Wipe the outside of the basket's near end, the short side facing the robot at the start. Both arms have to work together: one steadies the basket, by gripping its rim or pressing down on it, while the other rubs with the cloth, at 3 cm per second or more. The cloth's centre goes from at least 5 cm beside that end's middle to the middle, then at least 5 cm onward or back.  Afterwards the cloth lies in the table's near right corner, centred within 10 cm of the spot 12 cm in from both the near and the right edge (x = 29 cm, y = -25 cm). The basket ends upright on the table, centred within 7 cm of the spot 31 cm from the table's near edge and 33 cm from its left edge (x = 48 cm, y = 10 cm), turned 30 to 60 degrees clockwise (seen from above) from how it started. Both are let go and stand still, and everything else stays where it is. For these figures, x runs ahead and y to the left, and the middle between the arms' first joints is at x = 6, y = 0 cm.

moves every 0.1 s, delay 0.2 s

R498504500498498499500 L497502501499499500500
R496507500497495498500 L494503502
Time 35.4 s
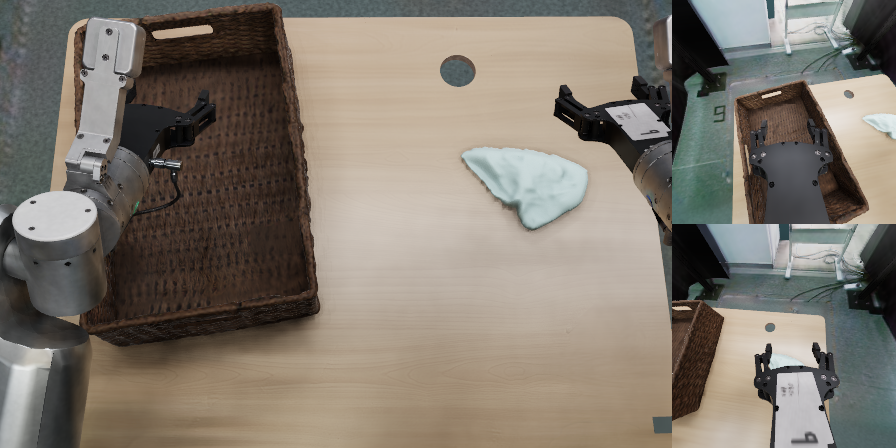C573 R572672339489558581599500514070e596663214 L459672337512557581599500485070e434663213

R494513501494490495500 L488506505497497500500
R493519501491487493500 L483509506495496500500
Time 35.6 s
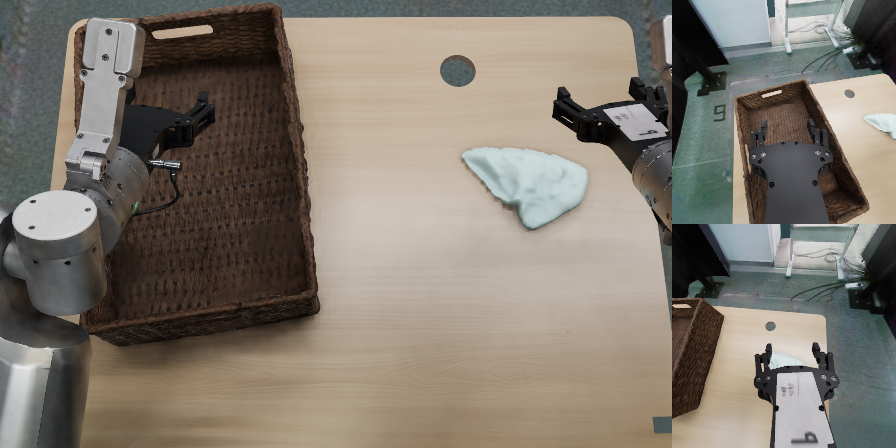C573 R571674339487560579599499517070e598663216 L459672337512558580599500486070e434663214

R492521502490486492500 L482509508495496500493e494498514
R492520502490486492500e537476530 L481509508495495500493e492497514
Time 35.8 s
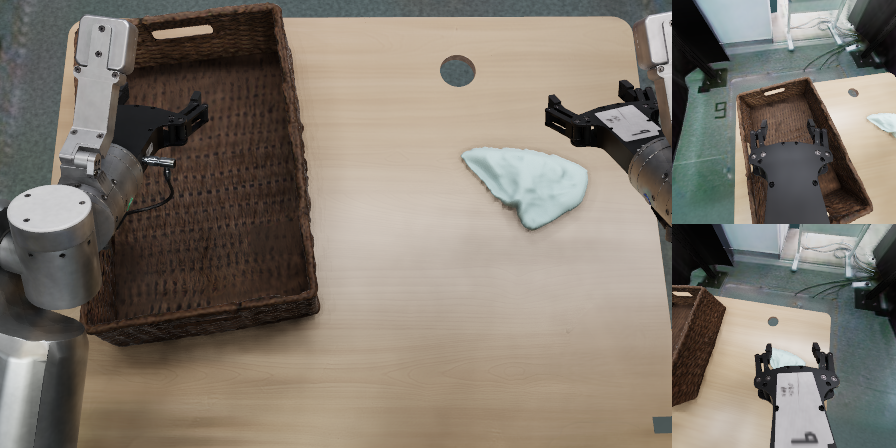C573 R569678338482565573596496527070e603660219 L455675338510561578599500488070e434663215

R492520502490486492500e536472533 L480509508494495501493
R495520503490486490500 L481509507495496500500
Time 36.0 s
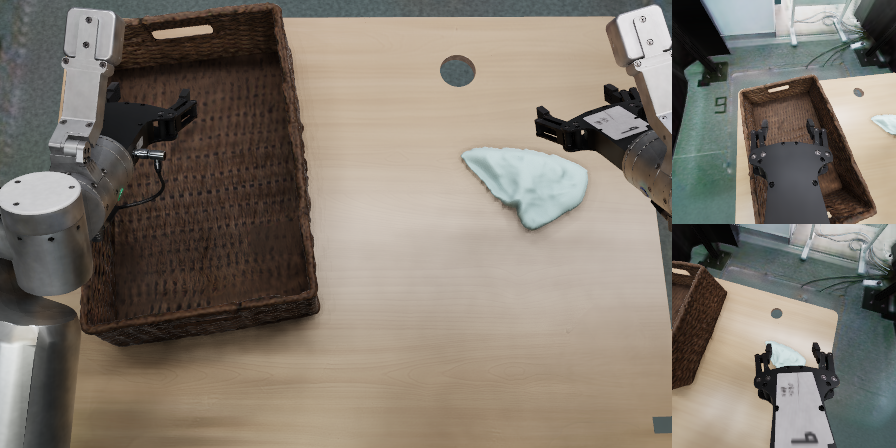C573 R566682338477572566593495537070e610656225 L452677340507564576600499492064e433663218

R493520503490485491500 L481508508496496500495
R493519503491486492500 L481510507494496500500
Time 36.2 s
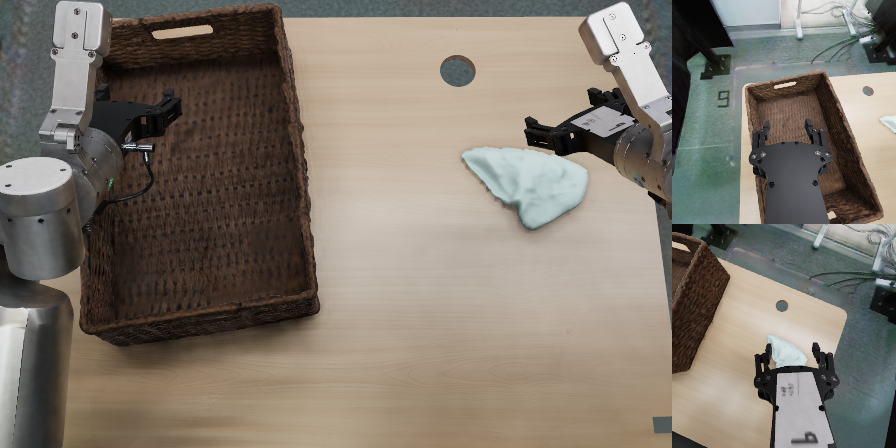C573 R565687338476578558588492547070e616651232 L448679341505567574600499495062e433663220

R495520504491486491500 L481509508494495500495e482492515
R493520503490486491500e509470539 L479509508495496502500
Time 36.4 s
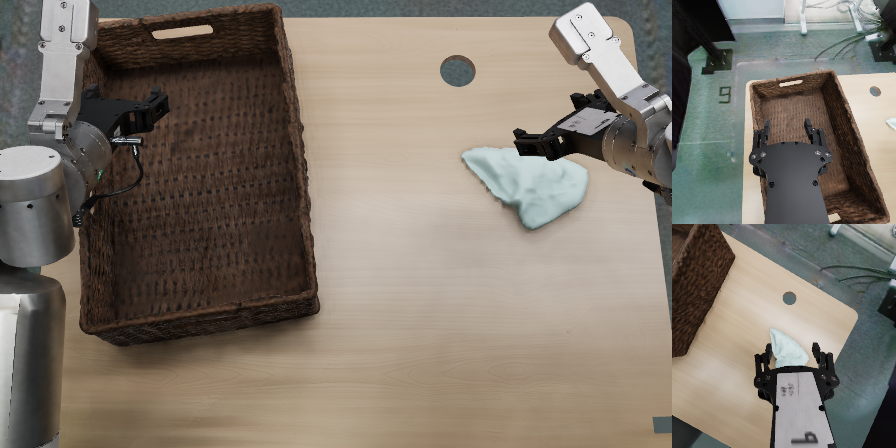C573 R563691338474583549582491557070e619646239 L445681342504571571600497498059e431662223

R494518504491486492500e505469540 L481509507495496501495
R494518505491486492500 L481510507495496500500
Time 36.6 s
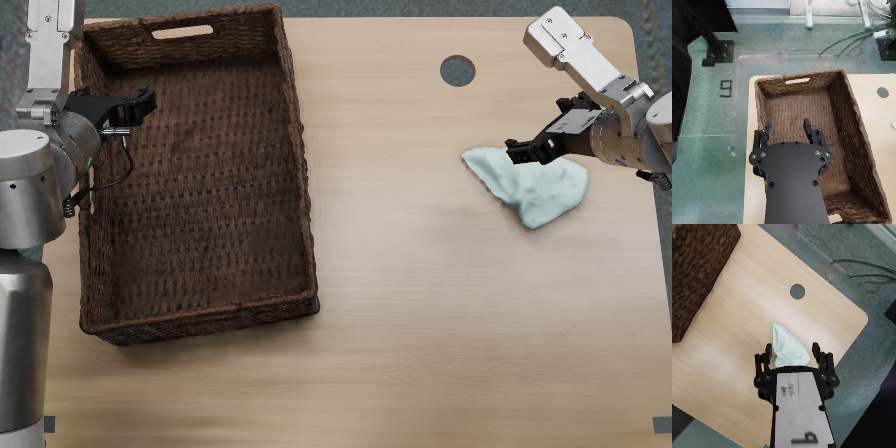C573 R560696338475588540575492566070e620641246 L440683343500573568600499501056e428660226

R495519505491486491500 L481509508495496501494
R493516504492487493500 L483509506495496501500
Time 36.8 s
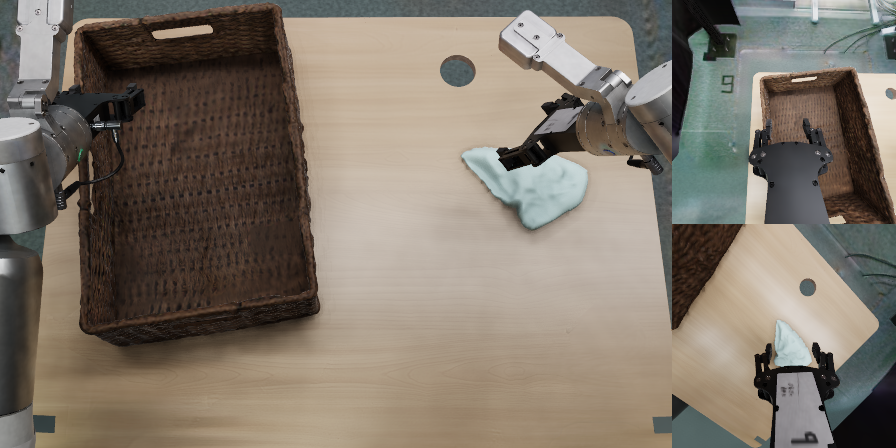C573 R559701338476592531567493574070e620635254 L437685344499576565600498504054e426659228

R495510504495492495500 L488505505497498501500
R497508504496494496500 L491504504497498500500
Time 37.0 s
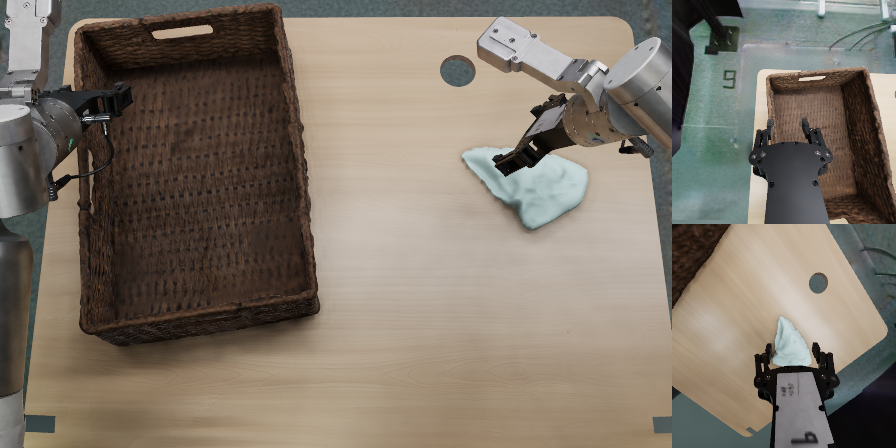C573 R557704338478595522559495581070e618632260 L433687346496578562600499507050e425658230

R495509502495493496500 L492504503497498500500e487491507
R496508502496494496500e490487518 L491503503e485490506
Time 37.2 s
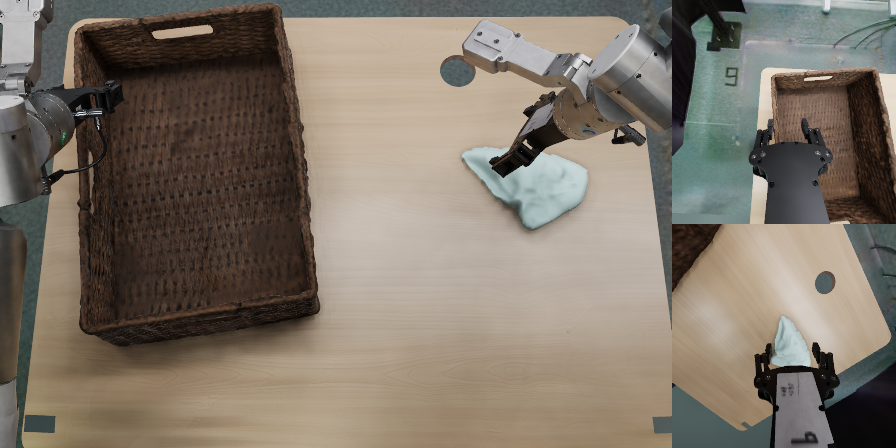C573 R557706339479596518555496583070e616629264 L432688346496579561600499508050e423657232

R496506503497495497500e492488515 L491503503498499501500
R499505503497495497500 L494504502498498501500
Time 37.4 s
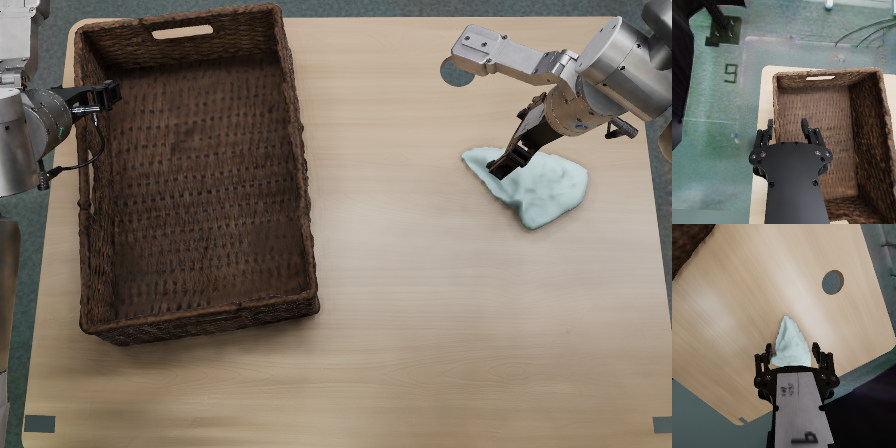C573 R555708338481597514551498586070e614627267 L430689347495580560600499509050e421655233

R498505502497495498500 L495503503e488490505
R497505502498496498500 L496503503498499500500e483486505
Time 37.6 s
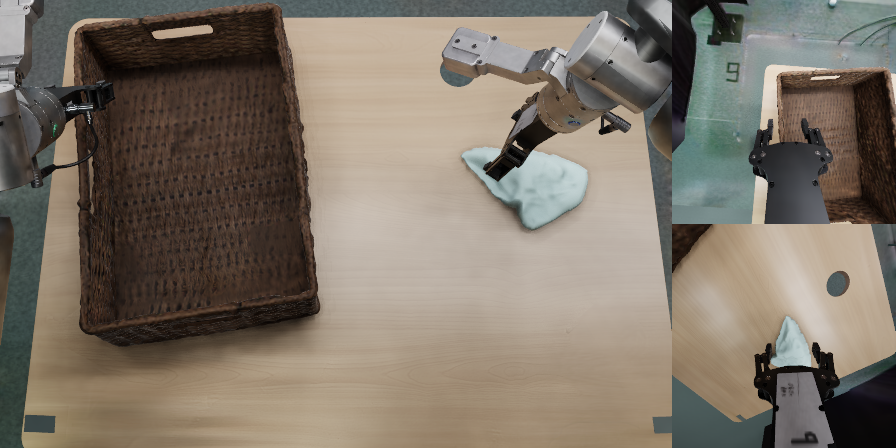C573 R555709339482598511548499588070e613625270 L428690347494581558599500511050e419654234

R498505502498496498500 L491502502
R498502501 L496500502
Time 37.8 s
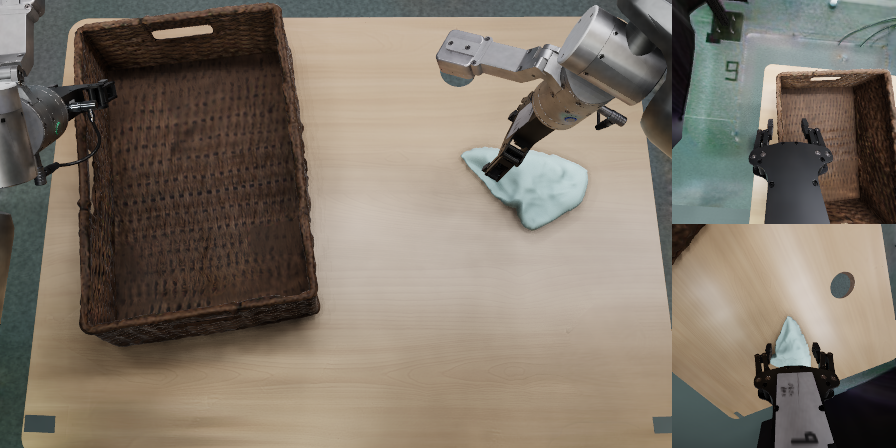C573 R555711339484598509546500589070e611625272 L428691347494582557599500512050e418652235

hold
hold
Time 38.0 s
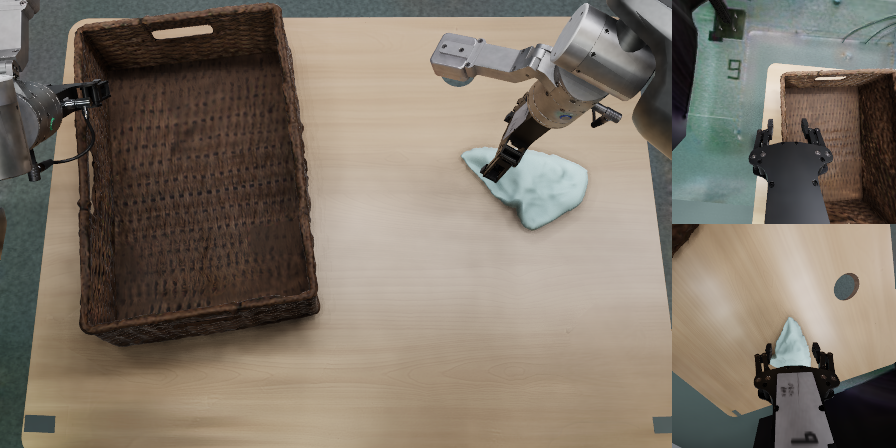C573 R554711339484598507543500590070e610624273 L427691348493582557599500512050e416651235

hold
hold
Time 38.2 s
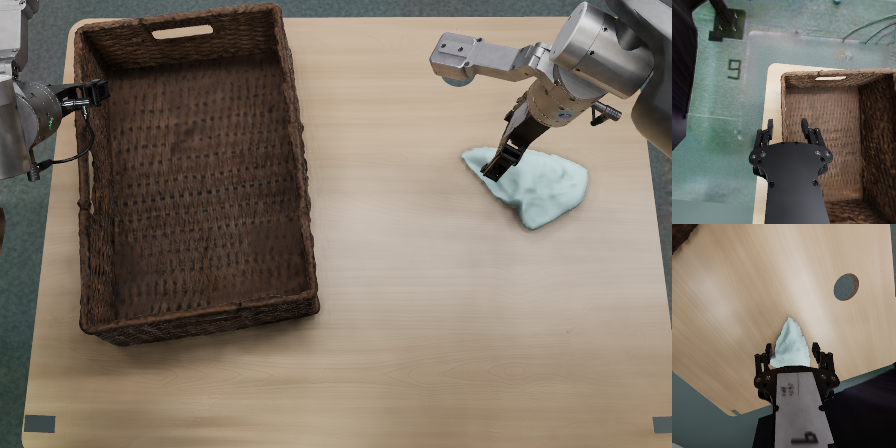C573 R554711339484598507543500590070e609624273 L427691348493582557599500512050e416651235

R498506501 L499503502
R497511502500498500500 L499506503
R495522501500496500500 L498511505500499500500
R495529501500496500500 L497515507e487488505
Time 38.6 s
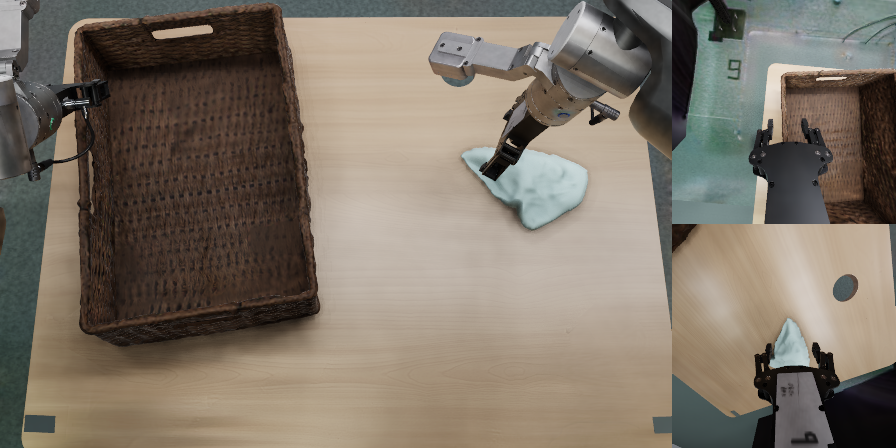C573 R554713340484598507542500591070e608625274 L427692348493582557599500512050e416651235

R498531499 L498518506e485486506
R501528498 L496517505
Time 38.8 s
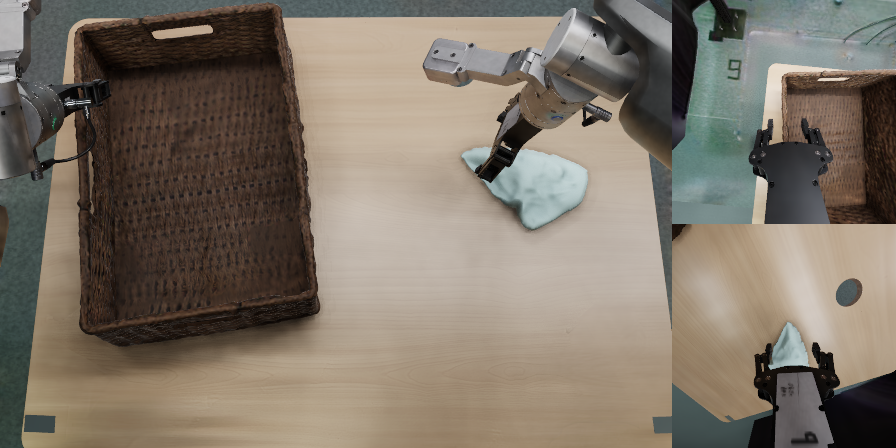C573 R552718341484598507539500592070e606627274 L427695350494582557599499513050e414649236

R505522496 L499517505
R508516495 L500516505
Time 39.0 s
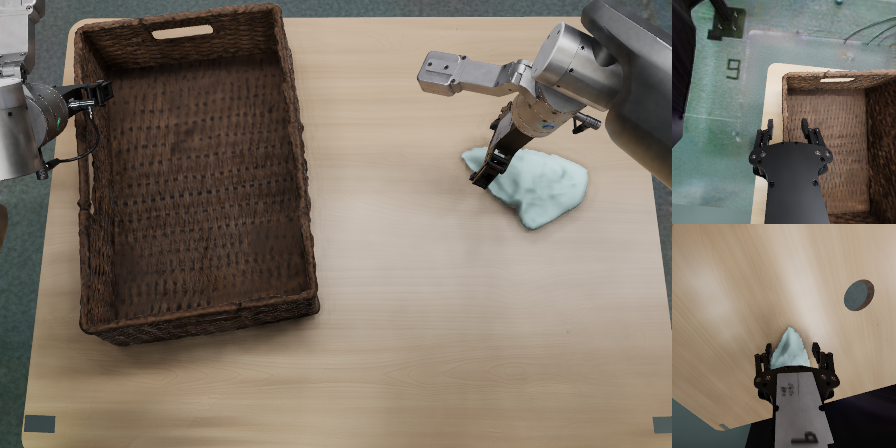C573 R553724341484598507539500592070e604629274 L426699351493582557599500513050e412647237

R508510496 L501512503
R507506497 L501508502e496495504
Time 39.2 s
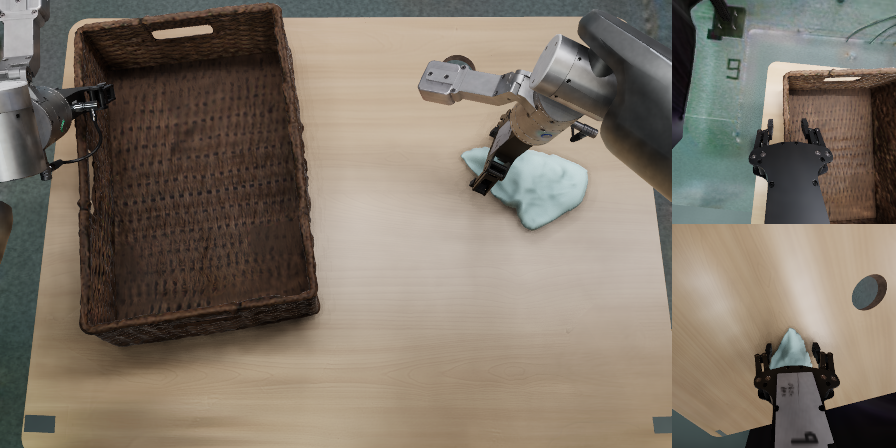C573 R553727340483598507539500592070e604630274 L426702352492582557599500513050e412647238

R504503498500500499460 L501504502500499500460e495494503
R503501499500500499460 L498501501500500500460
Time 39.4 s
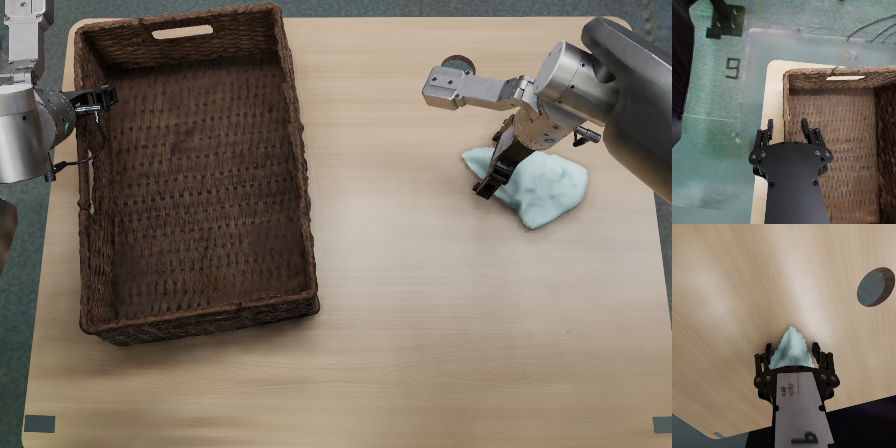C573 R555728339484598507539500592070e604631273 L426704352493582557599500513050e412647238

R501500499500500500460 L500499500500500500463
R501500500500500500460 L499499500500500500482
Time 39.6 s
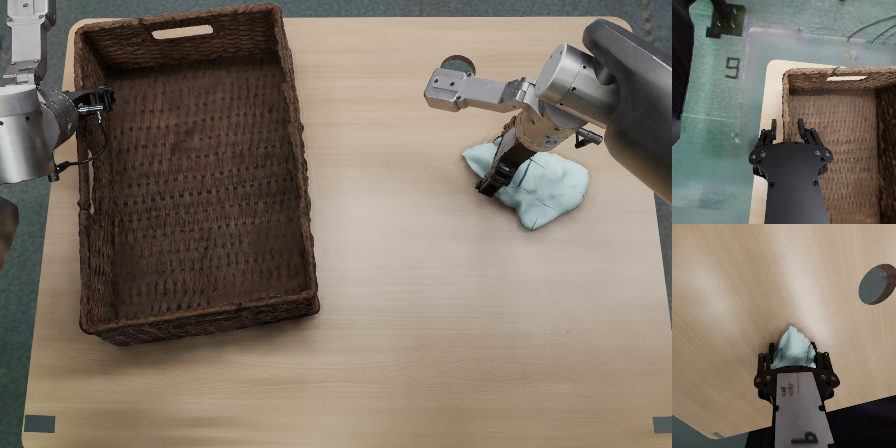C573 R555728339484599507539500592044e604631273 L426704353493582557599500513018e411646239

R501500500500500500460 L501499500500500500493
R500500500500500500460 L501499500500500500492
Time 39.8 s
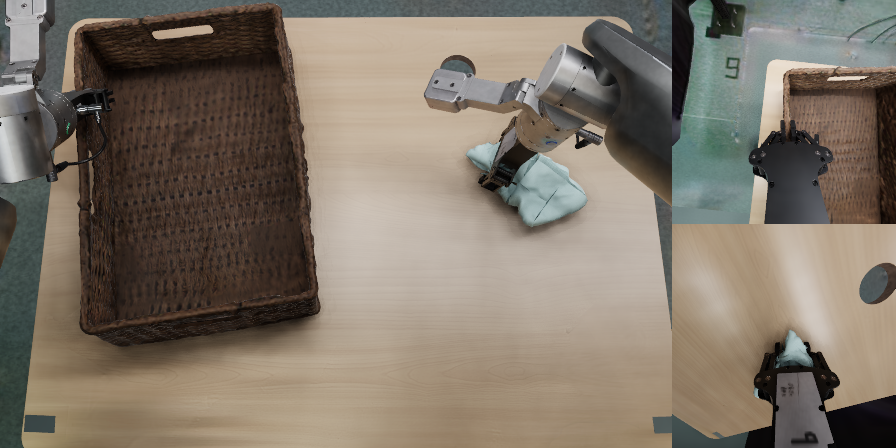C573 R555728339484599507539500592041e604631273 L426704352492582557599500513008e411646239

R500500500500500500460 L501500500500500500492
R500495500
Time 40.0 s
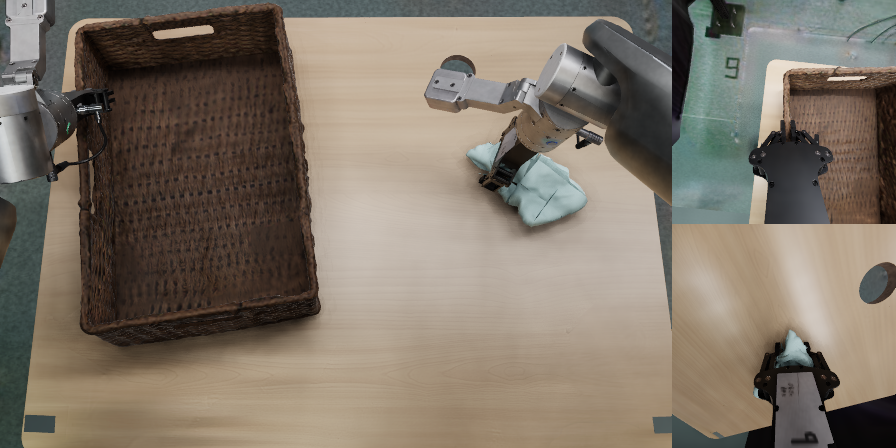C573 R555728339484599507539500592041e604631273 L426704352492582557599500513009e411646239

R500490500
R498477497500495500490
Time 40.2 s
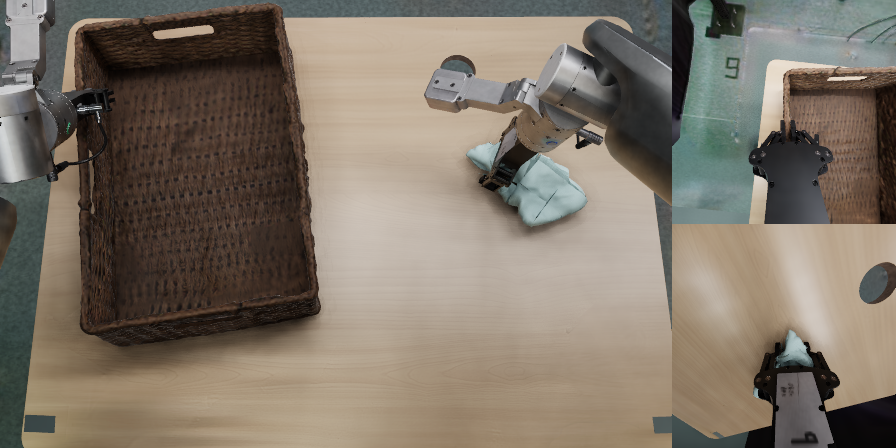C573 R555728339484599507539500592041e604630273 L426704352492582557599500513009e411646239

R496470494500491500490
R498477498501493500461
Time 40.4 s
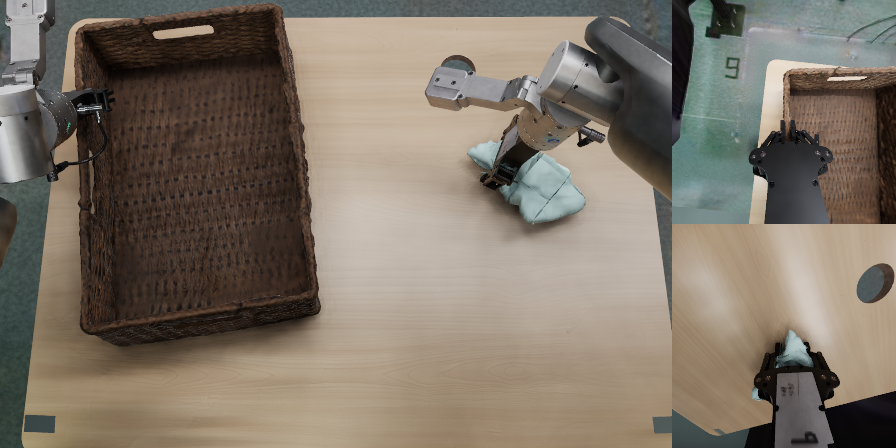C573 R555724338484599506536501593039e606628273 L426704352492582557599500513009e411646239

R498481497500493500471
R497482494500492500482
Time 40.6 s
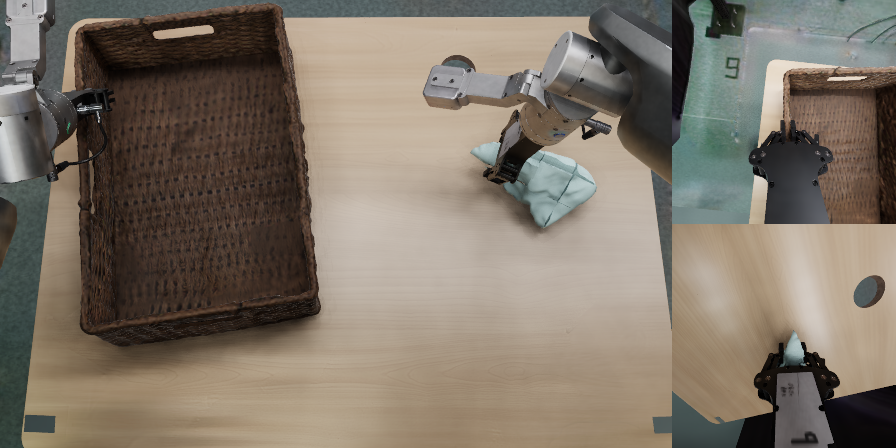C573 R554719337484598505531500595019e608625274 L426704352492582557599500513009e411646239

R497482496501492500482 Le495495502
R498486496500494500482 Le495494502
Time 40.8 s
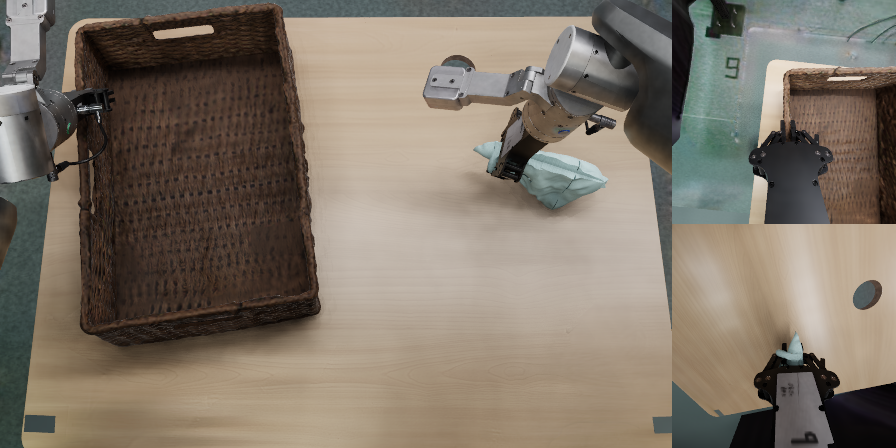C573 R554715336483599504525500597018e610623274 L426704353492582557599500513009e411645239

R499491498500496500490
R499492499501496500490
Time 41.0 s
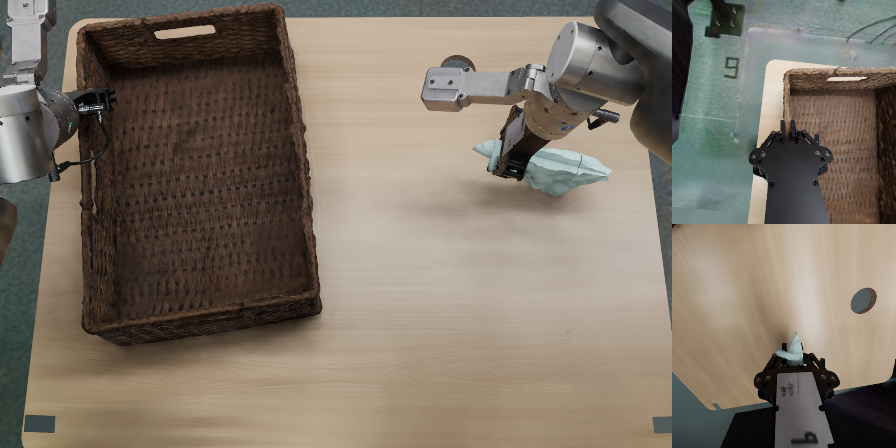C573 R553713335483599503521501598018e610621274 L426704353493582557599500513009e410645239

R499492498500497500490
R498492498500497500490
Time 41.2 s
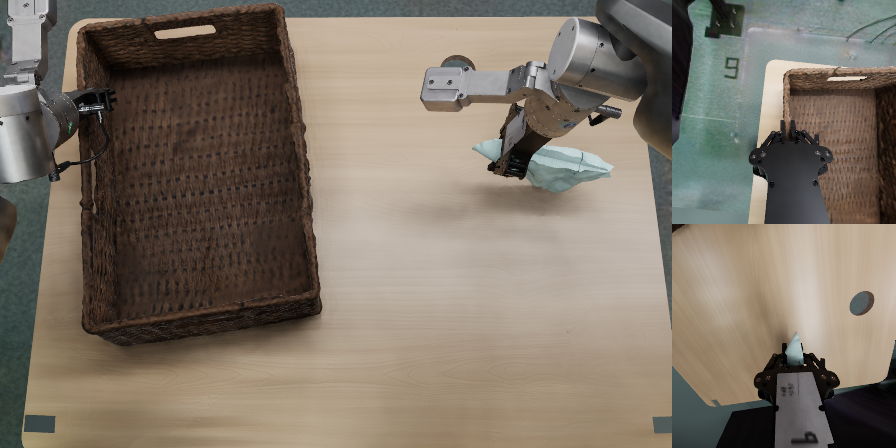C573 R553711334483599503518500598017e611620274 L426704353493582557599500513008e410645239

R499493499500496500490
R499493498500496500490
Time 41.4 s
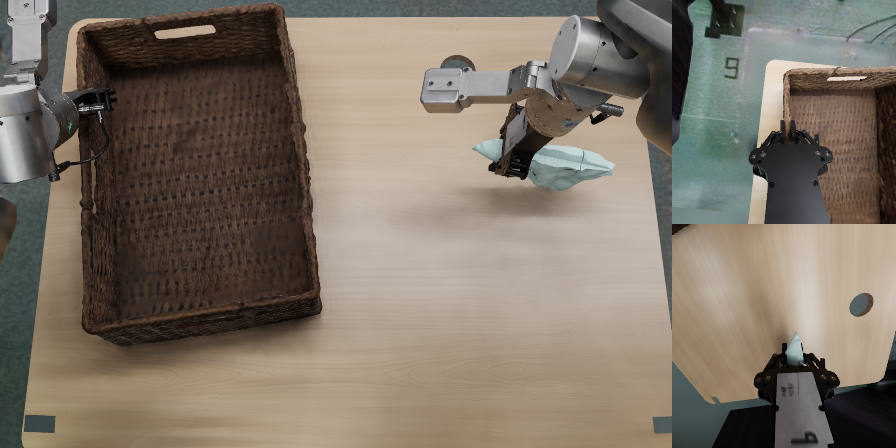C573 R553710334483599503517500599017e611619274 L426704353493582557599500513008e410645239

R499492499501497500486
R499495499501498500486
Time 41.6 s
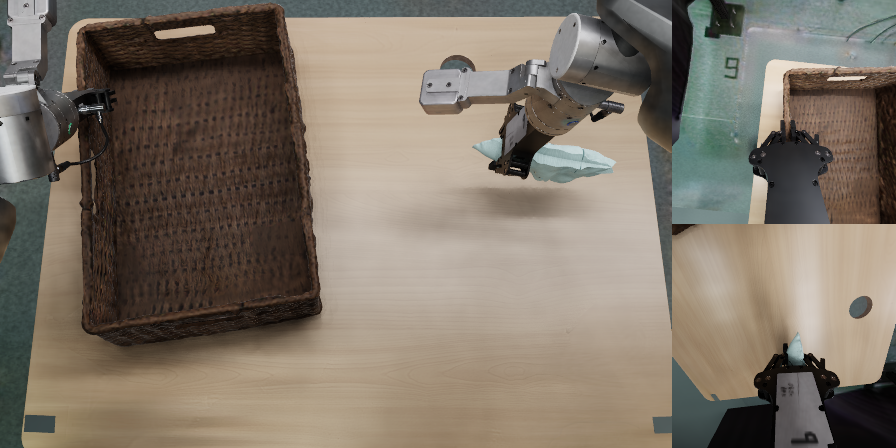C573 R553708334483599502514501599014e612618274 L426704353493582557599500513008e410644239

R500498499500499500486
hold
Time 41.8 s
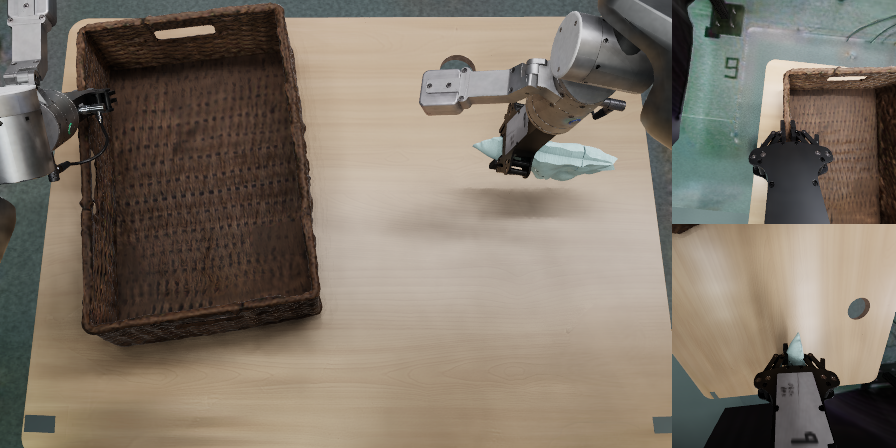C573 R552707333483598502512500599014e612618274 L426704353493582557599500513008e410644239

hold
hold
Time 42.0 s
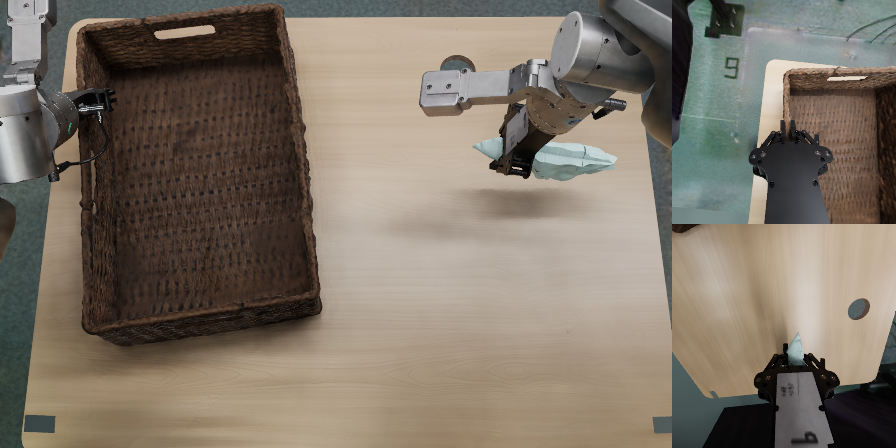C573 R552707333483598502512500599014e612618274 L426704352493582557599500513008e410644239

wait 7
R496500492500496500490
R492500484501492500490
R487500474501488500490
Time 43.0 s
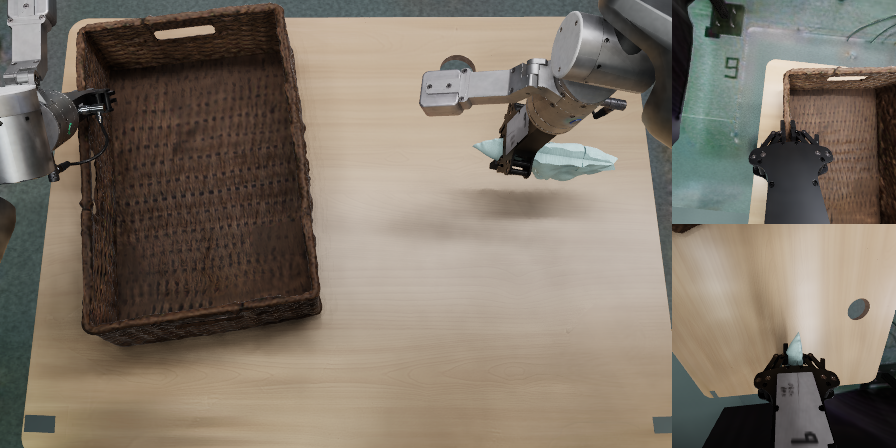C573 R552707332483599502510500600014e613617274 L426704352493582557599500513008e410644239

R485500468502485499490
R487500473501488499490
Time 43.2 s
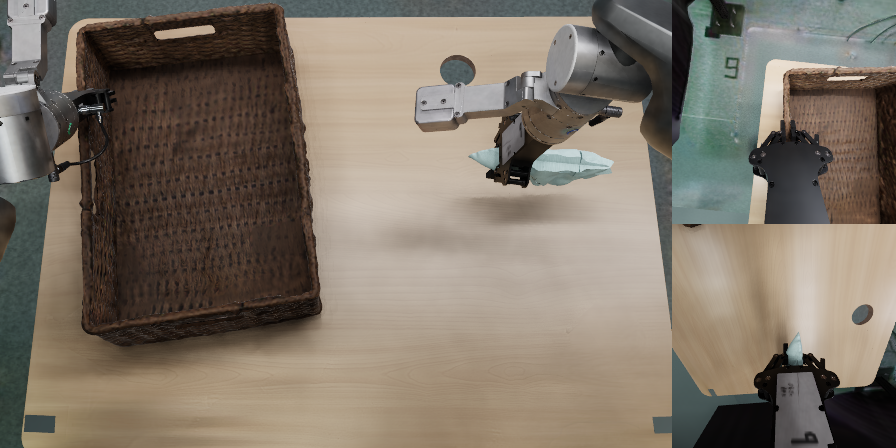C573 R550707327483599501502499600014e614617273 L426704352493582557599500513008e410644239

R487500473501488500490
R486499470502485500490
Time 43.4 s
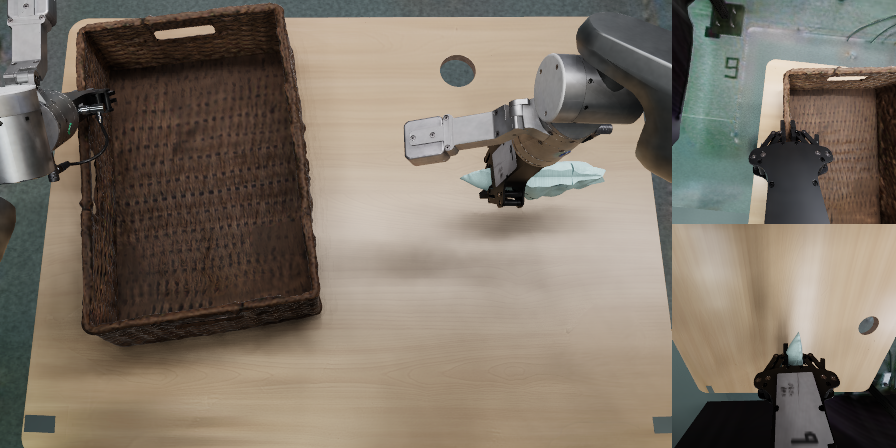C573 R547707321484599501492498600014e615617272 L426704352493582557599500513008e410644239

R488500473501487500490
R488500474501488500490
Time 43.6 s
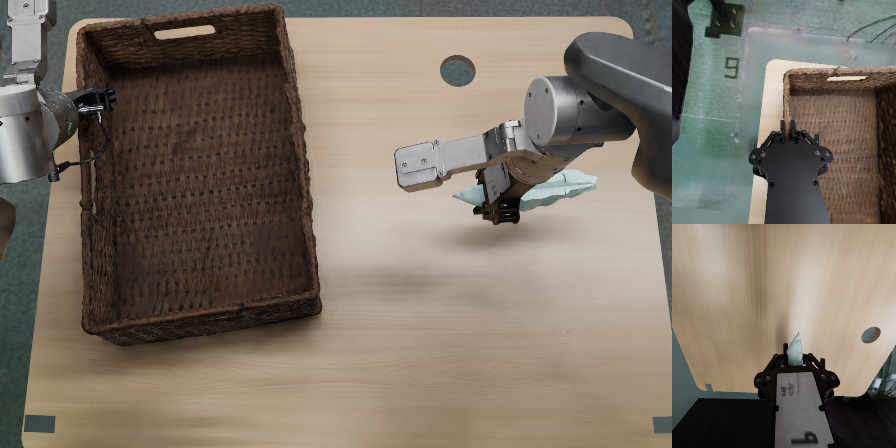C573 R545707316484599501482497598014e616616272 L426704352493582557599500513009e410644239

R486499470502486499490
R486499473501488500490
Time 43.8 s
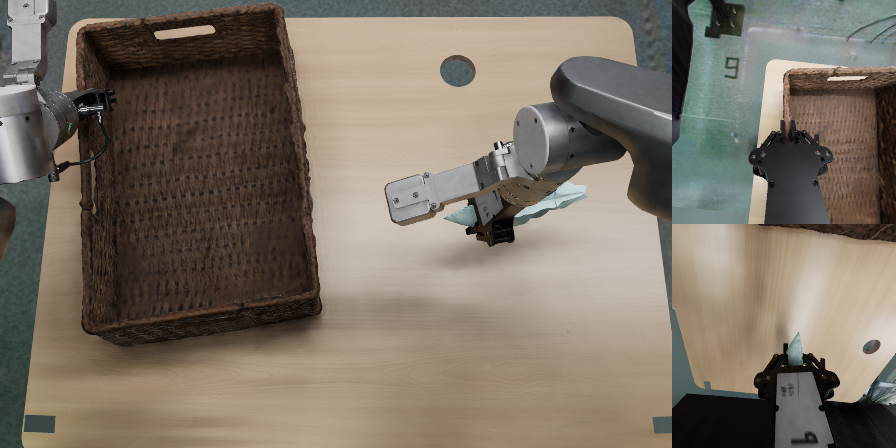C573 R543707311484599500474496596014e617616271 L426704352493582557599500513009e410644239

R486499473501487500490
R485500470502485500490
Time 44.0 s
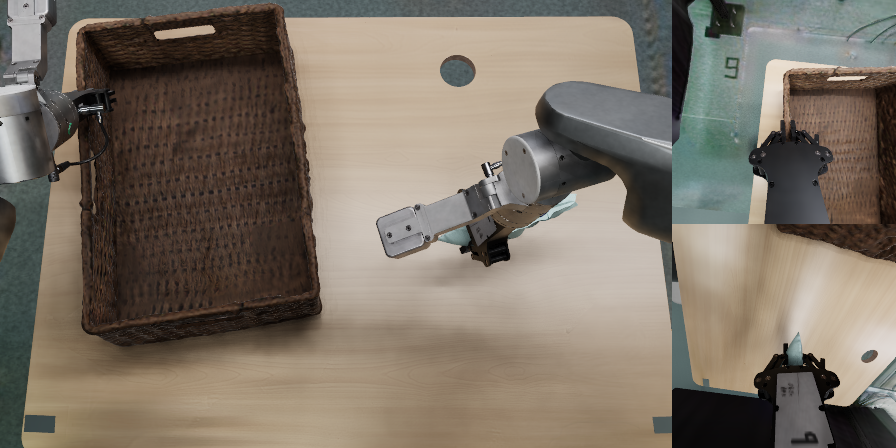C573 R540707305484599499465495593014e617615271 L426704352493582557599500513008e410644239

R486500472501487500490
R484500474501487500490
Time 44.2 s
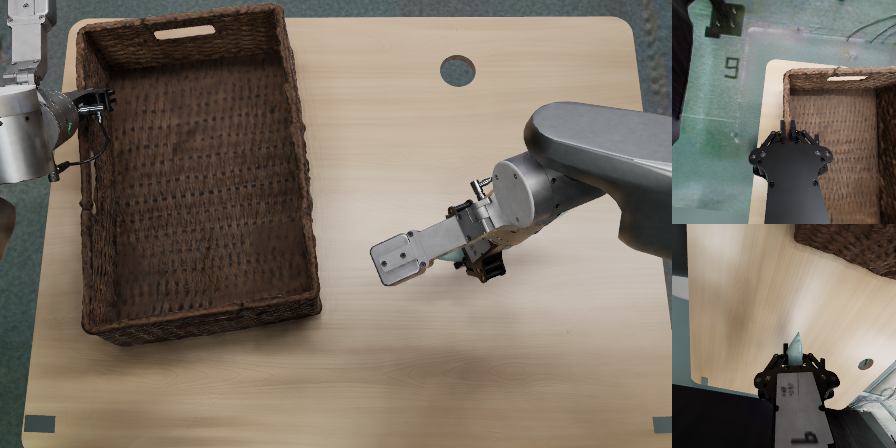C573 R537707299485599500455494589014e617615272 L426704352493582557599500513009e410644239

R480499472502485500490
R483499475501488501490
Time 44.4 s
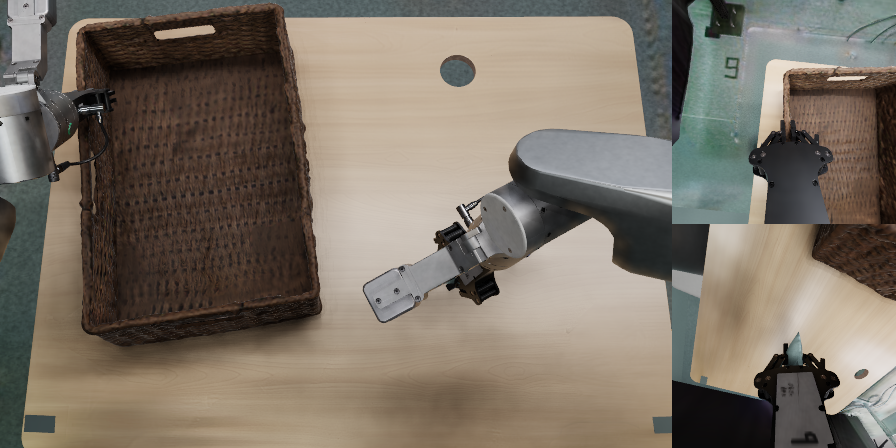C573 R535707295485599500448493585014e616615272 L426704352493582557599500513009e410644239

R481501477501487502490e492507504
R476502477502485502490
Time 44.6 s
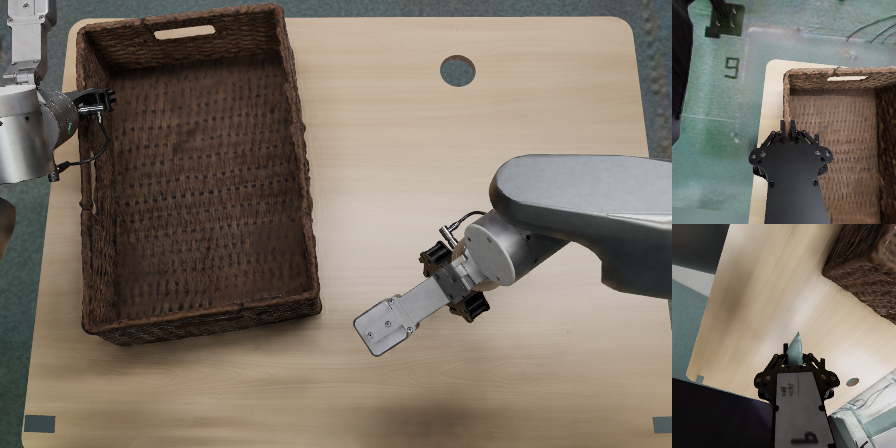C573 R531707289485599499440492580014e614615273 L426704352493582557599500513009e410644239

R478502477501488502490
R476502481501488502490
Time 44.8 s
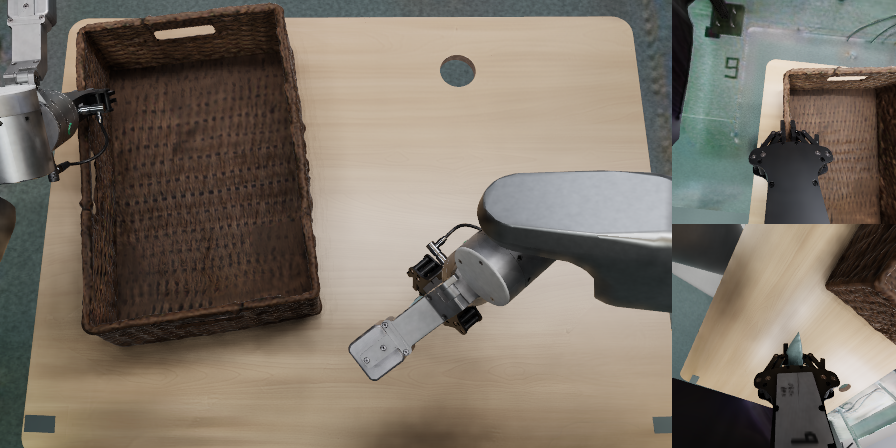C573 R527707285484599499432489573014e612616275 L426704352493582557599500513008e410644239

R470503482502486503490
R473502484501488503490
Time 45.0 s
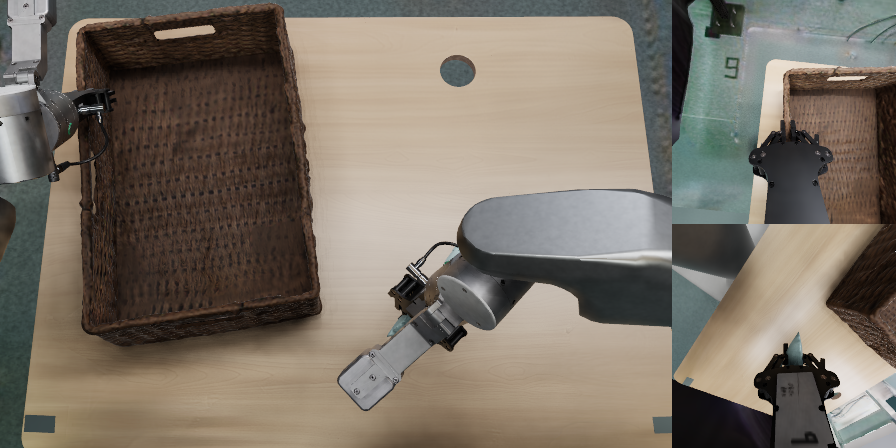C573 R523708282483599499427488567014e609618276 L426704352493582557599500513009e410644239

R473503487501489504490
R468504489502487505490
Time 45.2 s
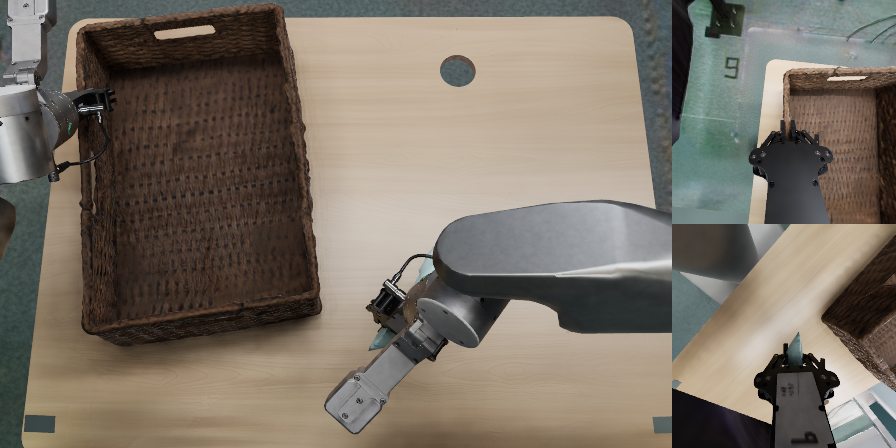C573 R517708278481598498421485560014e605619278 L426704352493582557599500513009e410644239

R469504488502488504490
R469503490502489504490
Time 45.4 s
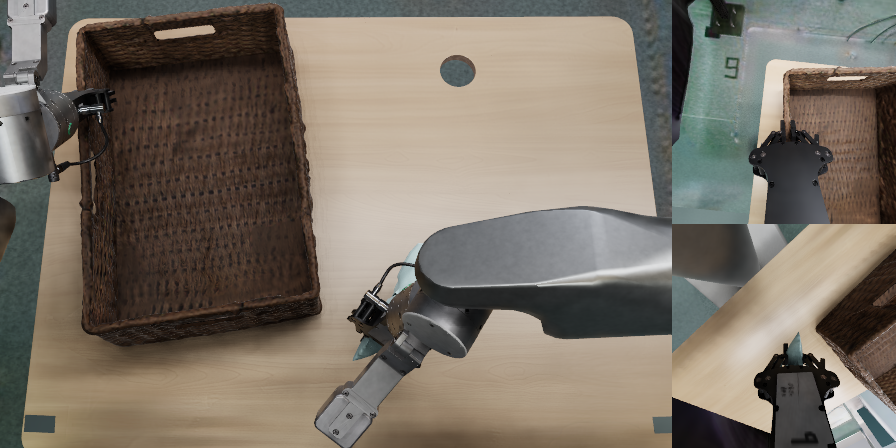C573 R511709277477597498417482552014e602620280 L426704352493582557599500513009e410644239

R465503491502488504490
R466503492502488504490
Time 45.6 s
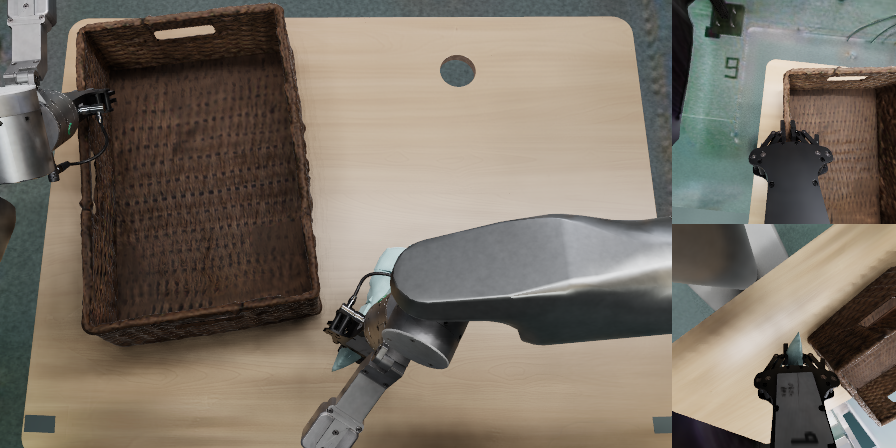C573 R505709275475597498413479545014e597621282 L426704352493582557599500513009e410644239

R466502494502489503490
R465502495503489503490
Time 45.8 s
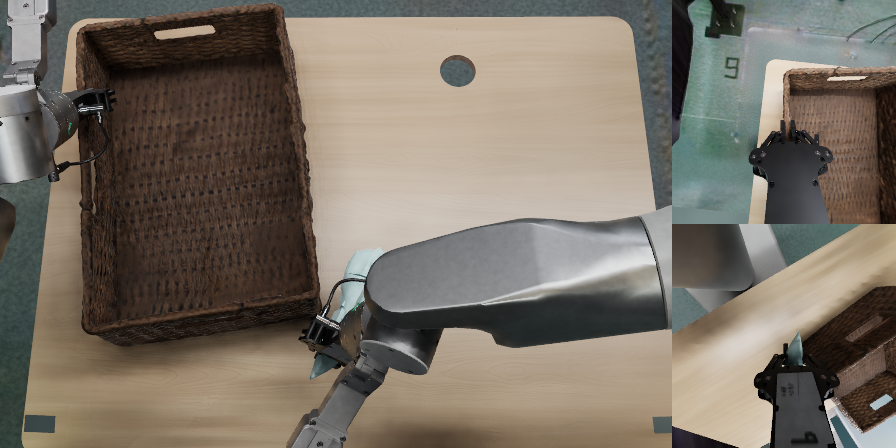C573 R498710273472596497410475536014e592622283 L426704352493582557599500513009e410644239

R468501496503490503490
R468500496502491503490
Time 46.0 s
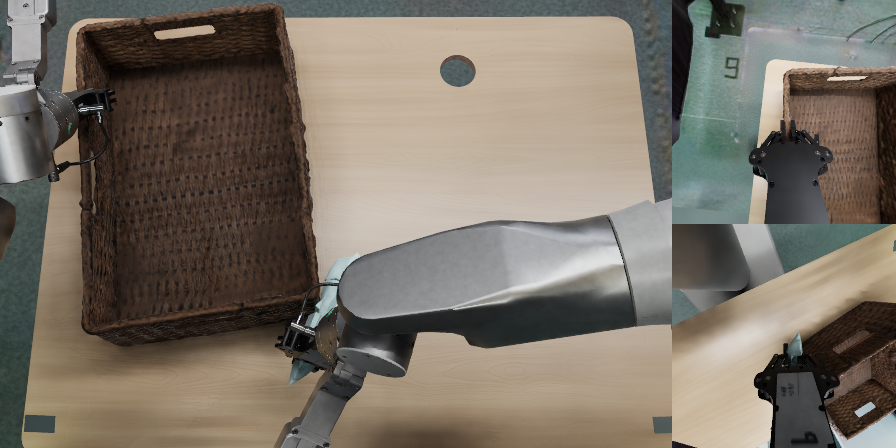C573 R491710273471596497408473529014e586623285 L426704352493582557599500513009e410644239

R464500497502491504490
R468499497502493504490e478510499
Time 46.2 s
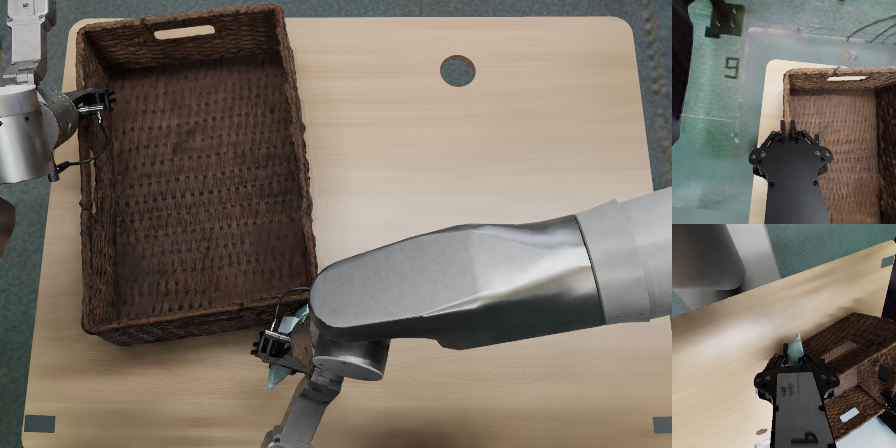C573 R486711272470595496407471522014e581623285 L426704352493582557599500513009e410644239

R468498498501496505490e483513496
R464498497500498508490
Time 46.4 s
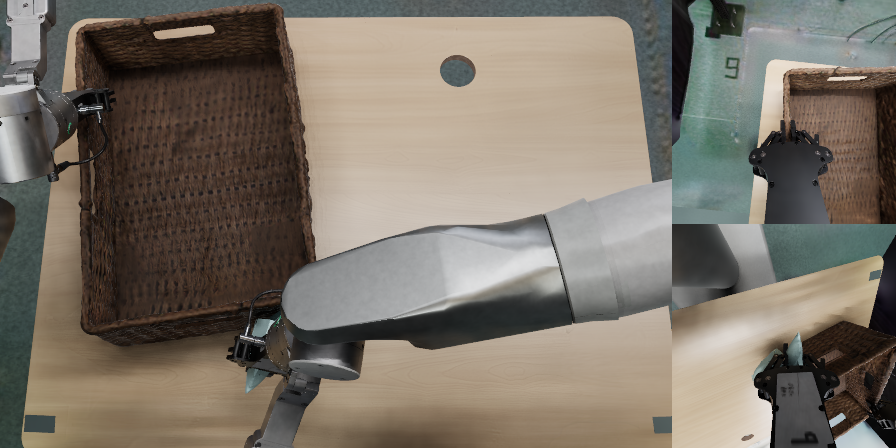C573 R479711271467594496406468516014e576625285 L426704352493582557599500513009e410644239

R471497498500499507490
R472498498500499506490
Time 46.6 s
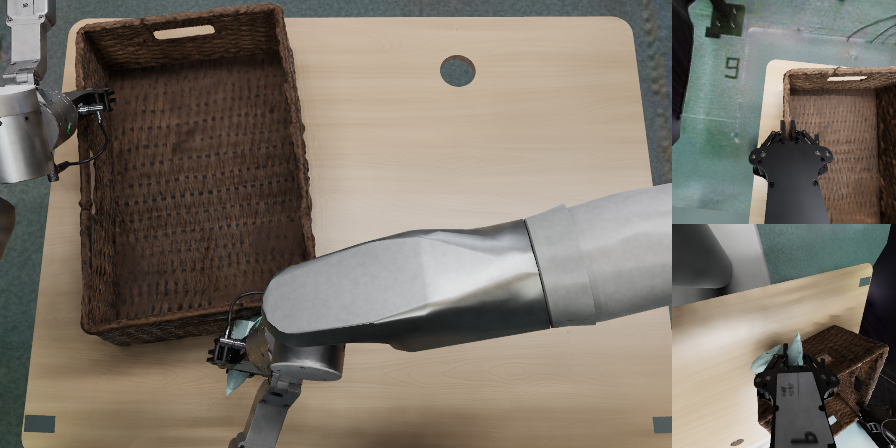C573 R472710271463593495408464514014e573627285 L426704352493582557599500513009e410644239

R465497499500499508490
R472497498500499507490
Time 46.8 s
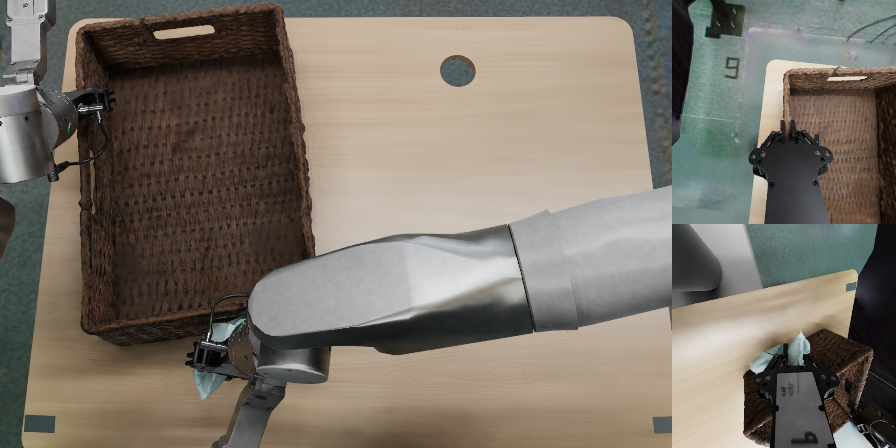C573 R468710270459591494409460514014e570629284 L426704352493582557599500513009e410644239

R473497499500500506490e489514492
R468497499500499507490e486516490
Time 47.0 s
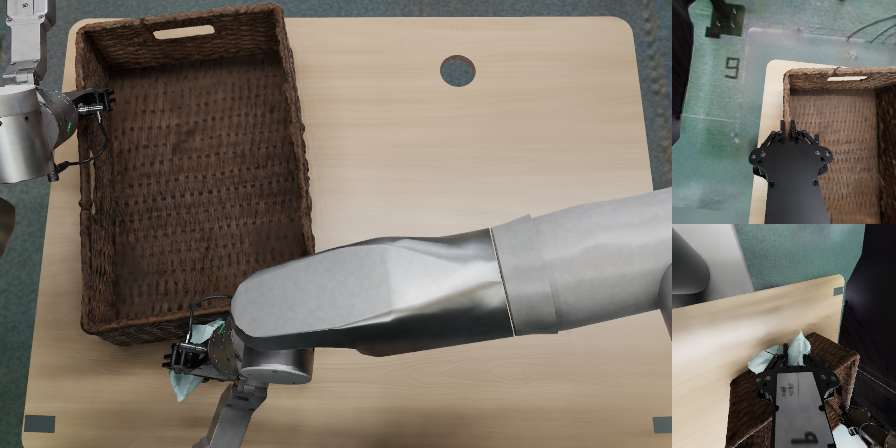C573 R462710269455589494411456513014e568631283 L426704353493582557599500513009e410644239

R471496498500500507490
R476497499500500506490
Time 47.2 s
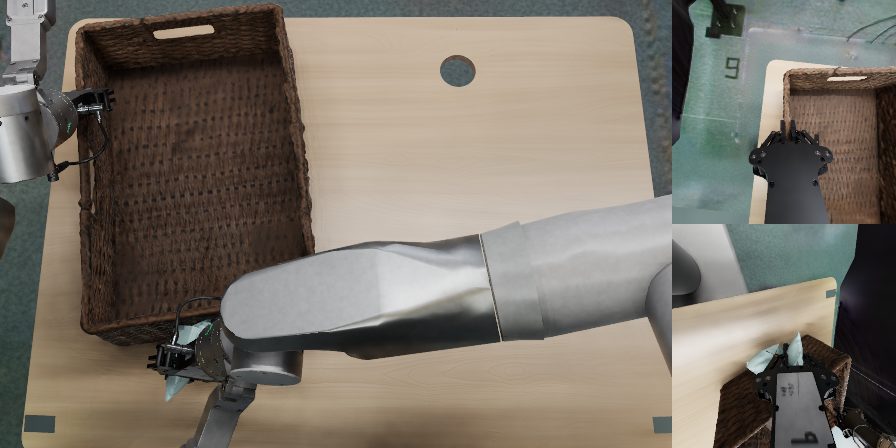C573 R456709269451587493413452512014e565633281 L426704353492582557599500513009e410644239

R478497500500500505490
R480497501500500504490
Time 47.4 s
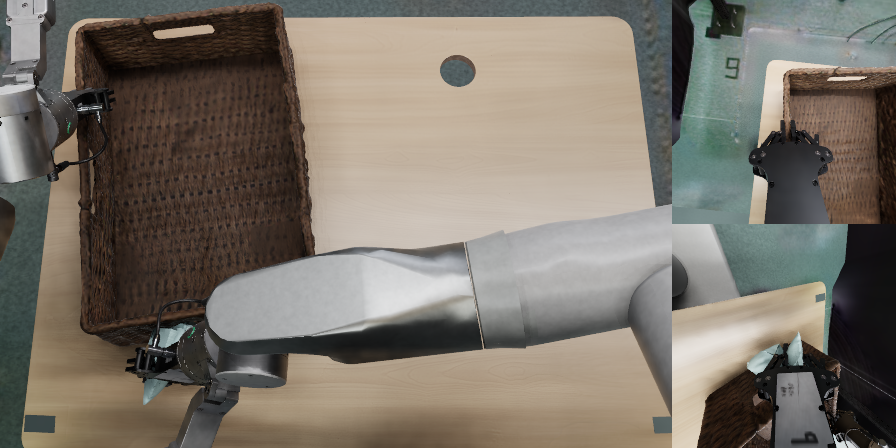C573 R451709268448585493415449511014e563635280 L426704353492582557599500513009e410644239

R483497501500500504490e493510492
R486498502501500504490e496511491
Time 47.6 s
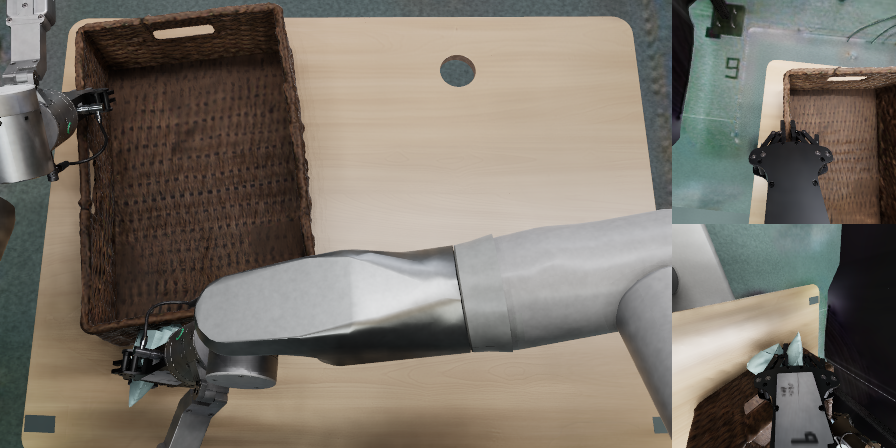C573 R448709268446584492416447511014e561636279 L426704353492582557599500513009e410644239

R490498502
R491498502
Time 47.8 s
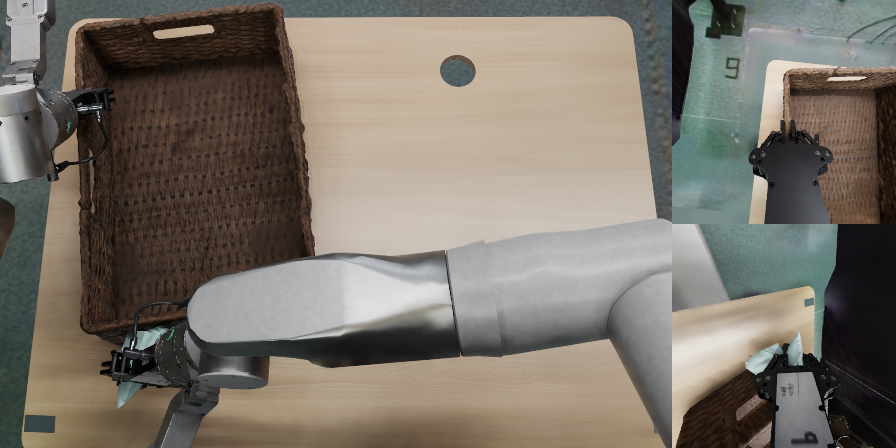C573 R445709267444582492417445510014e560637278 L426704353492582557599500513009e410644239

R490497502500500502490
R489497502500500503490
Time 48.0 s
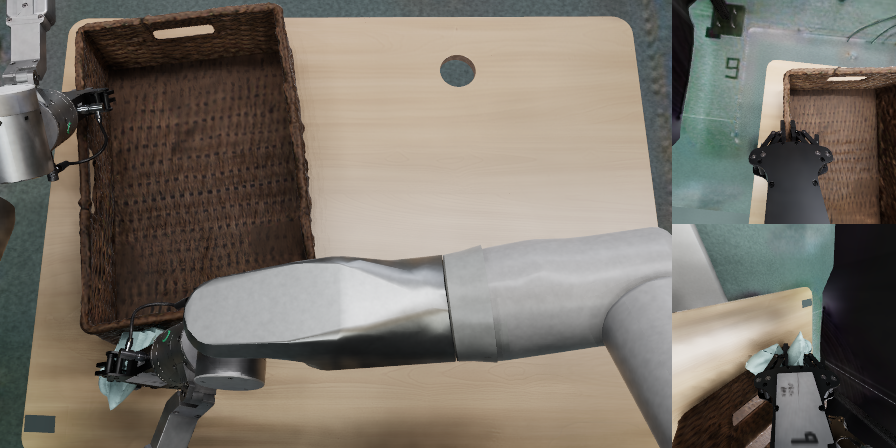C573 R444709267443582492418444510014e559638277 L426704353492582557599500513009e410644239

R490497503500501503490e497508493
R492498503e498509493
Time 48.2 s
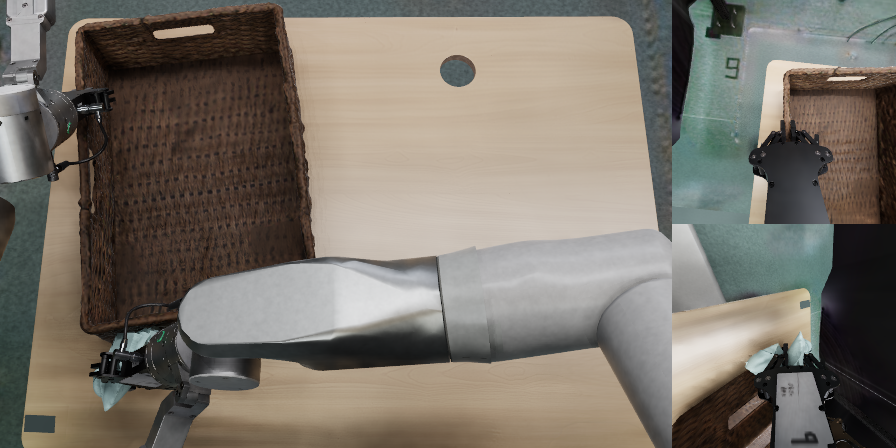C573 R442708267442581491418443510014e558639276 L426704353492582557599500513009e410644239

R494498503
R496498503
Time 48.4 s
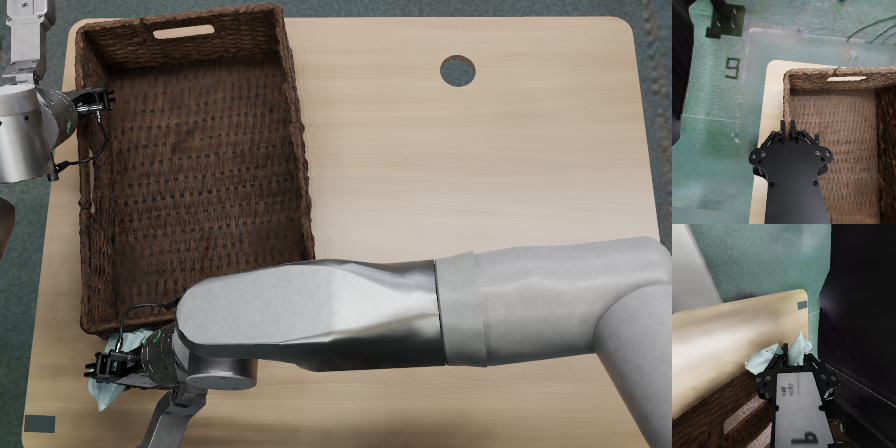C573 R441708267441581491419442510014e558640275 L426704353492582557599500513009e410644239

R498498503
R498498503
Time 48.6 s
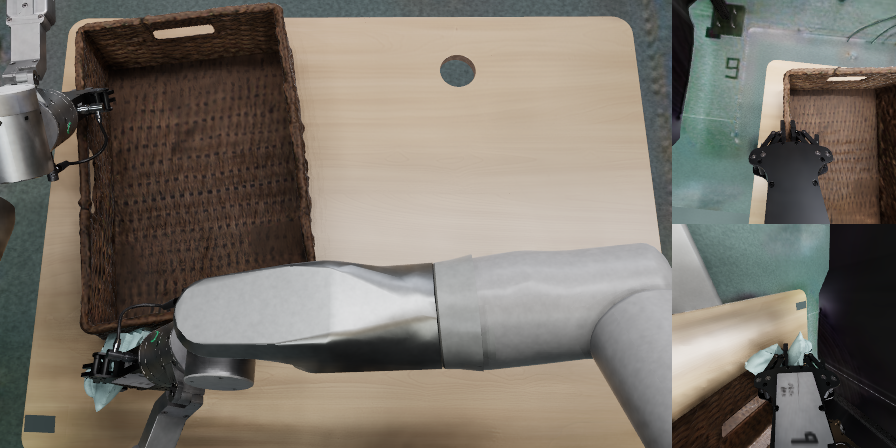C573 R441708267441581491419442510014e558641275 L426704353492582557599500513009e410644239

R498498503
R498498503
R498498503
R499499502
R499499502
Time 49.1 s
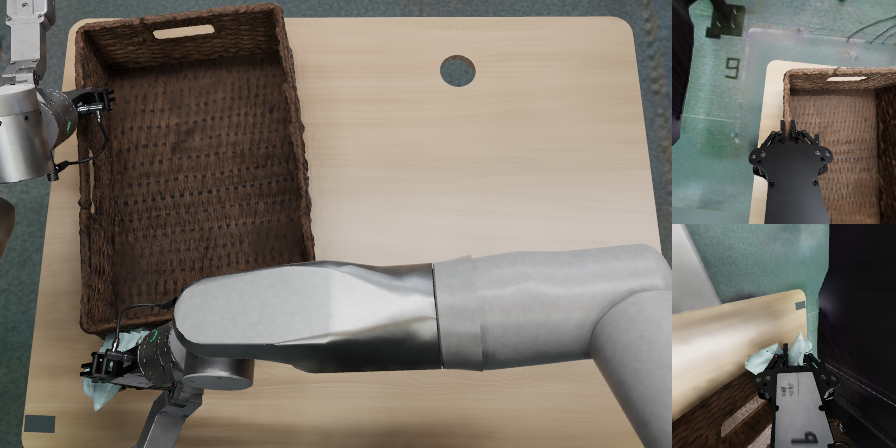C573 R440708267441580491419442510014e558641275 L426704353492582557599500513009e410644239

R499500502
R500500502
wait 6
R502500504
R503501506
R515502510501500497490
R527504513501501494490
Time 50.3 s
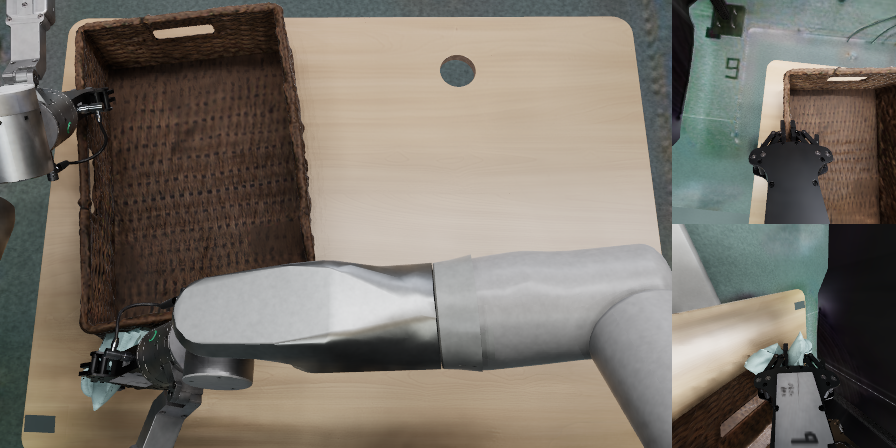C573 R440708267441580491420441510014e558640275 L426704353492582557599500513008e410644239

R536505515502501493490
R539505514502502492490
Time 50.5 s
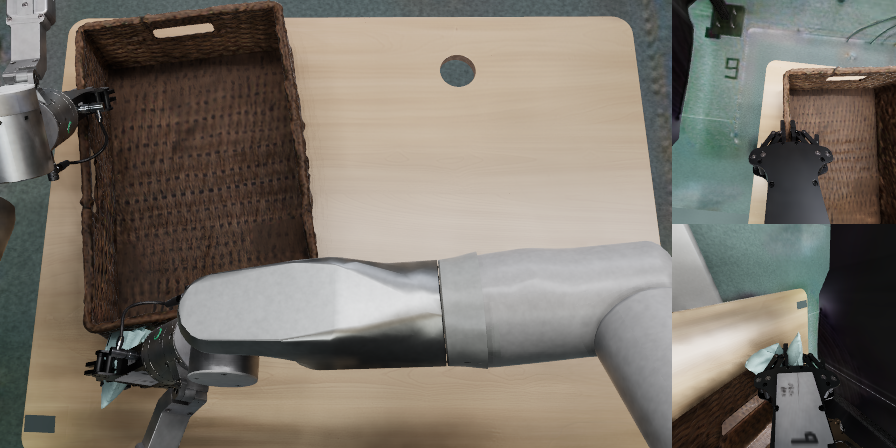C573 R445708268443582491418444510014e561640276 L426704353493582557599499513009e410644239

R527504511501502494490e517502500
R527504509501501495490e517503499
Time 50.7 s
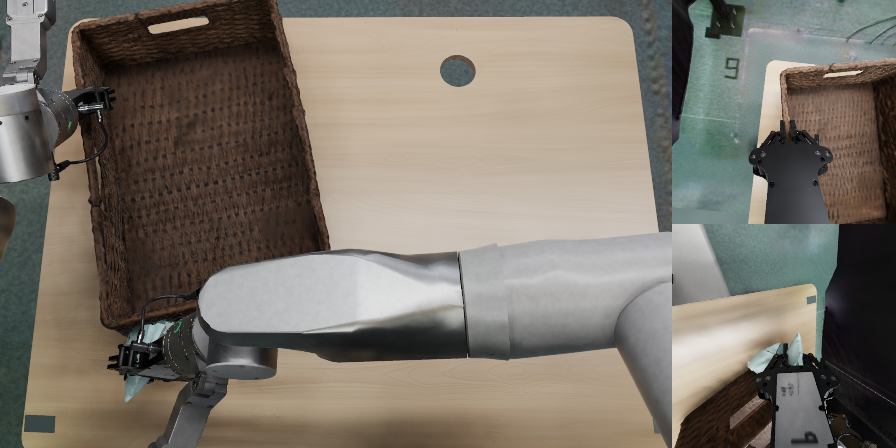C573 R452709270447585492415448510014e564639277 L426704353493582557599500513010e410644239

R534504509501501494490
R526504508501501495490
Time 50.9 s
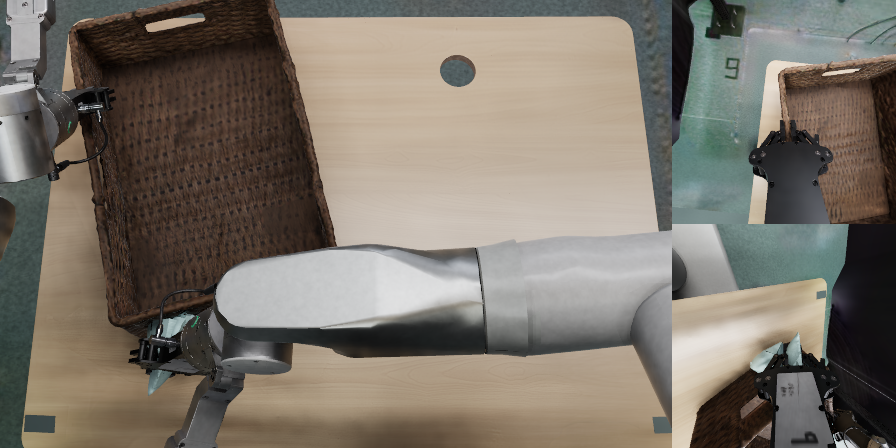C573 R456709271450586493414451509014e568639277 L426704353493582557599500513010e410644239

R526503507501501495490
R534505507501501493490
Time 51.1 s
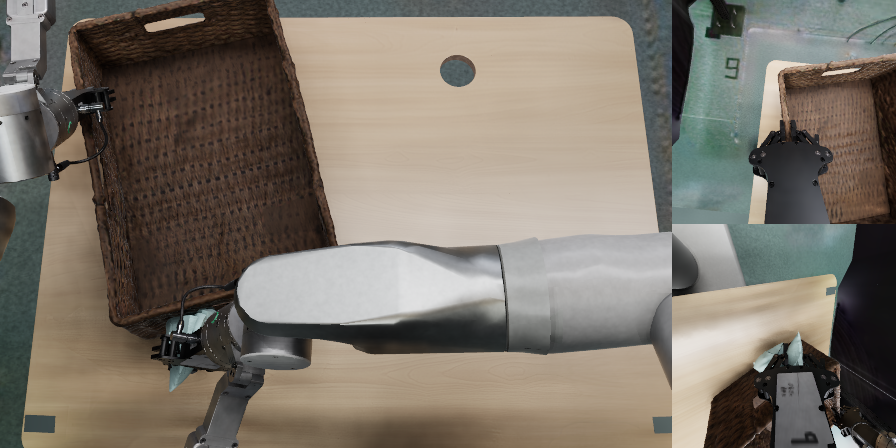C573 R462709273453588493412454510014e571639278 L426704353493582557599500513010e410644239

R526504506500501494490
R526503505500501495490
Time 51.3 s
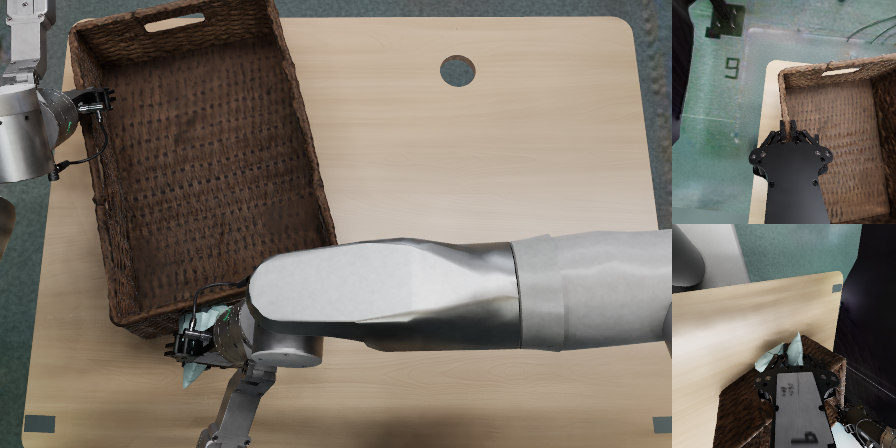C573 R468710274457590494410457510014e574638278 L426704353493582557599500513010e410644239

R534504505501501493490
R527504504500500495490
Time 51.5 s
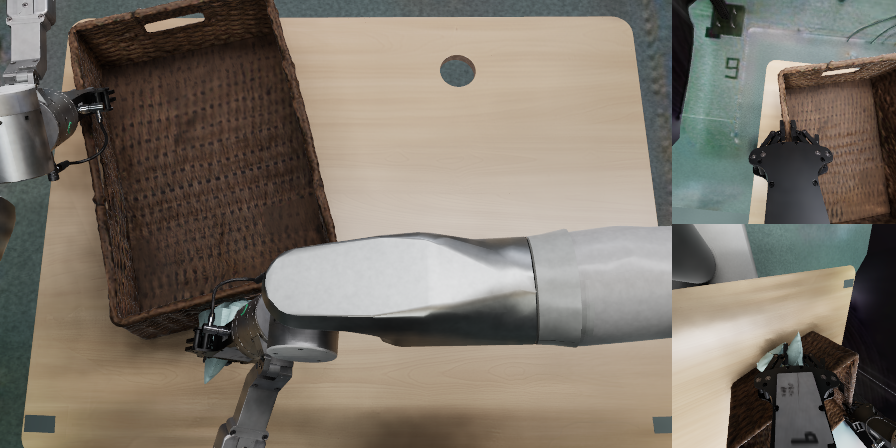C573 R472710275459591495409460510014e578636279 L426704353493582557599500513010e410644239

R525501501499503495490
R533499499498506494490
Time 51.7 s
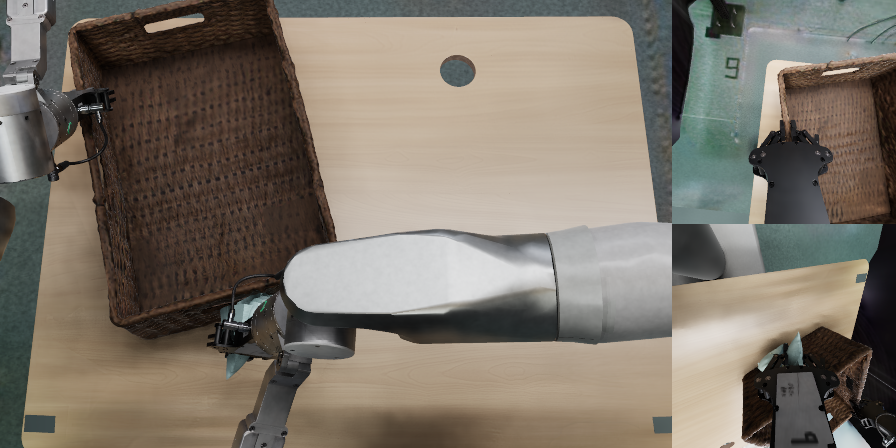C573 R478711276463593495408463510014e581635279 L426704353493582557599500513011e410644239

R529499498498504495490
R527497495498506495490
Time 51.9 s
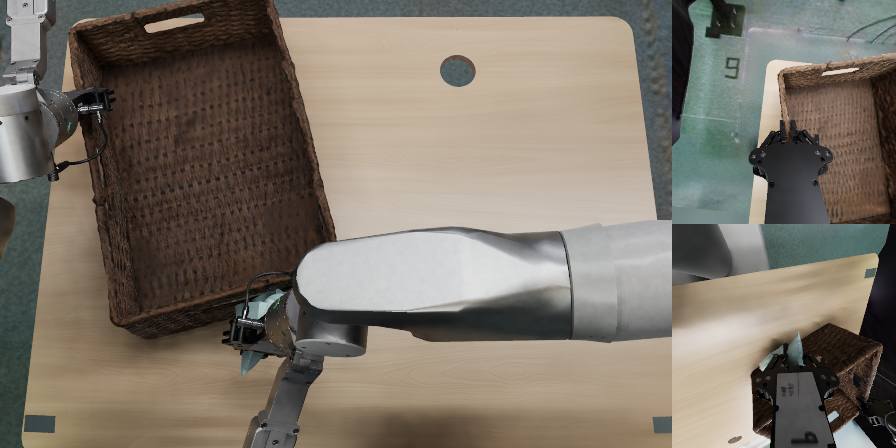C573 R484711277466594497407467515014e584634279 L426704353493582557599500513011e410644239

R526496493497508496490
R524496492497507497490
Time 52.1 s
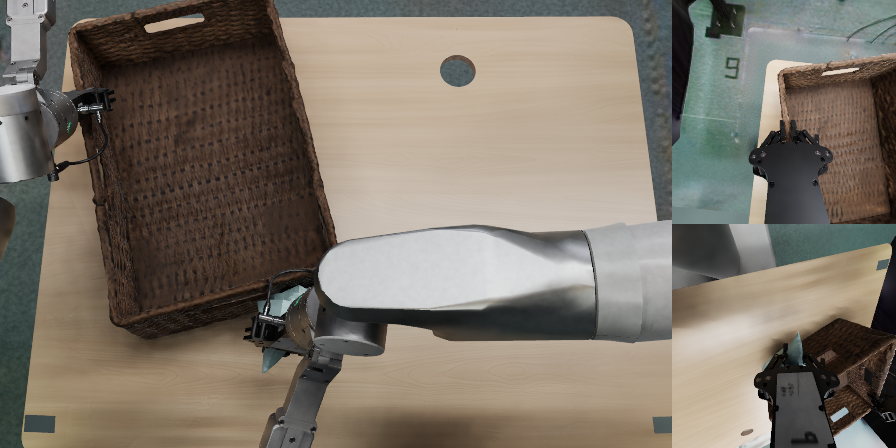C573 R489710277469595498406470520014e588634279 L426704353493582557599500513011e410644239

R520497492497505497490e511487504
R512499492498502498490e505486507
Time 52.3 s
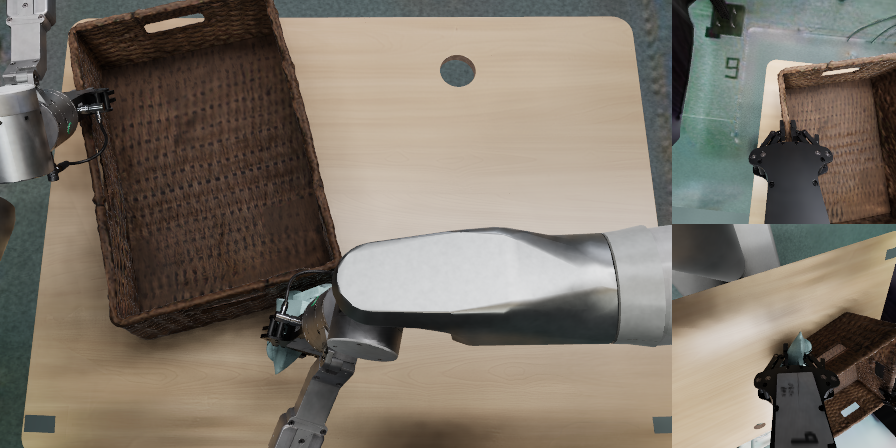C573 R494709277471596498407473526014e591632278 L426704353493582557599500513010e410644239

R512499496499502497490
R512500494498502497490
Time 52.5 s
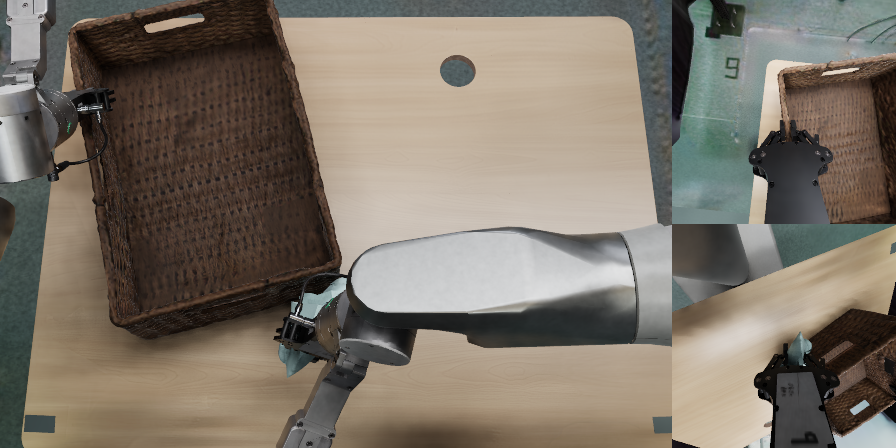C573 R496709276472596498408474528014e592631279 L426704353493582557599500513010e410644239

R511500493498502498490
R510499493498502498490
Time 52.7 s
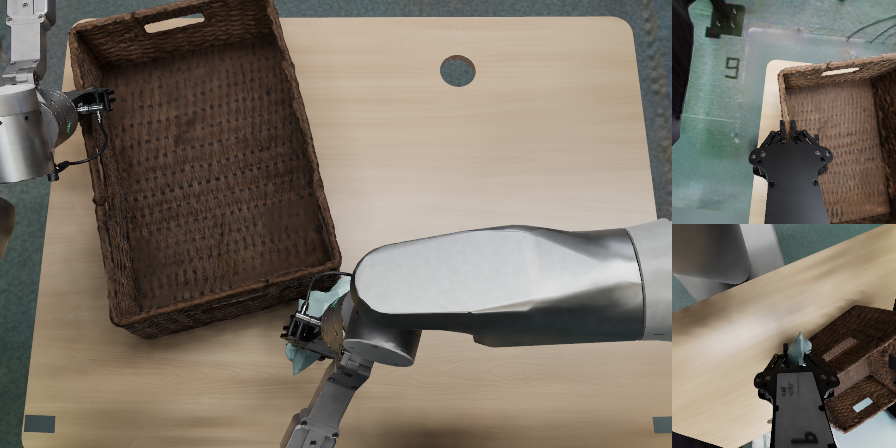C573 R498708276474596498408475531014e593629279 L426704353493582557599500513010e410644239

R509499493498502498490e503489504
R508499494e503488505
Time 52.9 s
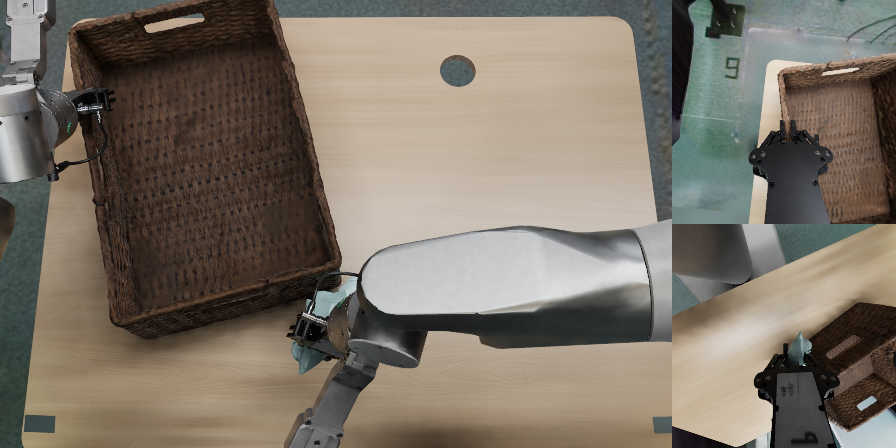C573 R500708275475597498408477533014e594628279 L426704353493582557599500513010e410644239

R510500495499501498490
R508501494
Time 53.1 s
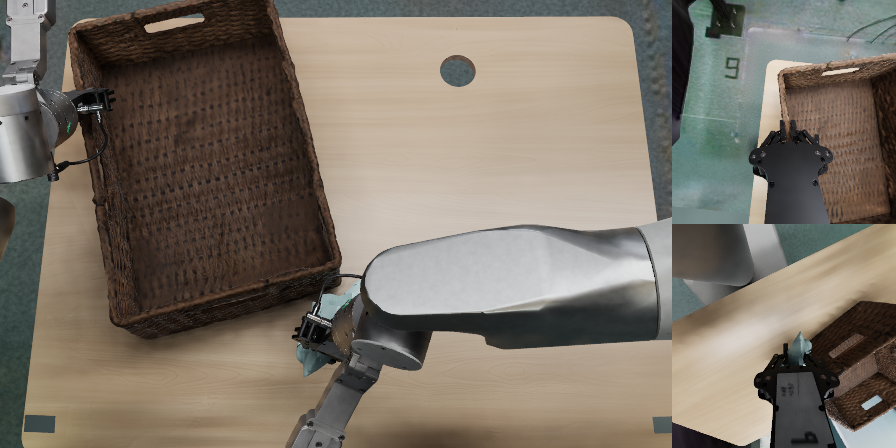C573 R501707275475597499409477534014e595627280 L426704353493582557599500513010e410644239

R504501494
R502501494
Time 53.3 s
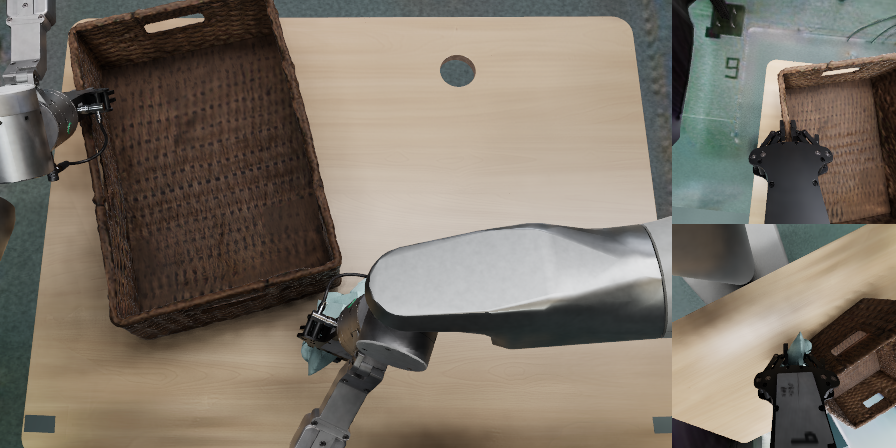C573 R502707275476597499409478536014e595626280 L426704353493582557599500513010e410644239

R502501494
R502501494
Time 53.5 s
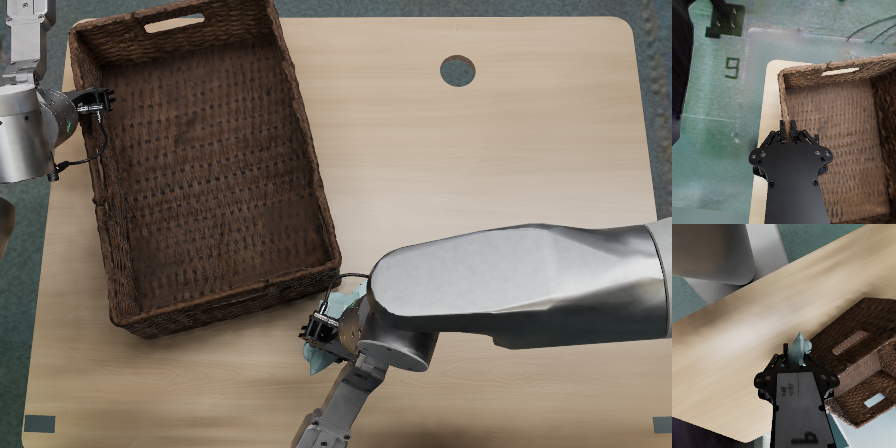C573 R502707275476597499409478536014e596626280 L426704353493582557599500513010e410644239

R502501494
R501501496
R501501498
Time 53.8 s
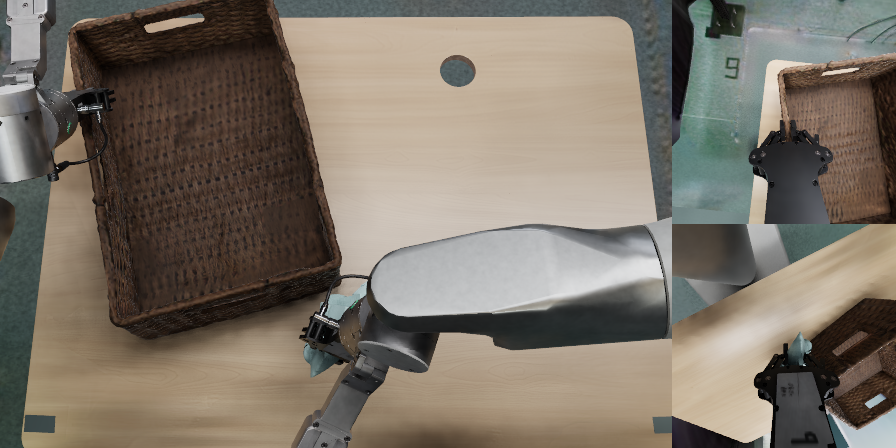C573 R502707274476597498409478536014e596626280 L426704353493582557599500513010e410644239

hold
hold
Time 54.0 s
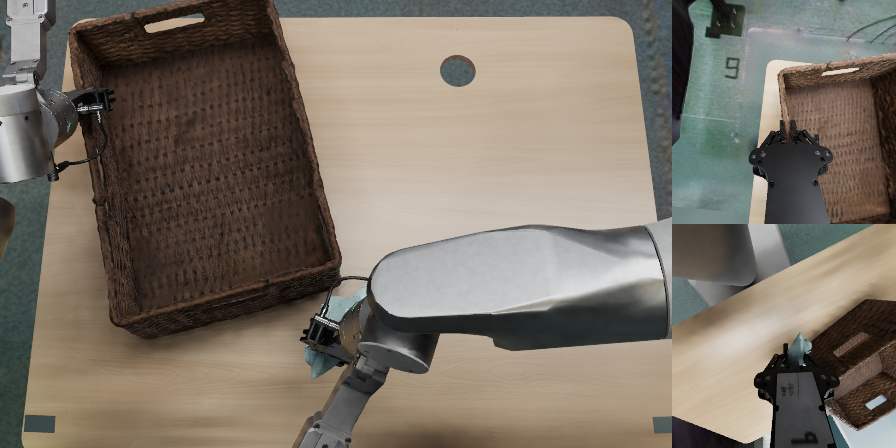C573 R502708274476597498409479535014e596626280 L426704353493582557599500513010e410644239

hold
hold
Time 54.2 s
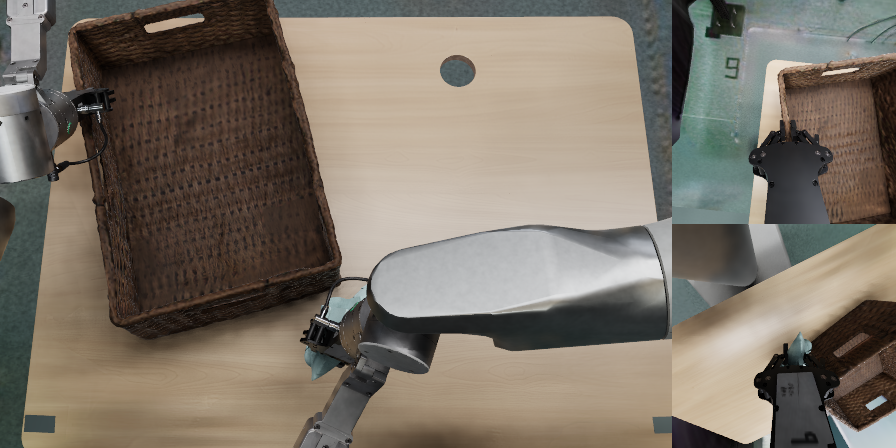C573 R502708274476597497409479535014e597626280 L426704353493582557599500513010e410644239

R510501499501500503490 L504497502500502500490
R520501498503501506490 L509494504500504500490
R531503497505502509490 L518493509500508500490
R535503495505501511490 L524492513501511500491
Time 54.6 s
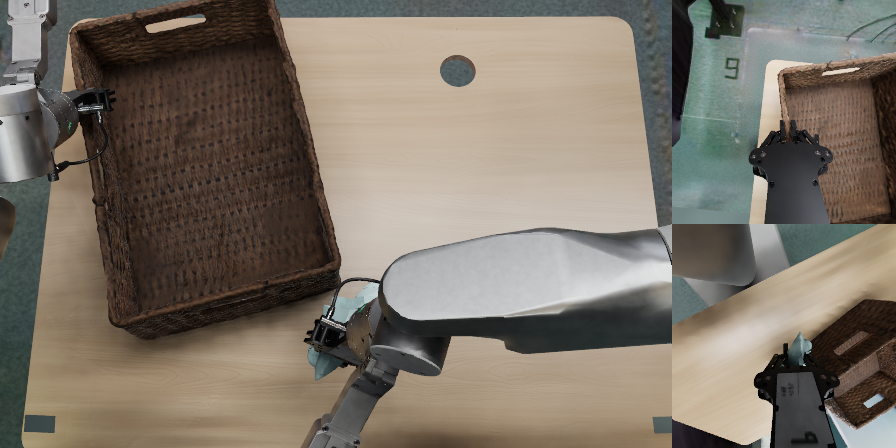C573 R506708274472596500410474535014e602625277 L427704353494582556599500511010e410644240

R535503495504502508490 L522491513501510500491
R534503496505502508490 L523493513501511500492
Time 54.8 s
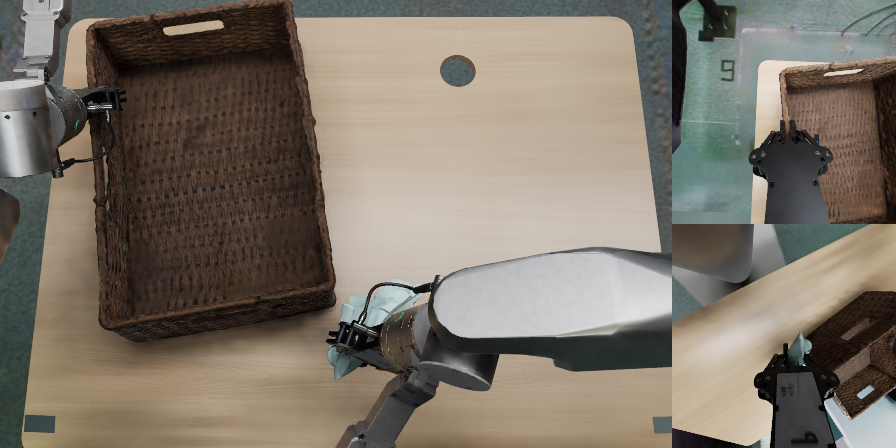C573 R512708274463593504413464534014e612624271 L432704354499583556600500502009e410643242

R535502495506501510490 L527494514501512499492
R535504494504502509490 L526495513501511500492
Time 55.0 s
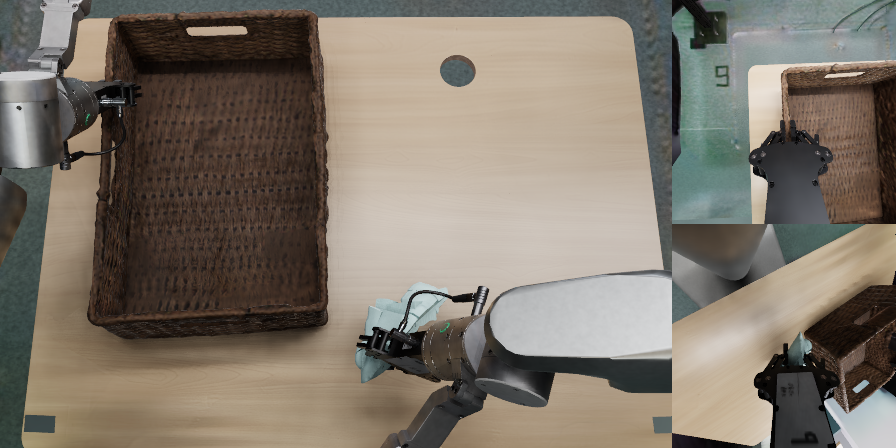C573 R518708274457590509416457533014e621621264 L437703356503583556600500494009e410642245

R535504495504503509490 L526494512501511500492e501490517
R537503496505502510490 L528495512501512500492e501489518
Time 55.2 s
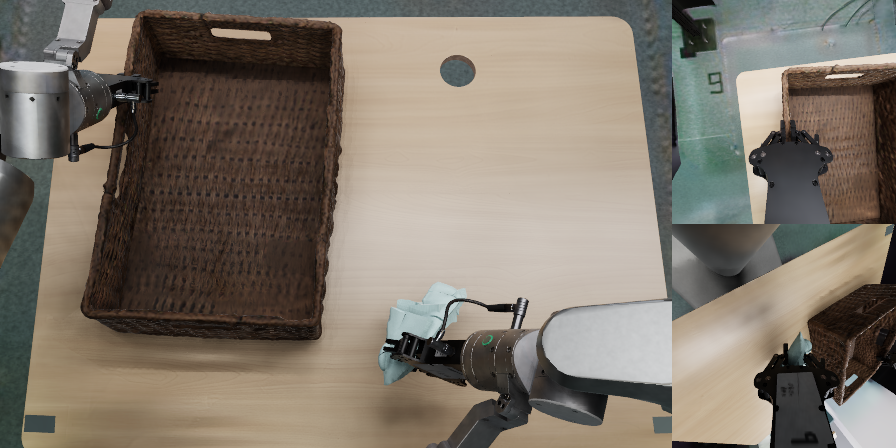C573 R525709273451586512420450532014e629618256 L443703358508583556599500486009e411641248

R535504496504502508490 L524495511501510500492
R536505497504503508490 L524494511501510500493
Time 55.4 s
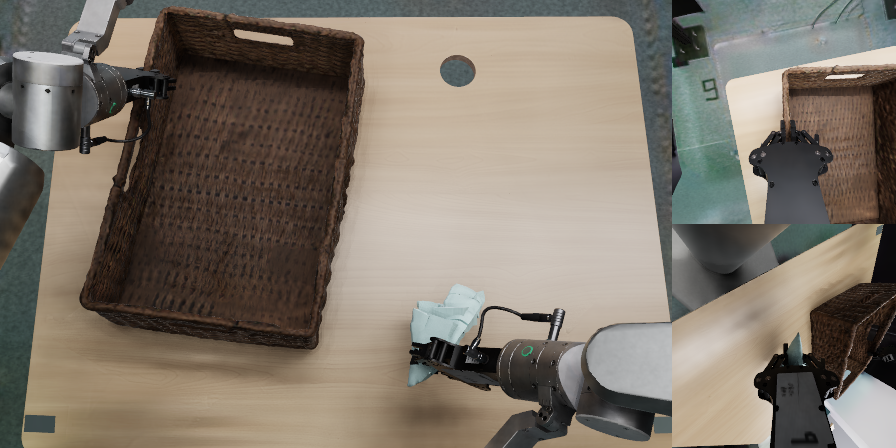C573 R531708272443581516425441529014e634614247 L449703360514583555597499477008e411639251

R537504497505502509490 L529495511501512500493
R537506497504503507490 L527495510501510500492
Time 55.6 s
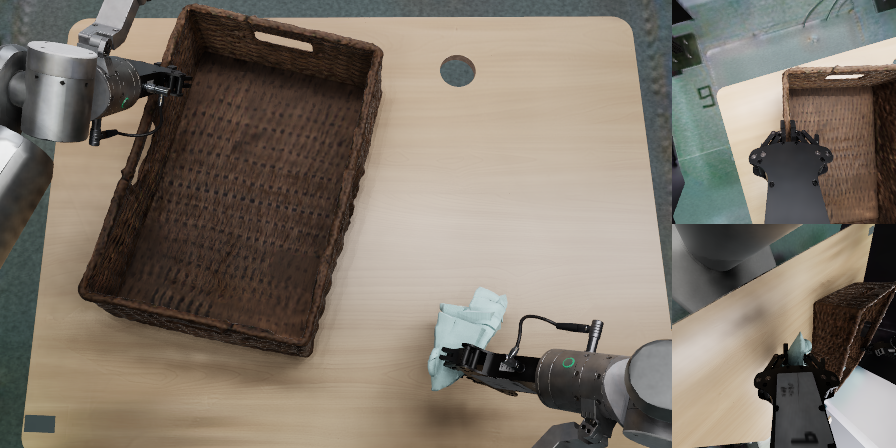C573 R537708272438576519429435528014e638610239 L454703361517583553595499470008e412638254

R536507497505503508490 L528495509501510500493
R537508496505502509490 L530495509501512500493
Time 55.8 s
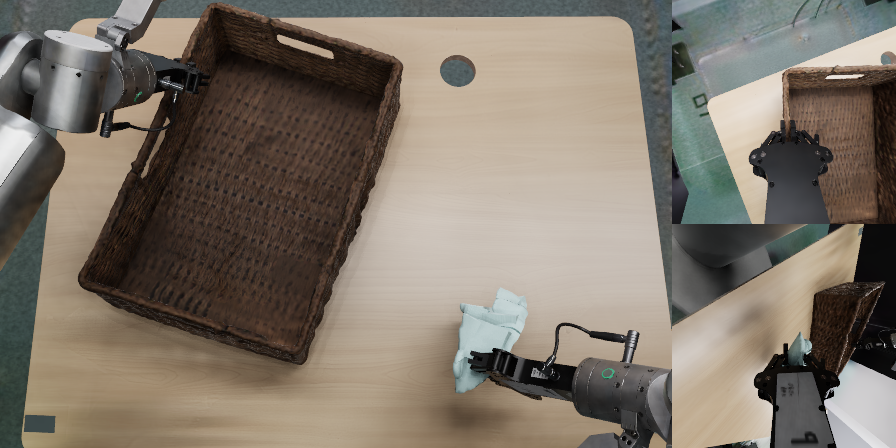C573 R544709271434571523434430527014e640607233 L459703362522583552593499462008e413637257

R535510496503502506490 L528495508502510500492
R532513498503501504490 L529495508502510500492
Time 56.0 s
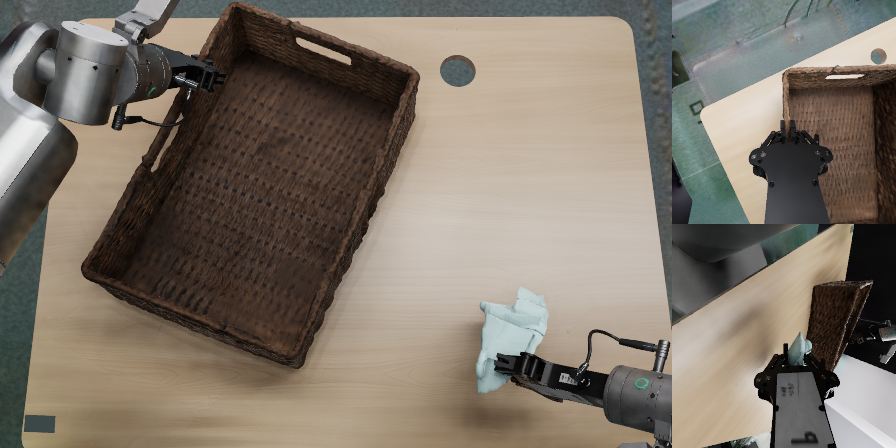C573 R551710271428564527440424524014e641605230 L466703363526583550589499454008e415636260

R531516498503501505490 L534497507501513500493
R524514497502501503490 L525496506501509500492
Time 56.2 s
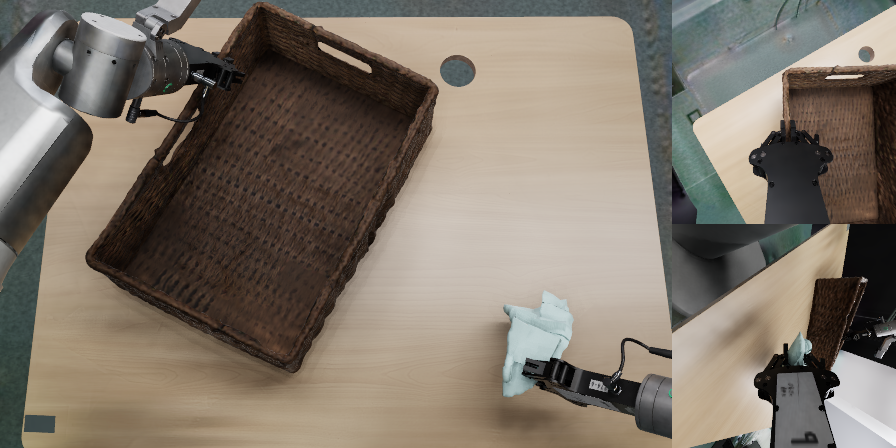C573 R557711271426561529444421523014e642605228 L471703364530582548585499448009e417635263

R518515497 L518498506501506500492
R517517499501500501490 L518501505501507500492
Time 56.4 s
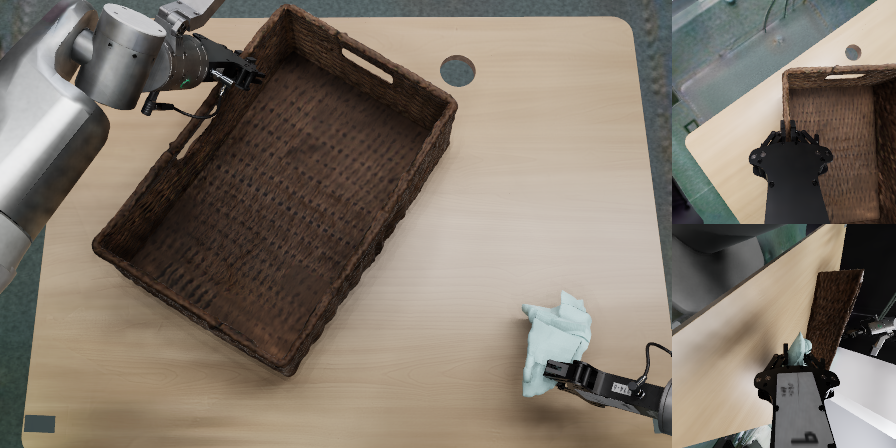C573 R562714270425558531446419522014e642605229 L477703364534582545581499441009e419634265

R514516499 L515501504501505500492
R509512498 L508501503
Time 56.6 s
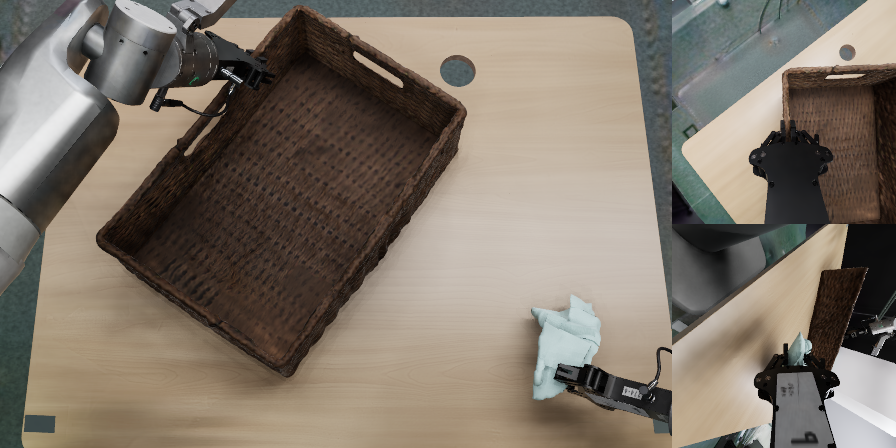C573 R565717270424557531447418521014e641607230 L481704365536582544578499438009e420634267

R503505500500500500525 L503501502500501500524
R501502500500500500525 L502501501500501501524
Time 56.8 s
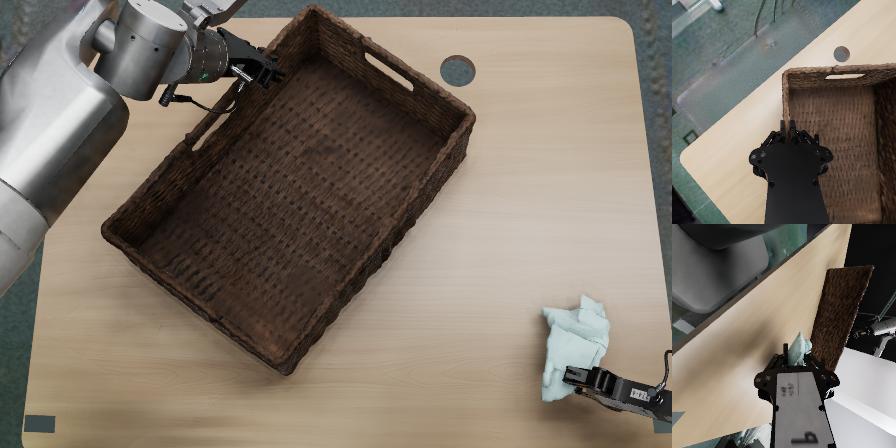C573 R567719270424557531447418521014e641608231 L482704365537582544577499437009e422633268

R500500500500500500520 L501499501501500500518
R500501500500500500505 L500496503
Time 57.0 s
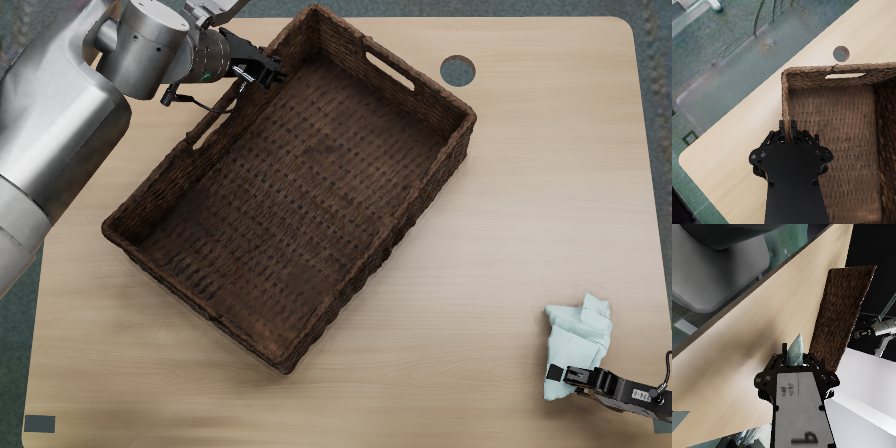C573 R568720270424557531447418522033e641608231 L483705365537583543577499436028e422633268

L500497502
L500497502
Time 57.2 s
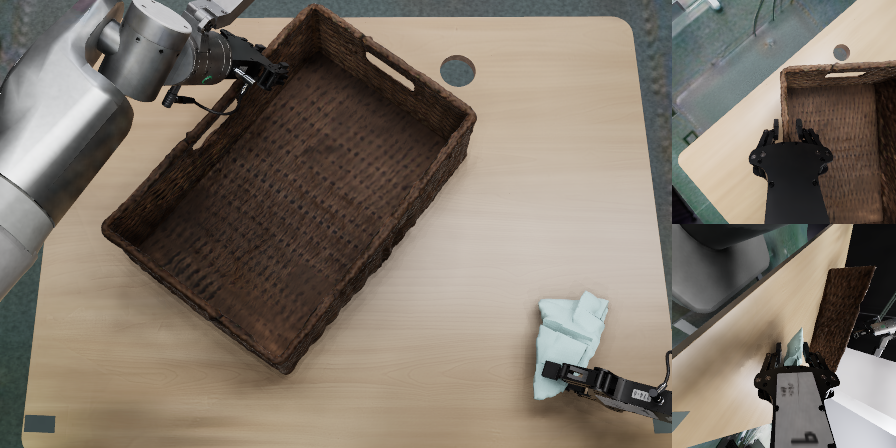C573 R568720270424557531447418522037e641608231 L483705365537582544577500436031e422633268

L500497502
R504495495500500500509 L499489500
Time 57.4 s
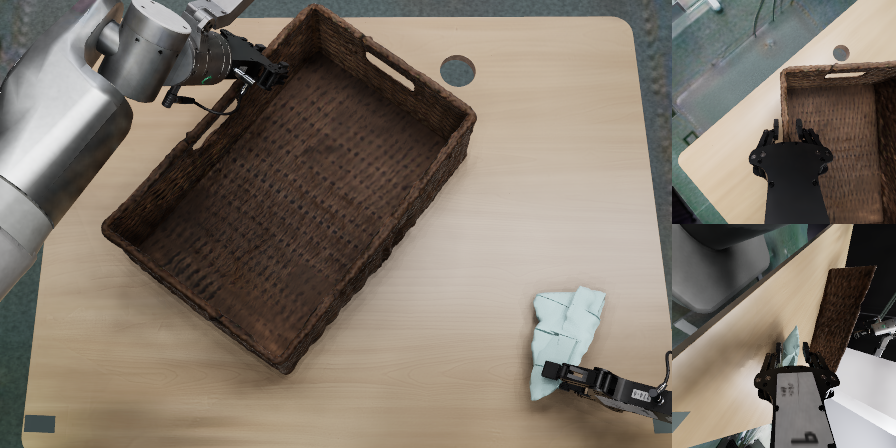C573 R568720270424557531447418522037e641608231 L483705365537582544577500436031e422633268

R507490489500500500509 L498481498
R513481481500500500520 L495467498500500500505
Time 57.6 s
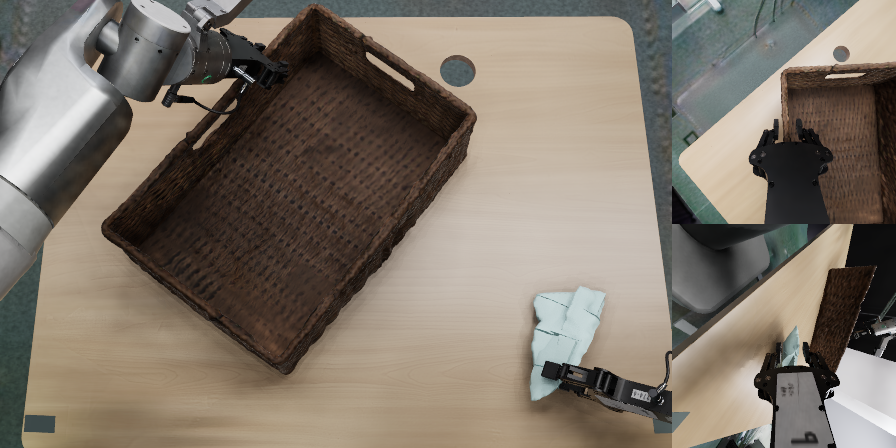C573 R568719269424557531447418521040e641607230 L483704365537582544577499436031e421633268

R517473477500500500515 L494457496500500500505
R520465478500501500516 L494455496502500500526
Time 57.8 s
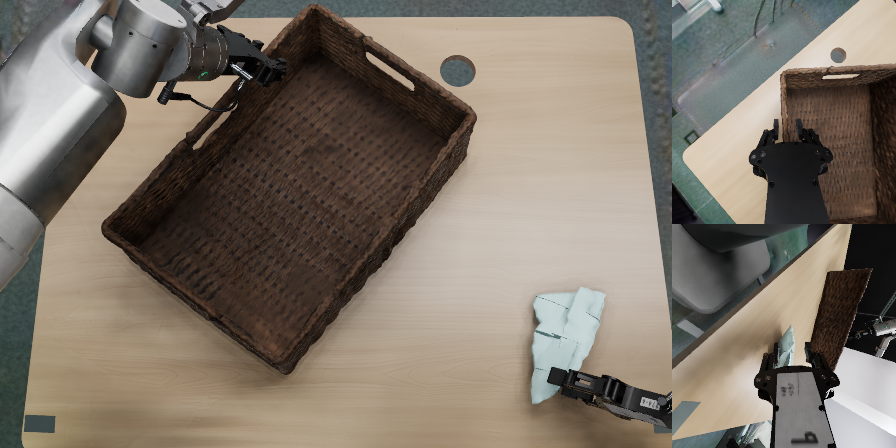C573 R570716265424557530447418521051e642604226 L482698363537583543577499436032e419631267

R518458481500501500509 L494460495502500500524
R514464488501501500508 L495473496501501500526
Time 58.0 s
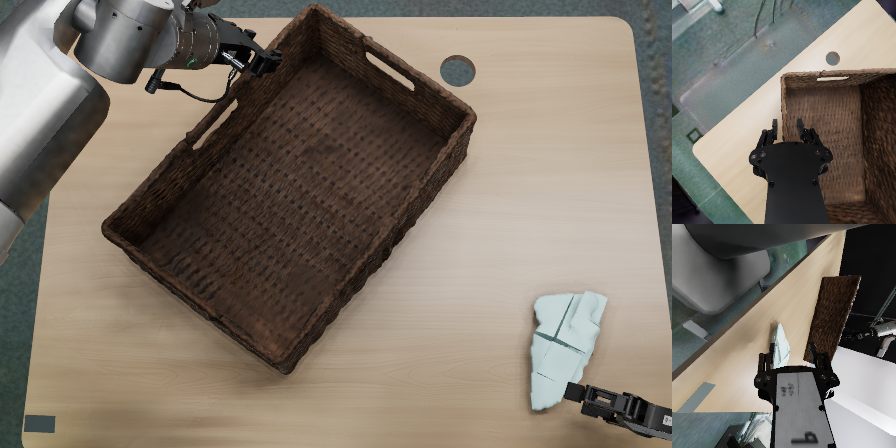C573 R574710260424557530447418522062e643597218 L481689363537582543577499436043e416629267

R511471493e495473478 L496480498501500500515
R506485497e497485492 L498490499500500500508
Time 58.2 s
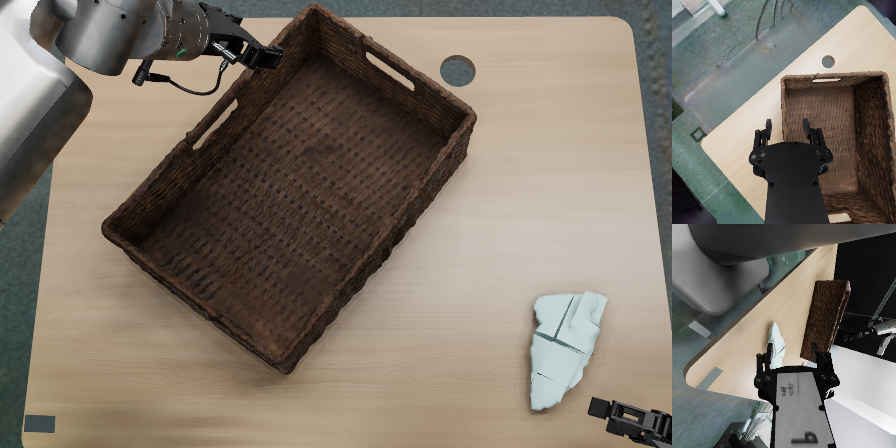C573 R577702256424557530447418522067e642591211 L479683362537582544577500436061e414628266

R502496497 L500496501e496492502
Le497493502
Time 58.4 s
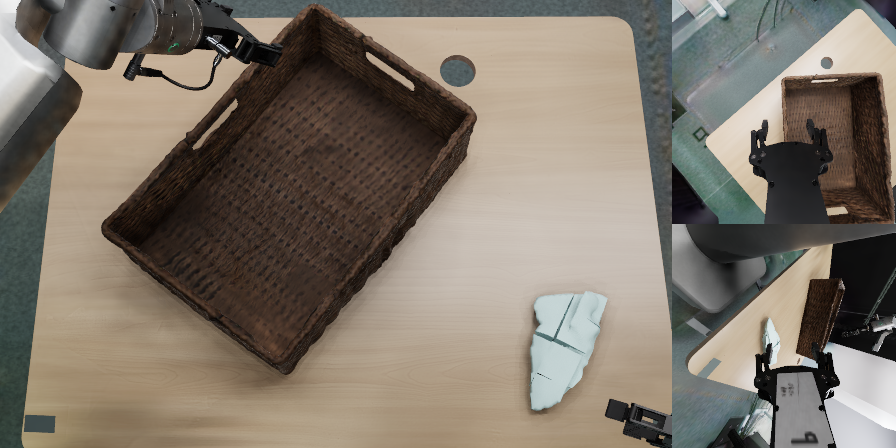C573 R579698256424557531447418521068e642588208 L479681361537582544577499436069e413626266

L497500501
hold
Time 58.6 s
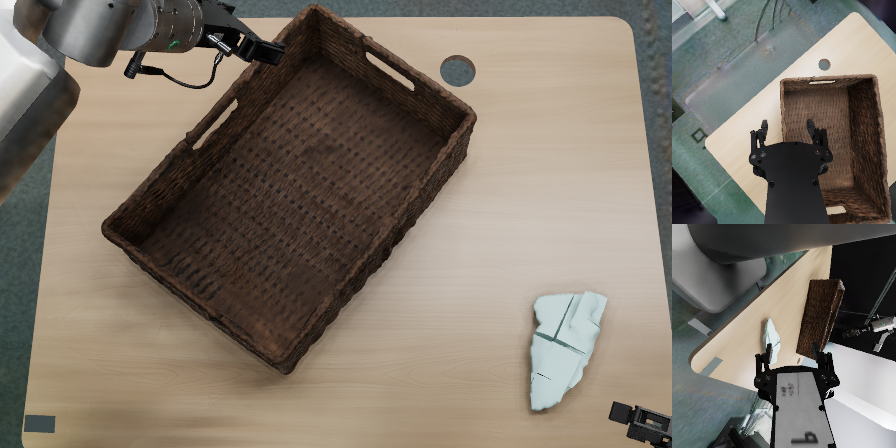C573 R579698256424557531447418521068e641587208 L479681361537582543577499436069e413625266

hold
hold
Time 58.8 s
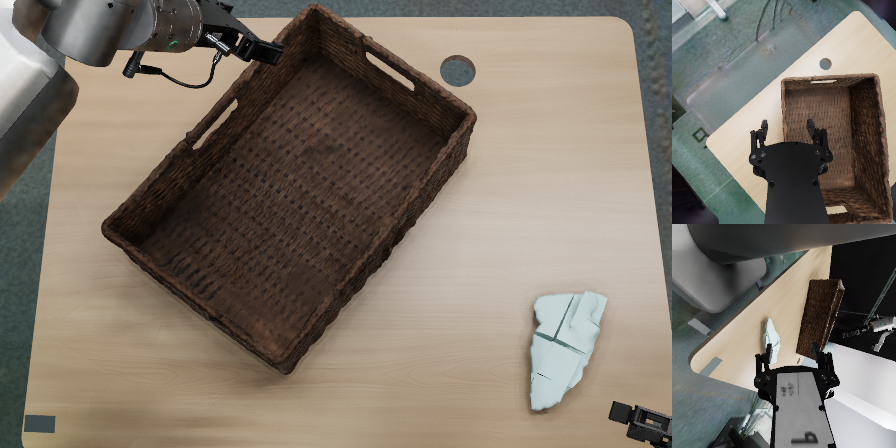C573 R579698256424557531447418521068e641587208 L479681361537582544577500436069e413625266

hold
hold
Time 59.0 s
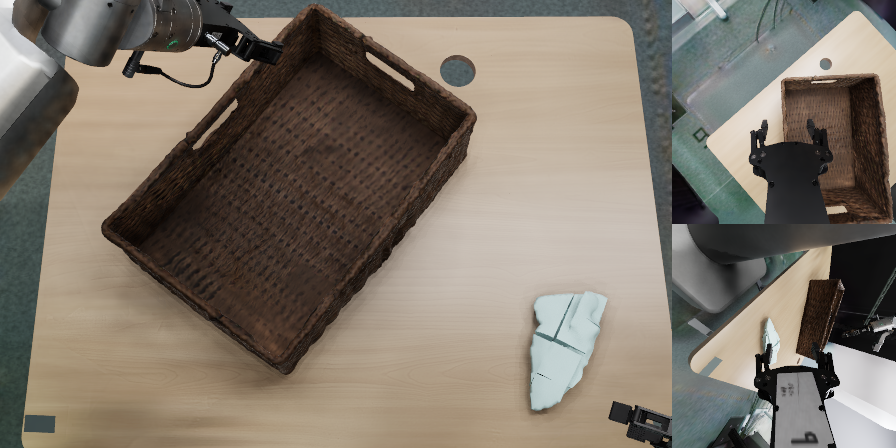C573 R579698256424557531447418521068e641587208 L479681361537582544577500436069e413625266

hold
hold
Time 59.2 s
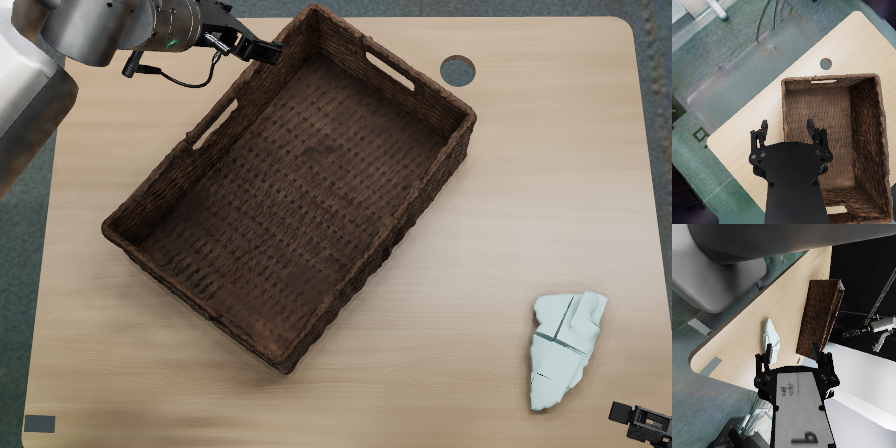C573 R579698256424557531447418521068e641587208 L479681361537582544577500436069e413625266

hold
hold
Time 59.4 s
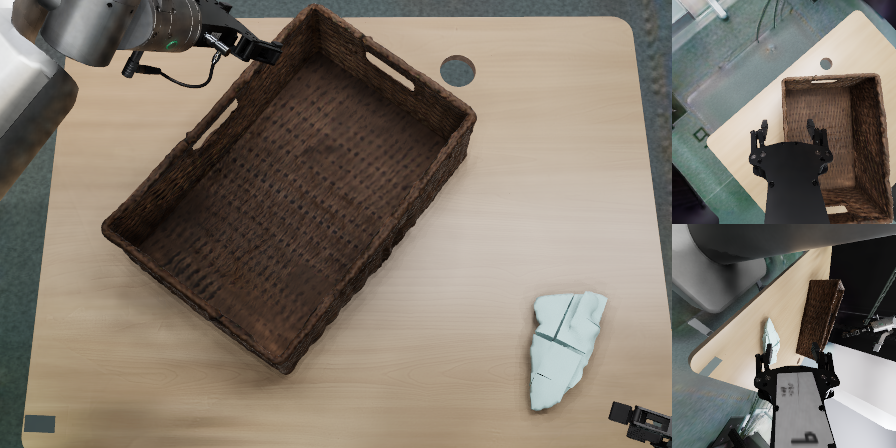C573 R579698256424557531447418521068e641587208 L479681361537582544577500436069e413625266

hold
hold
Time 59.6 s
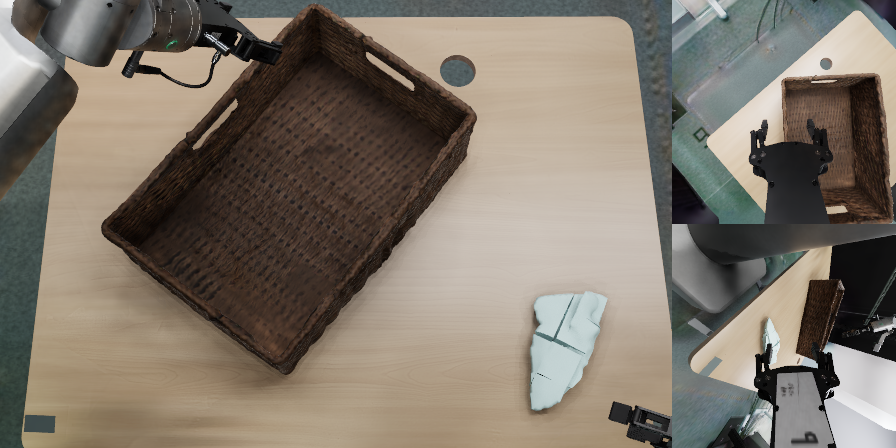C573 R579698256424557531447418521068e641587208 L479681361537582544577500436069e413625266

hold
hold
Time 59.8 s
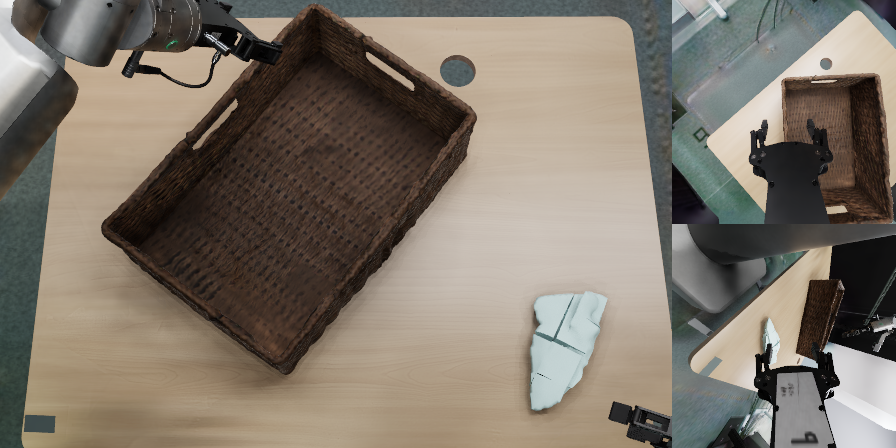C573 R579698256424557531447418521068e641587208 L479681361537582544577500436069e413625266

done
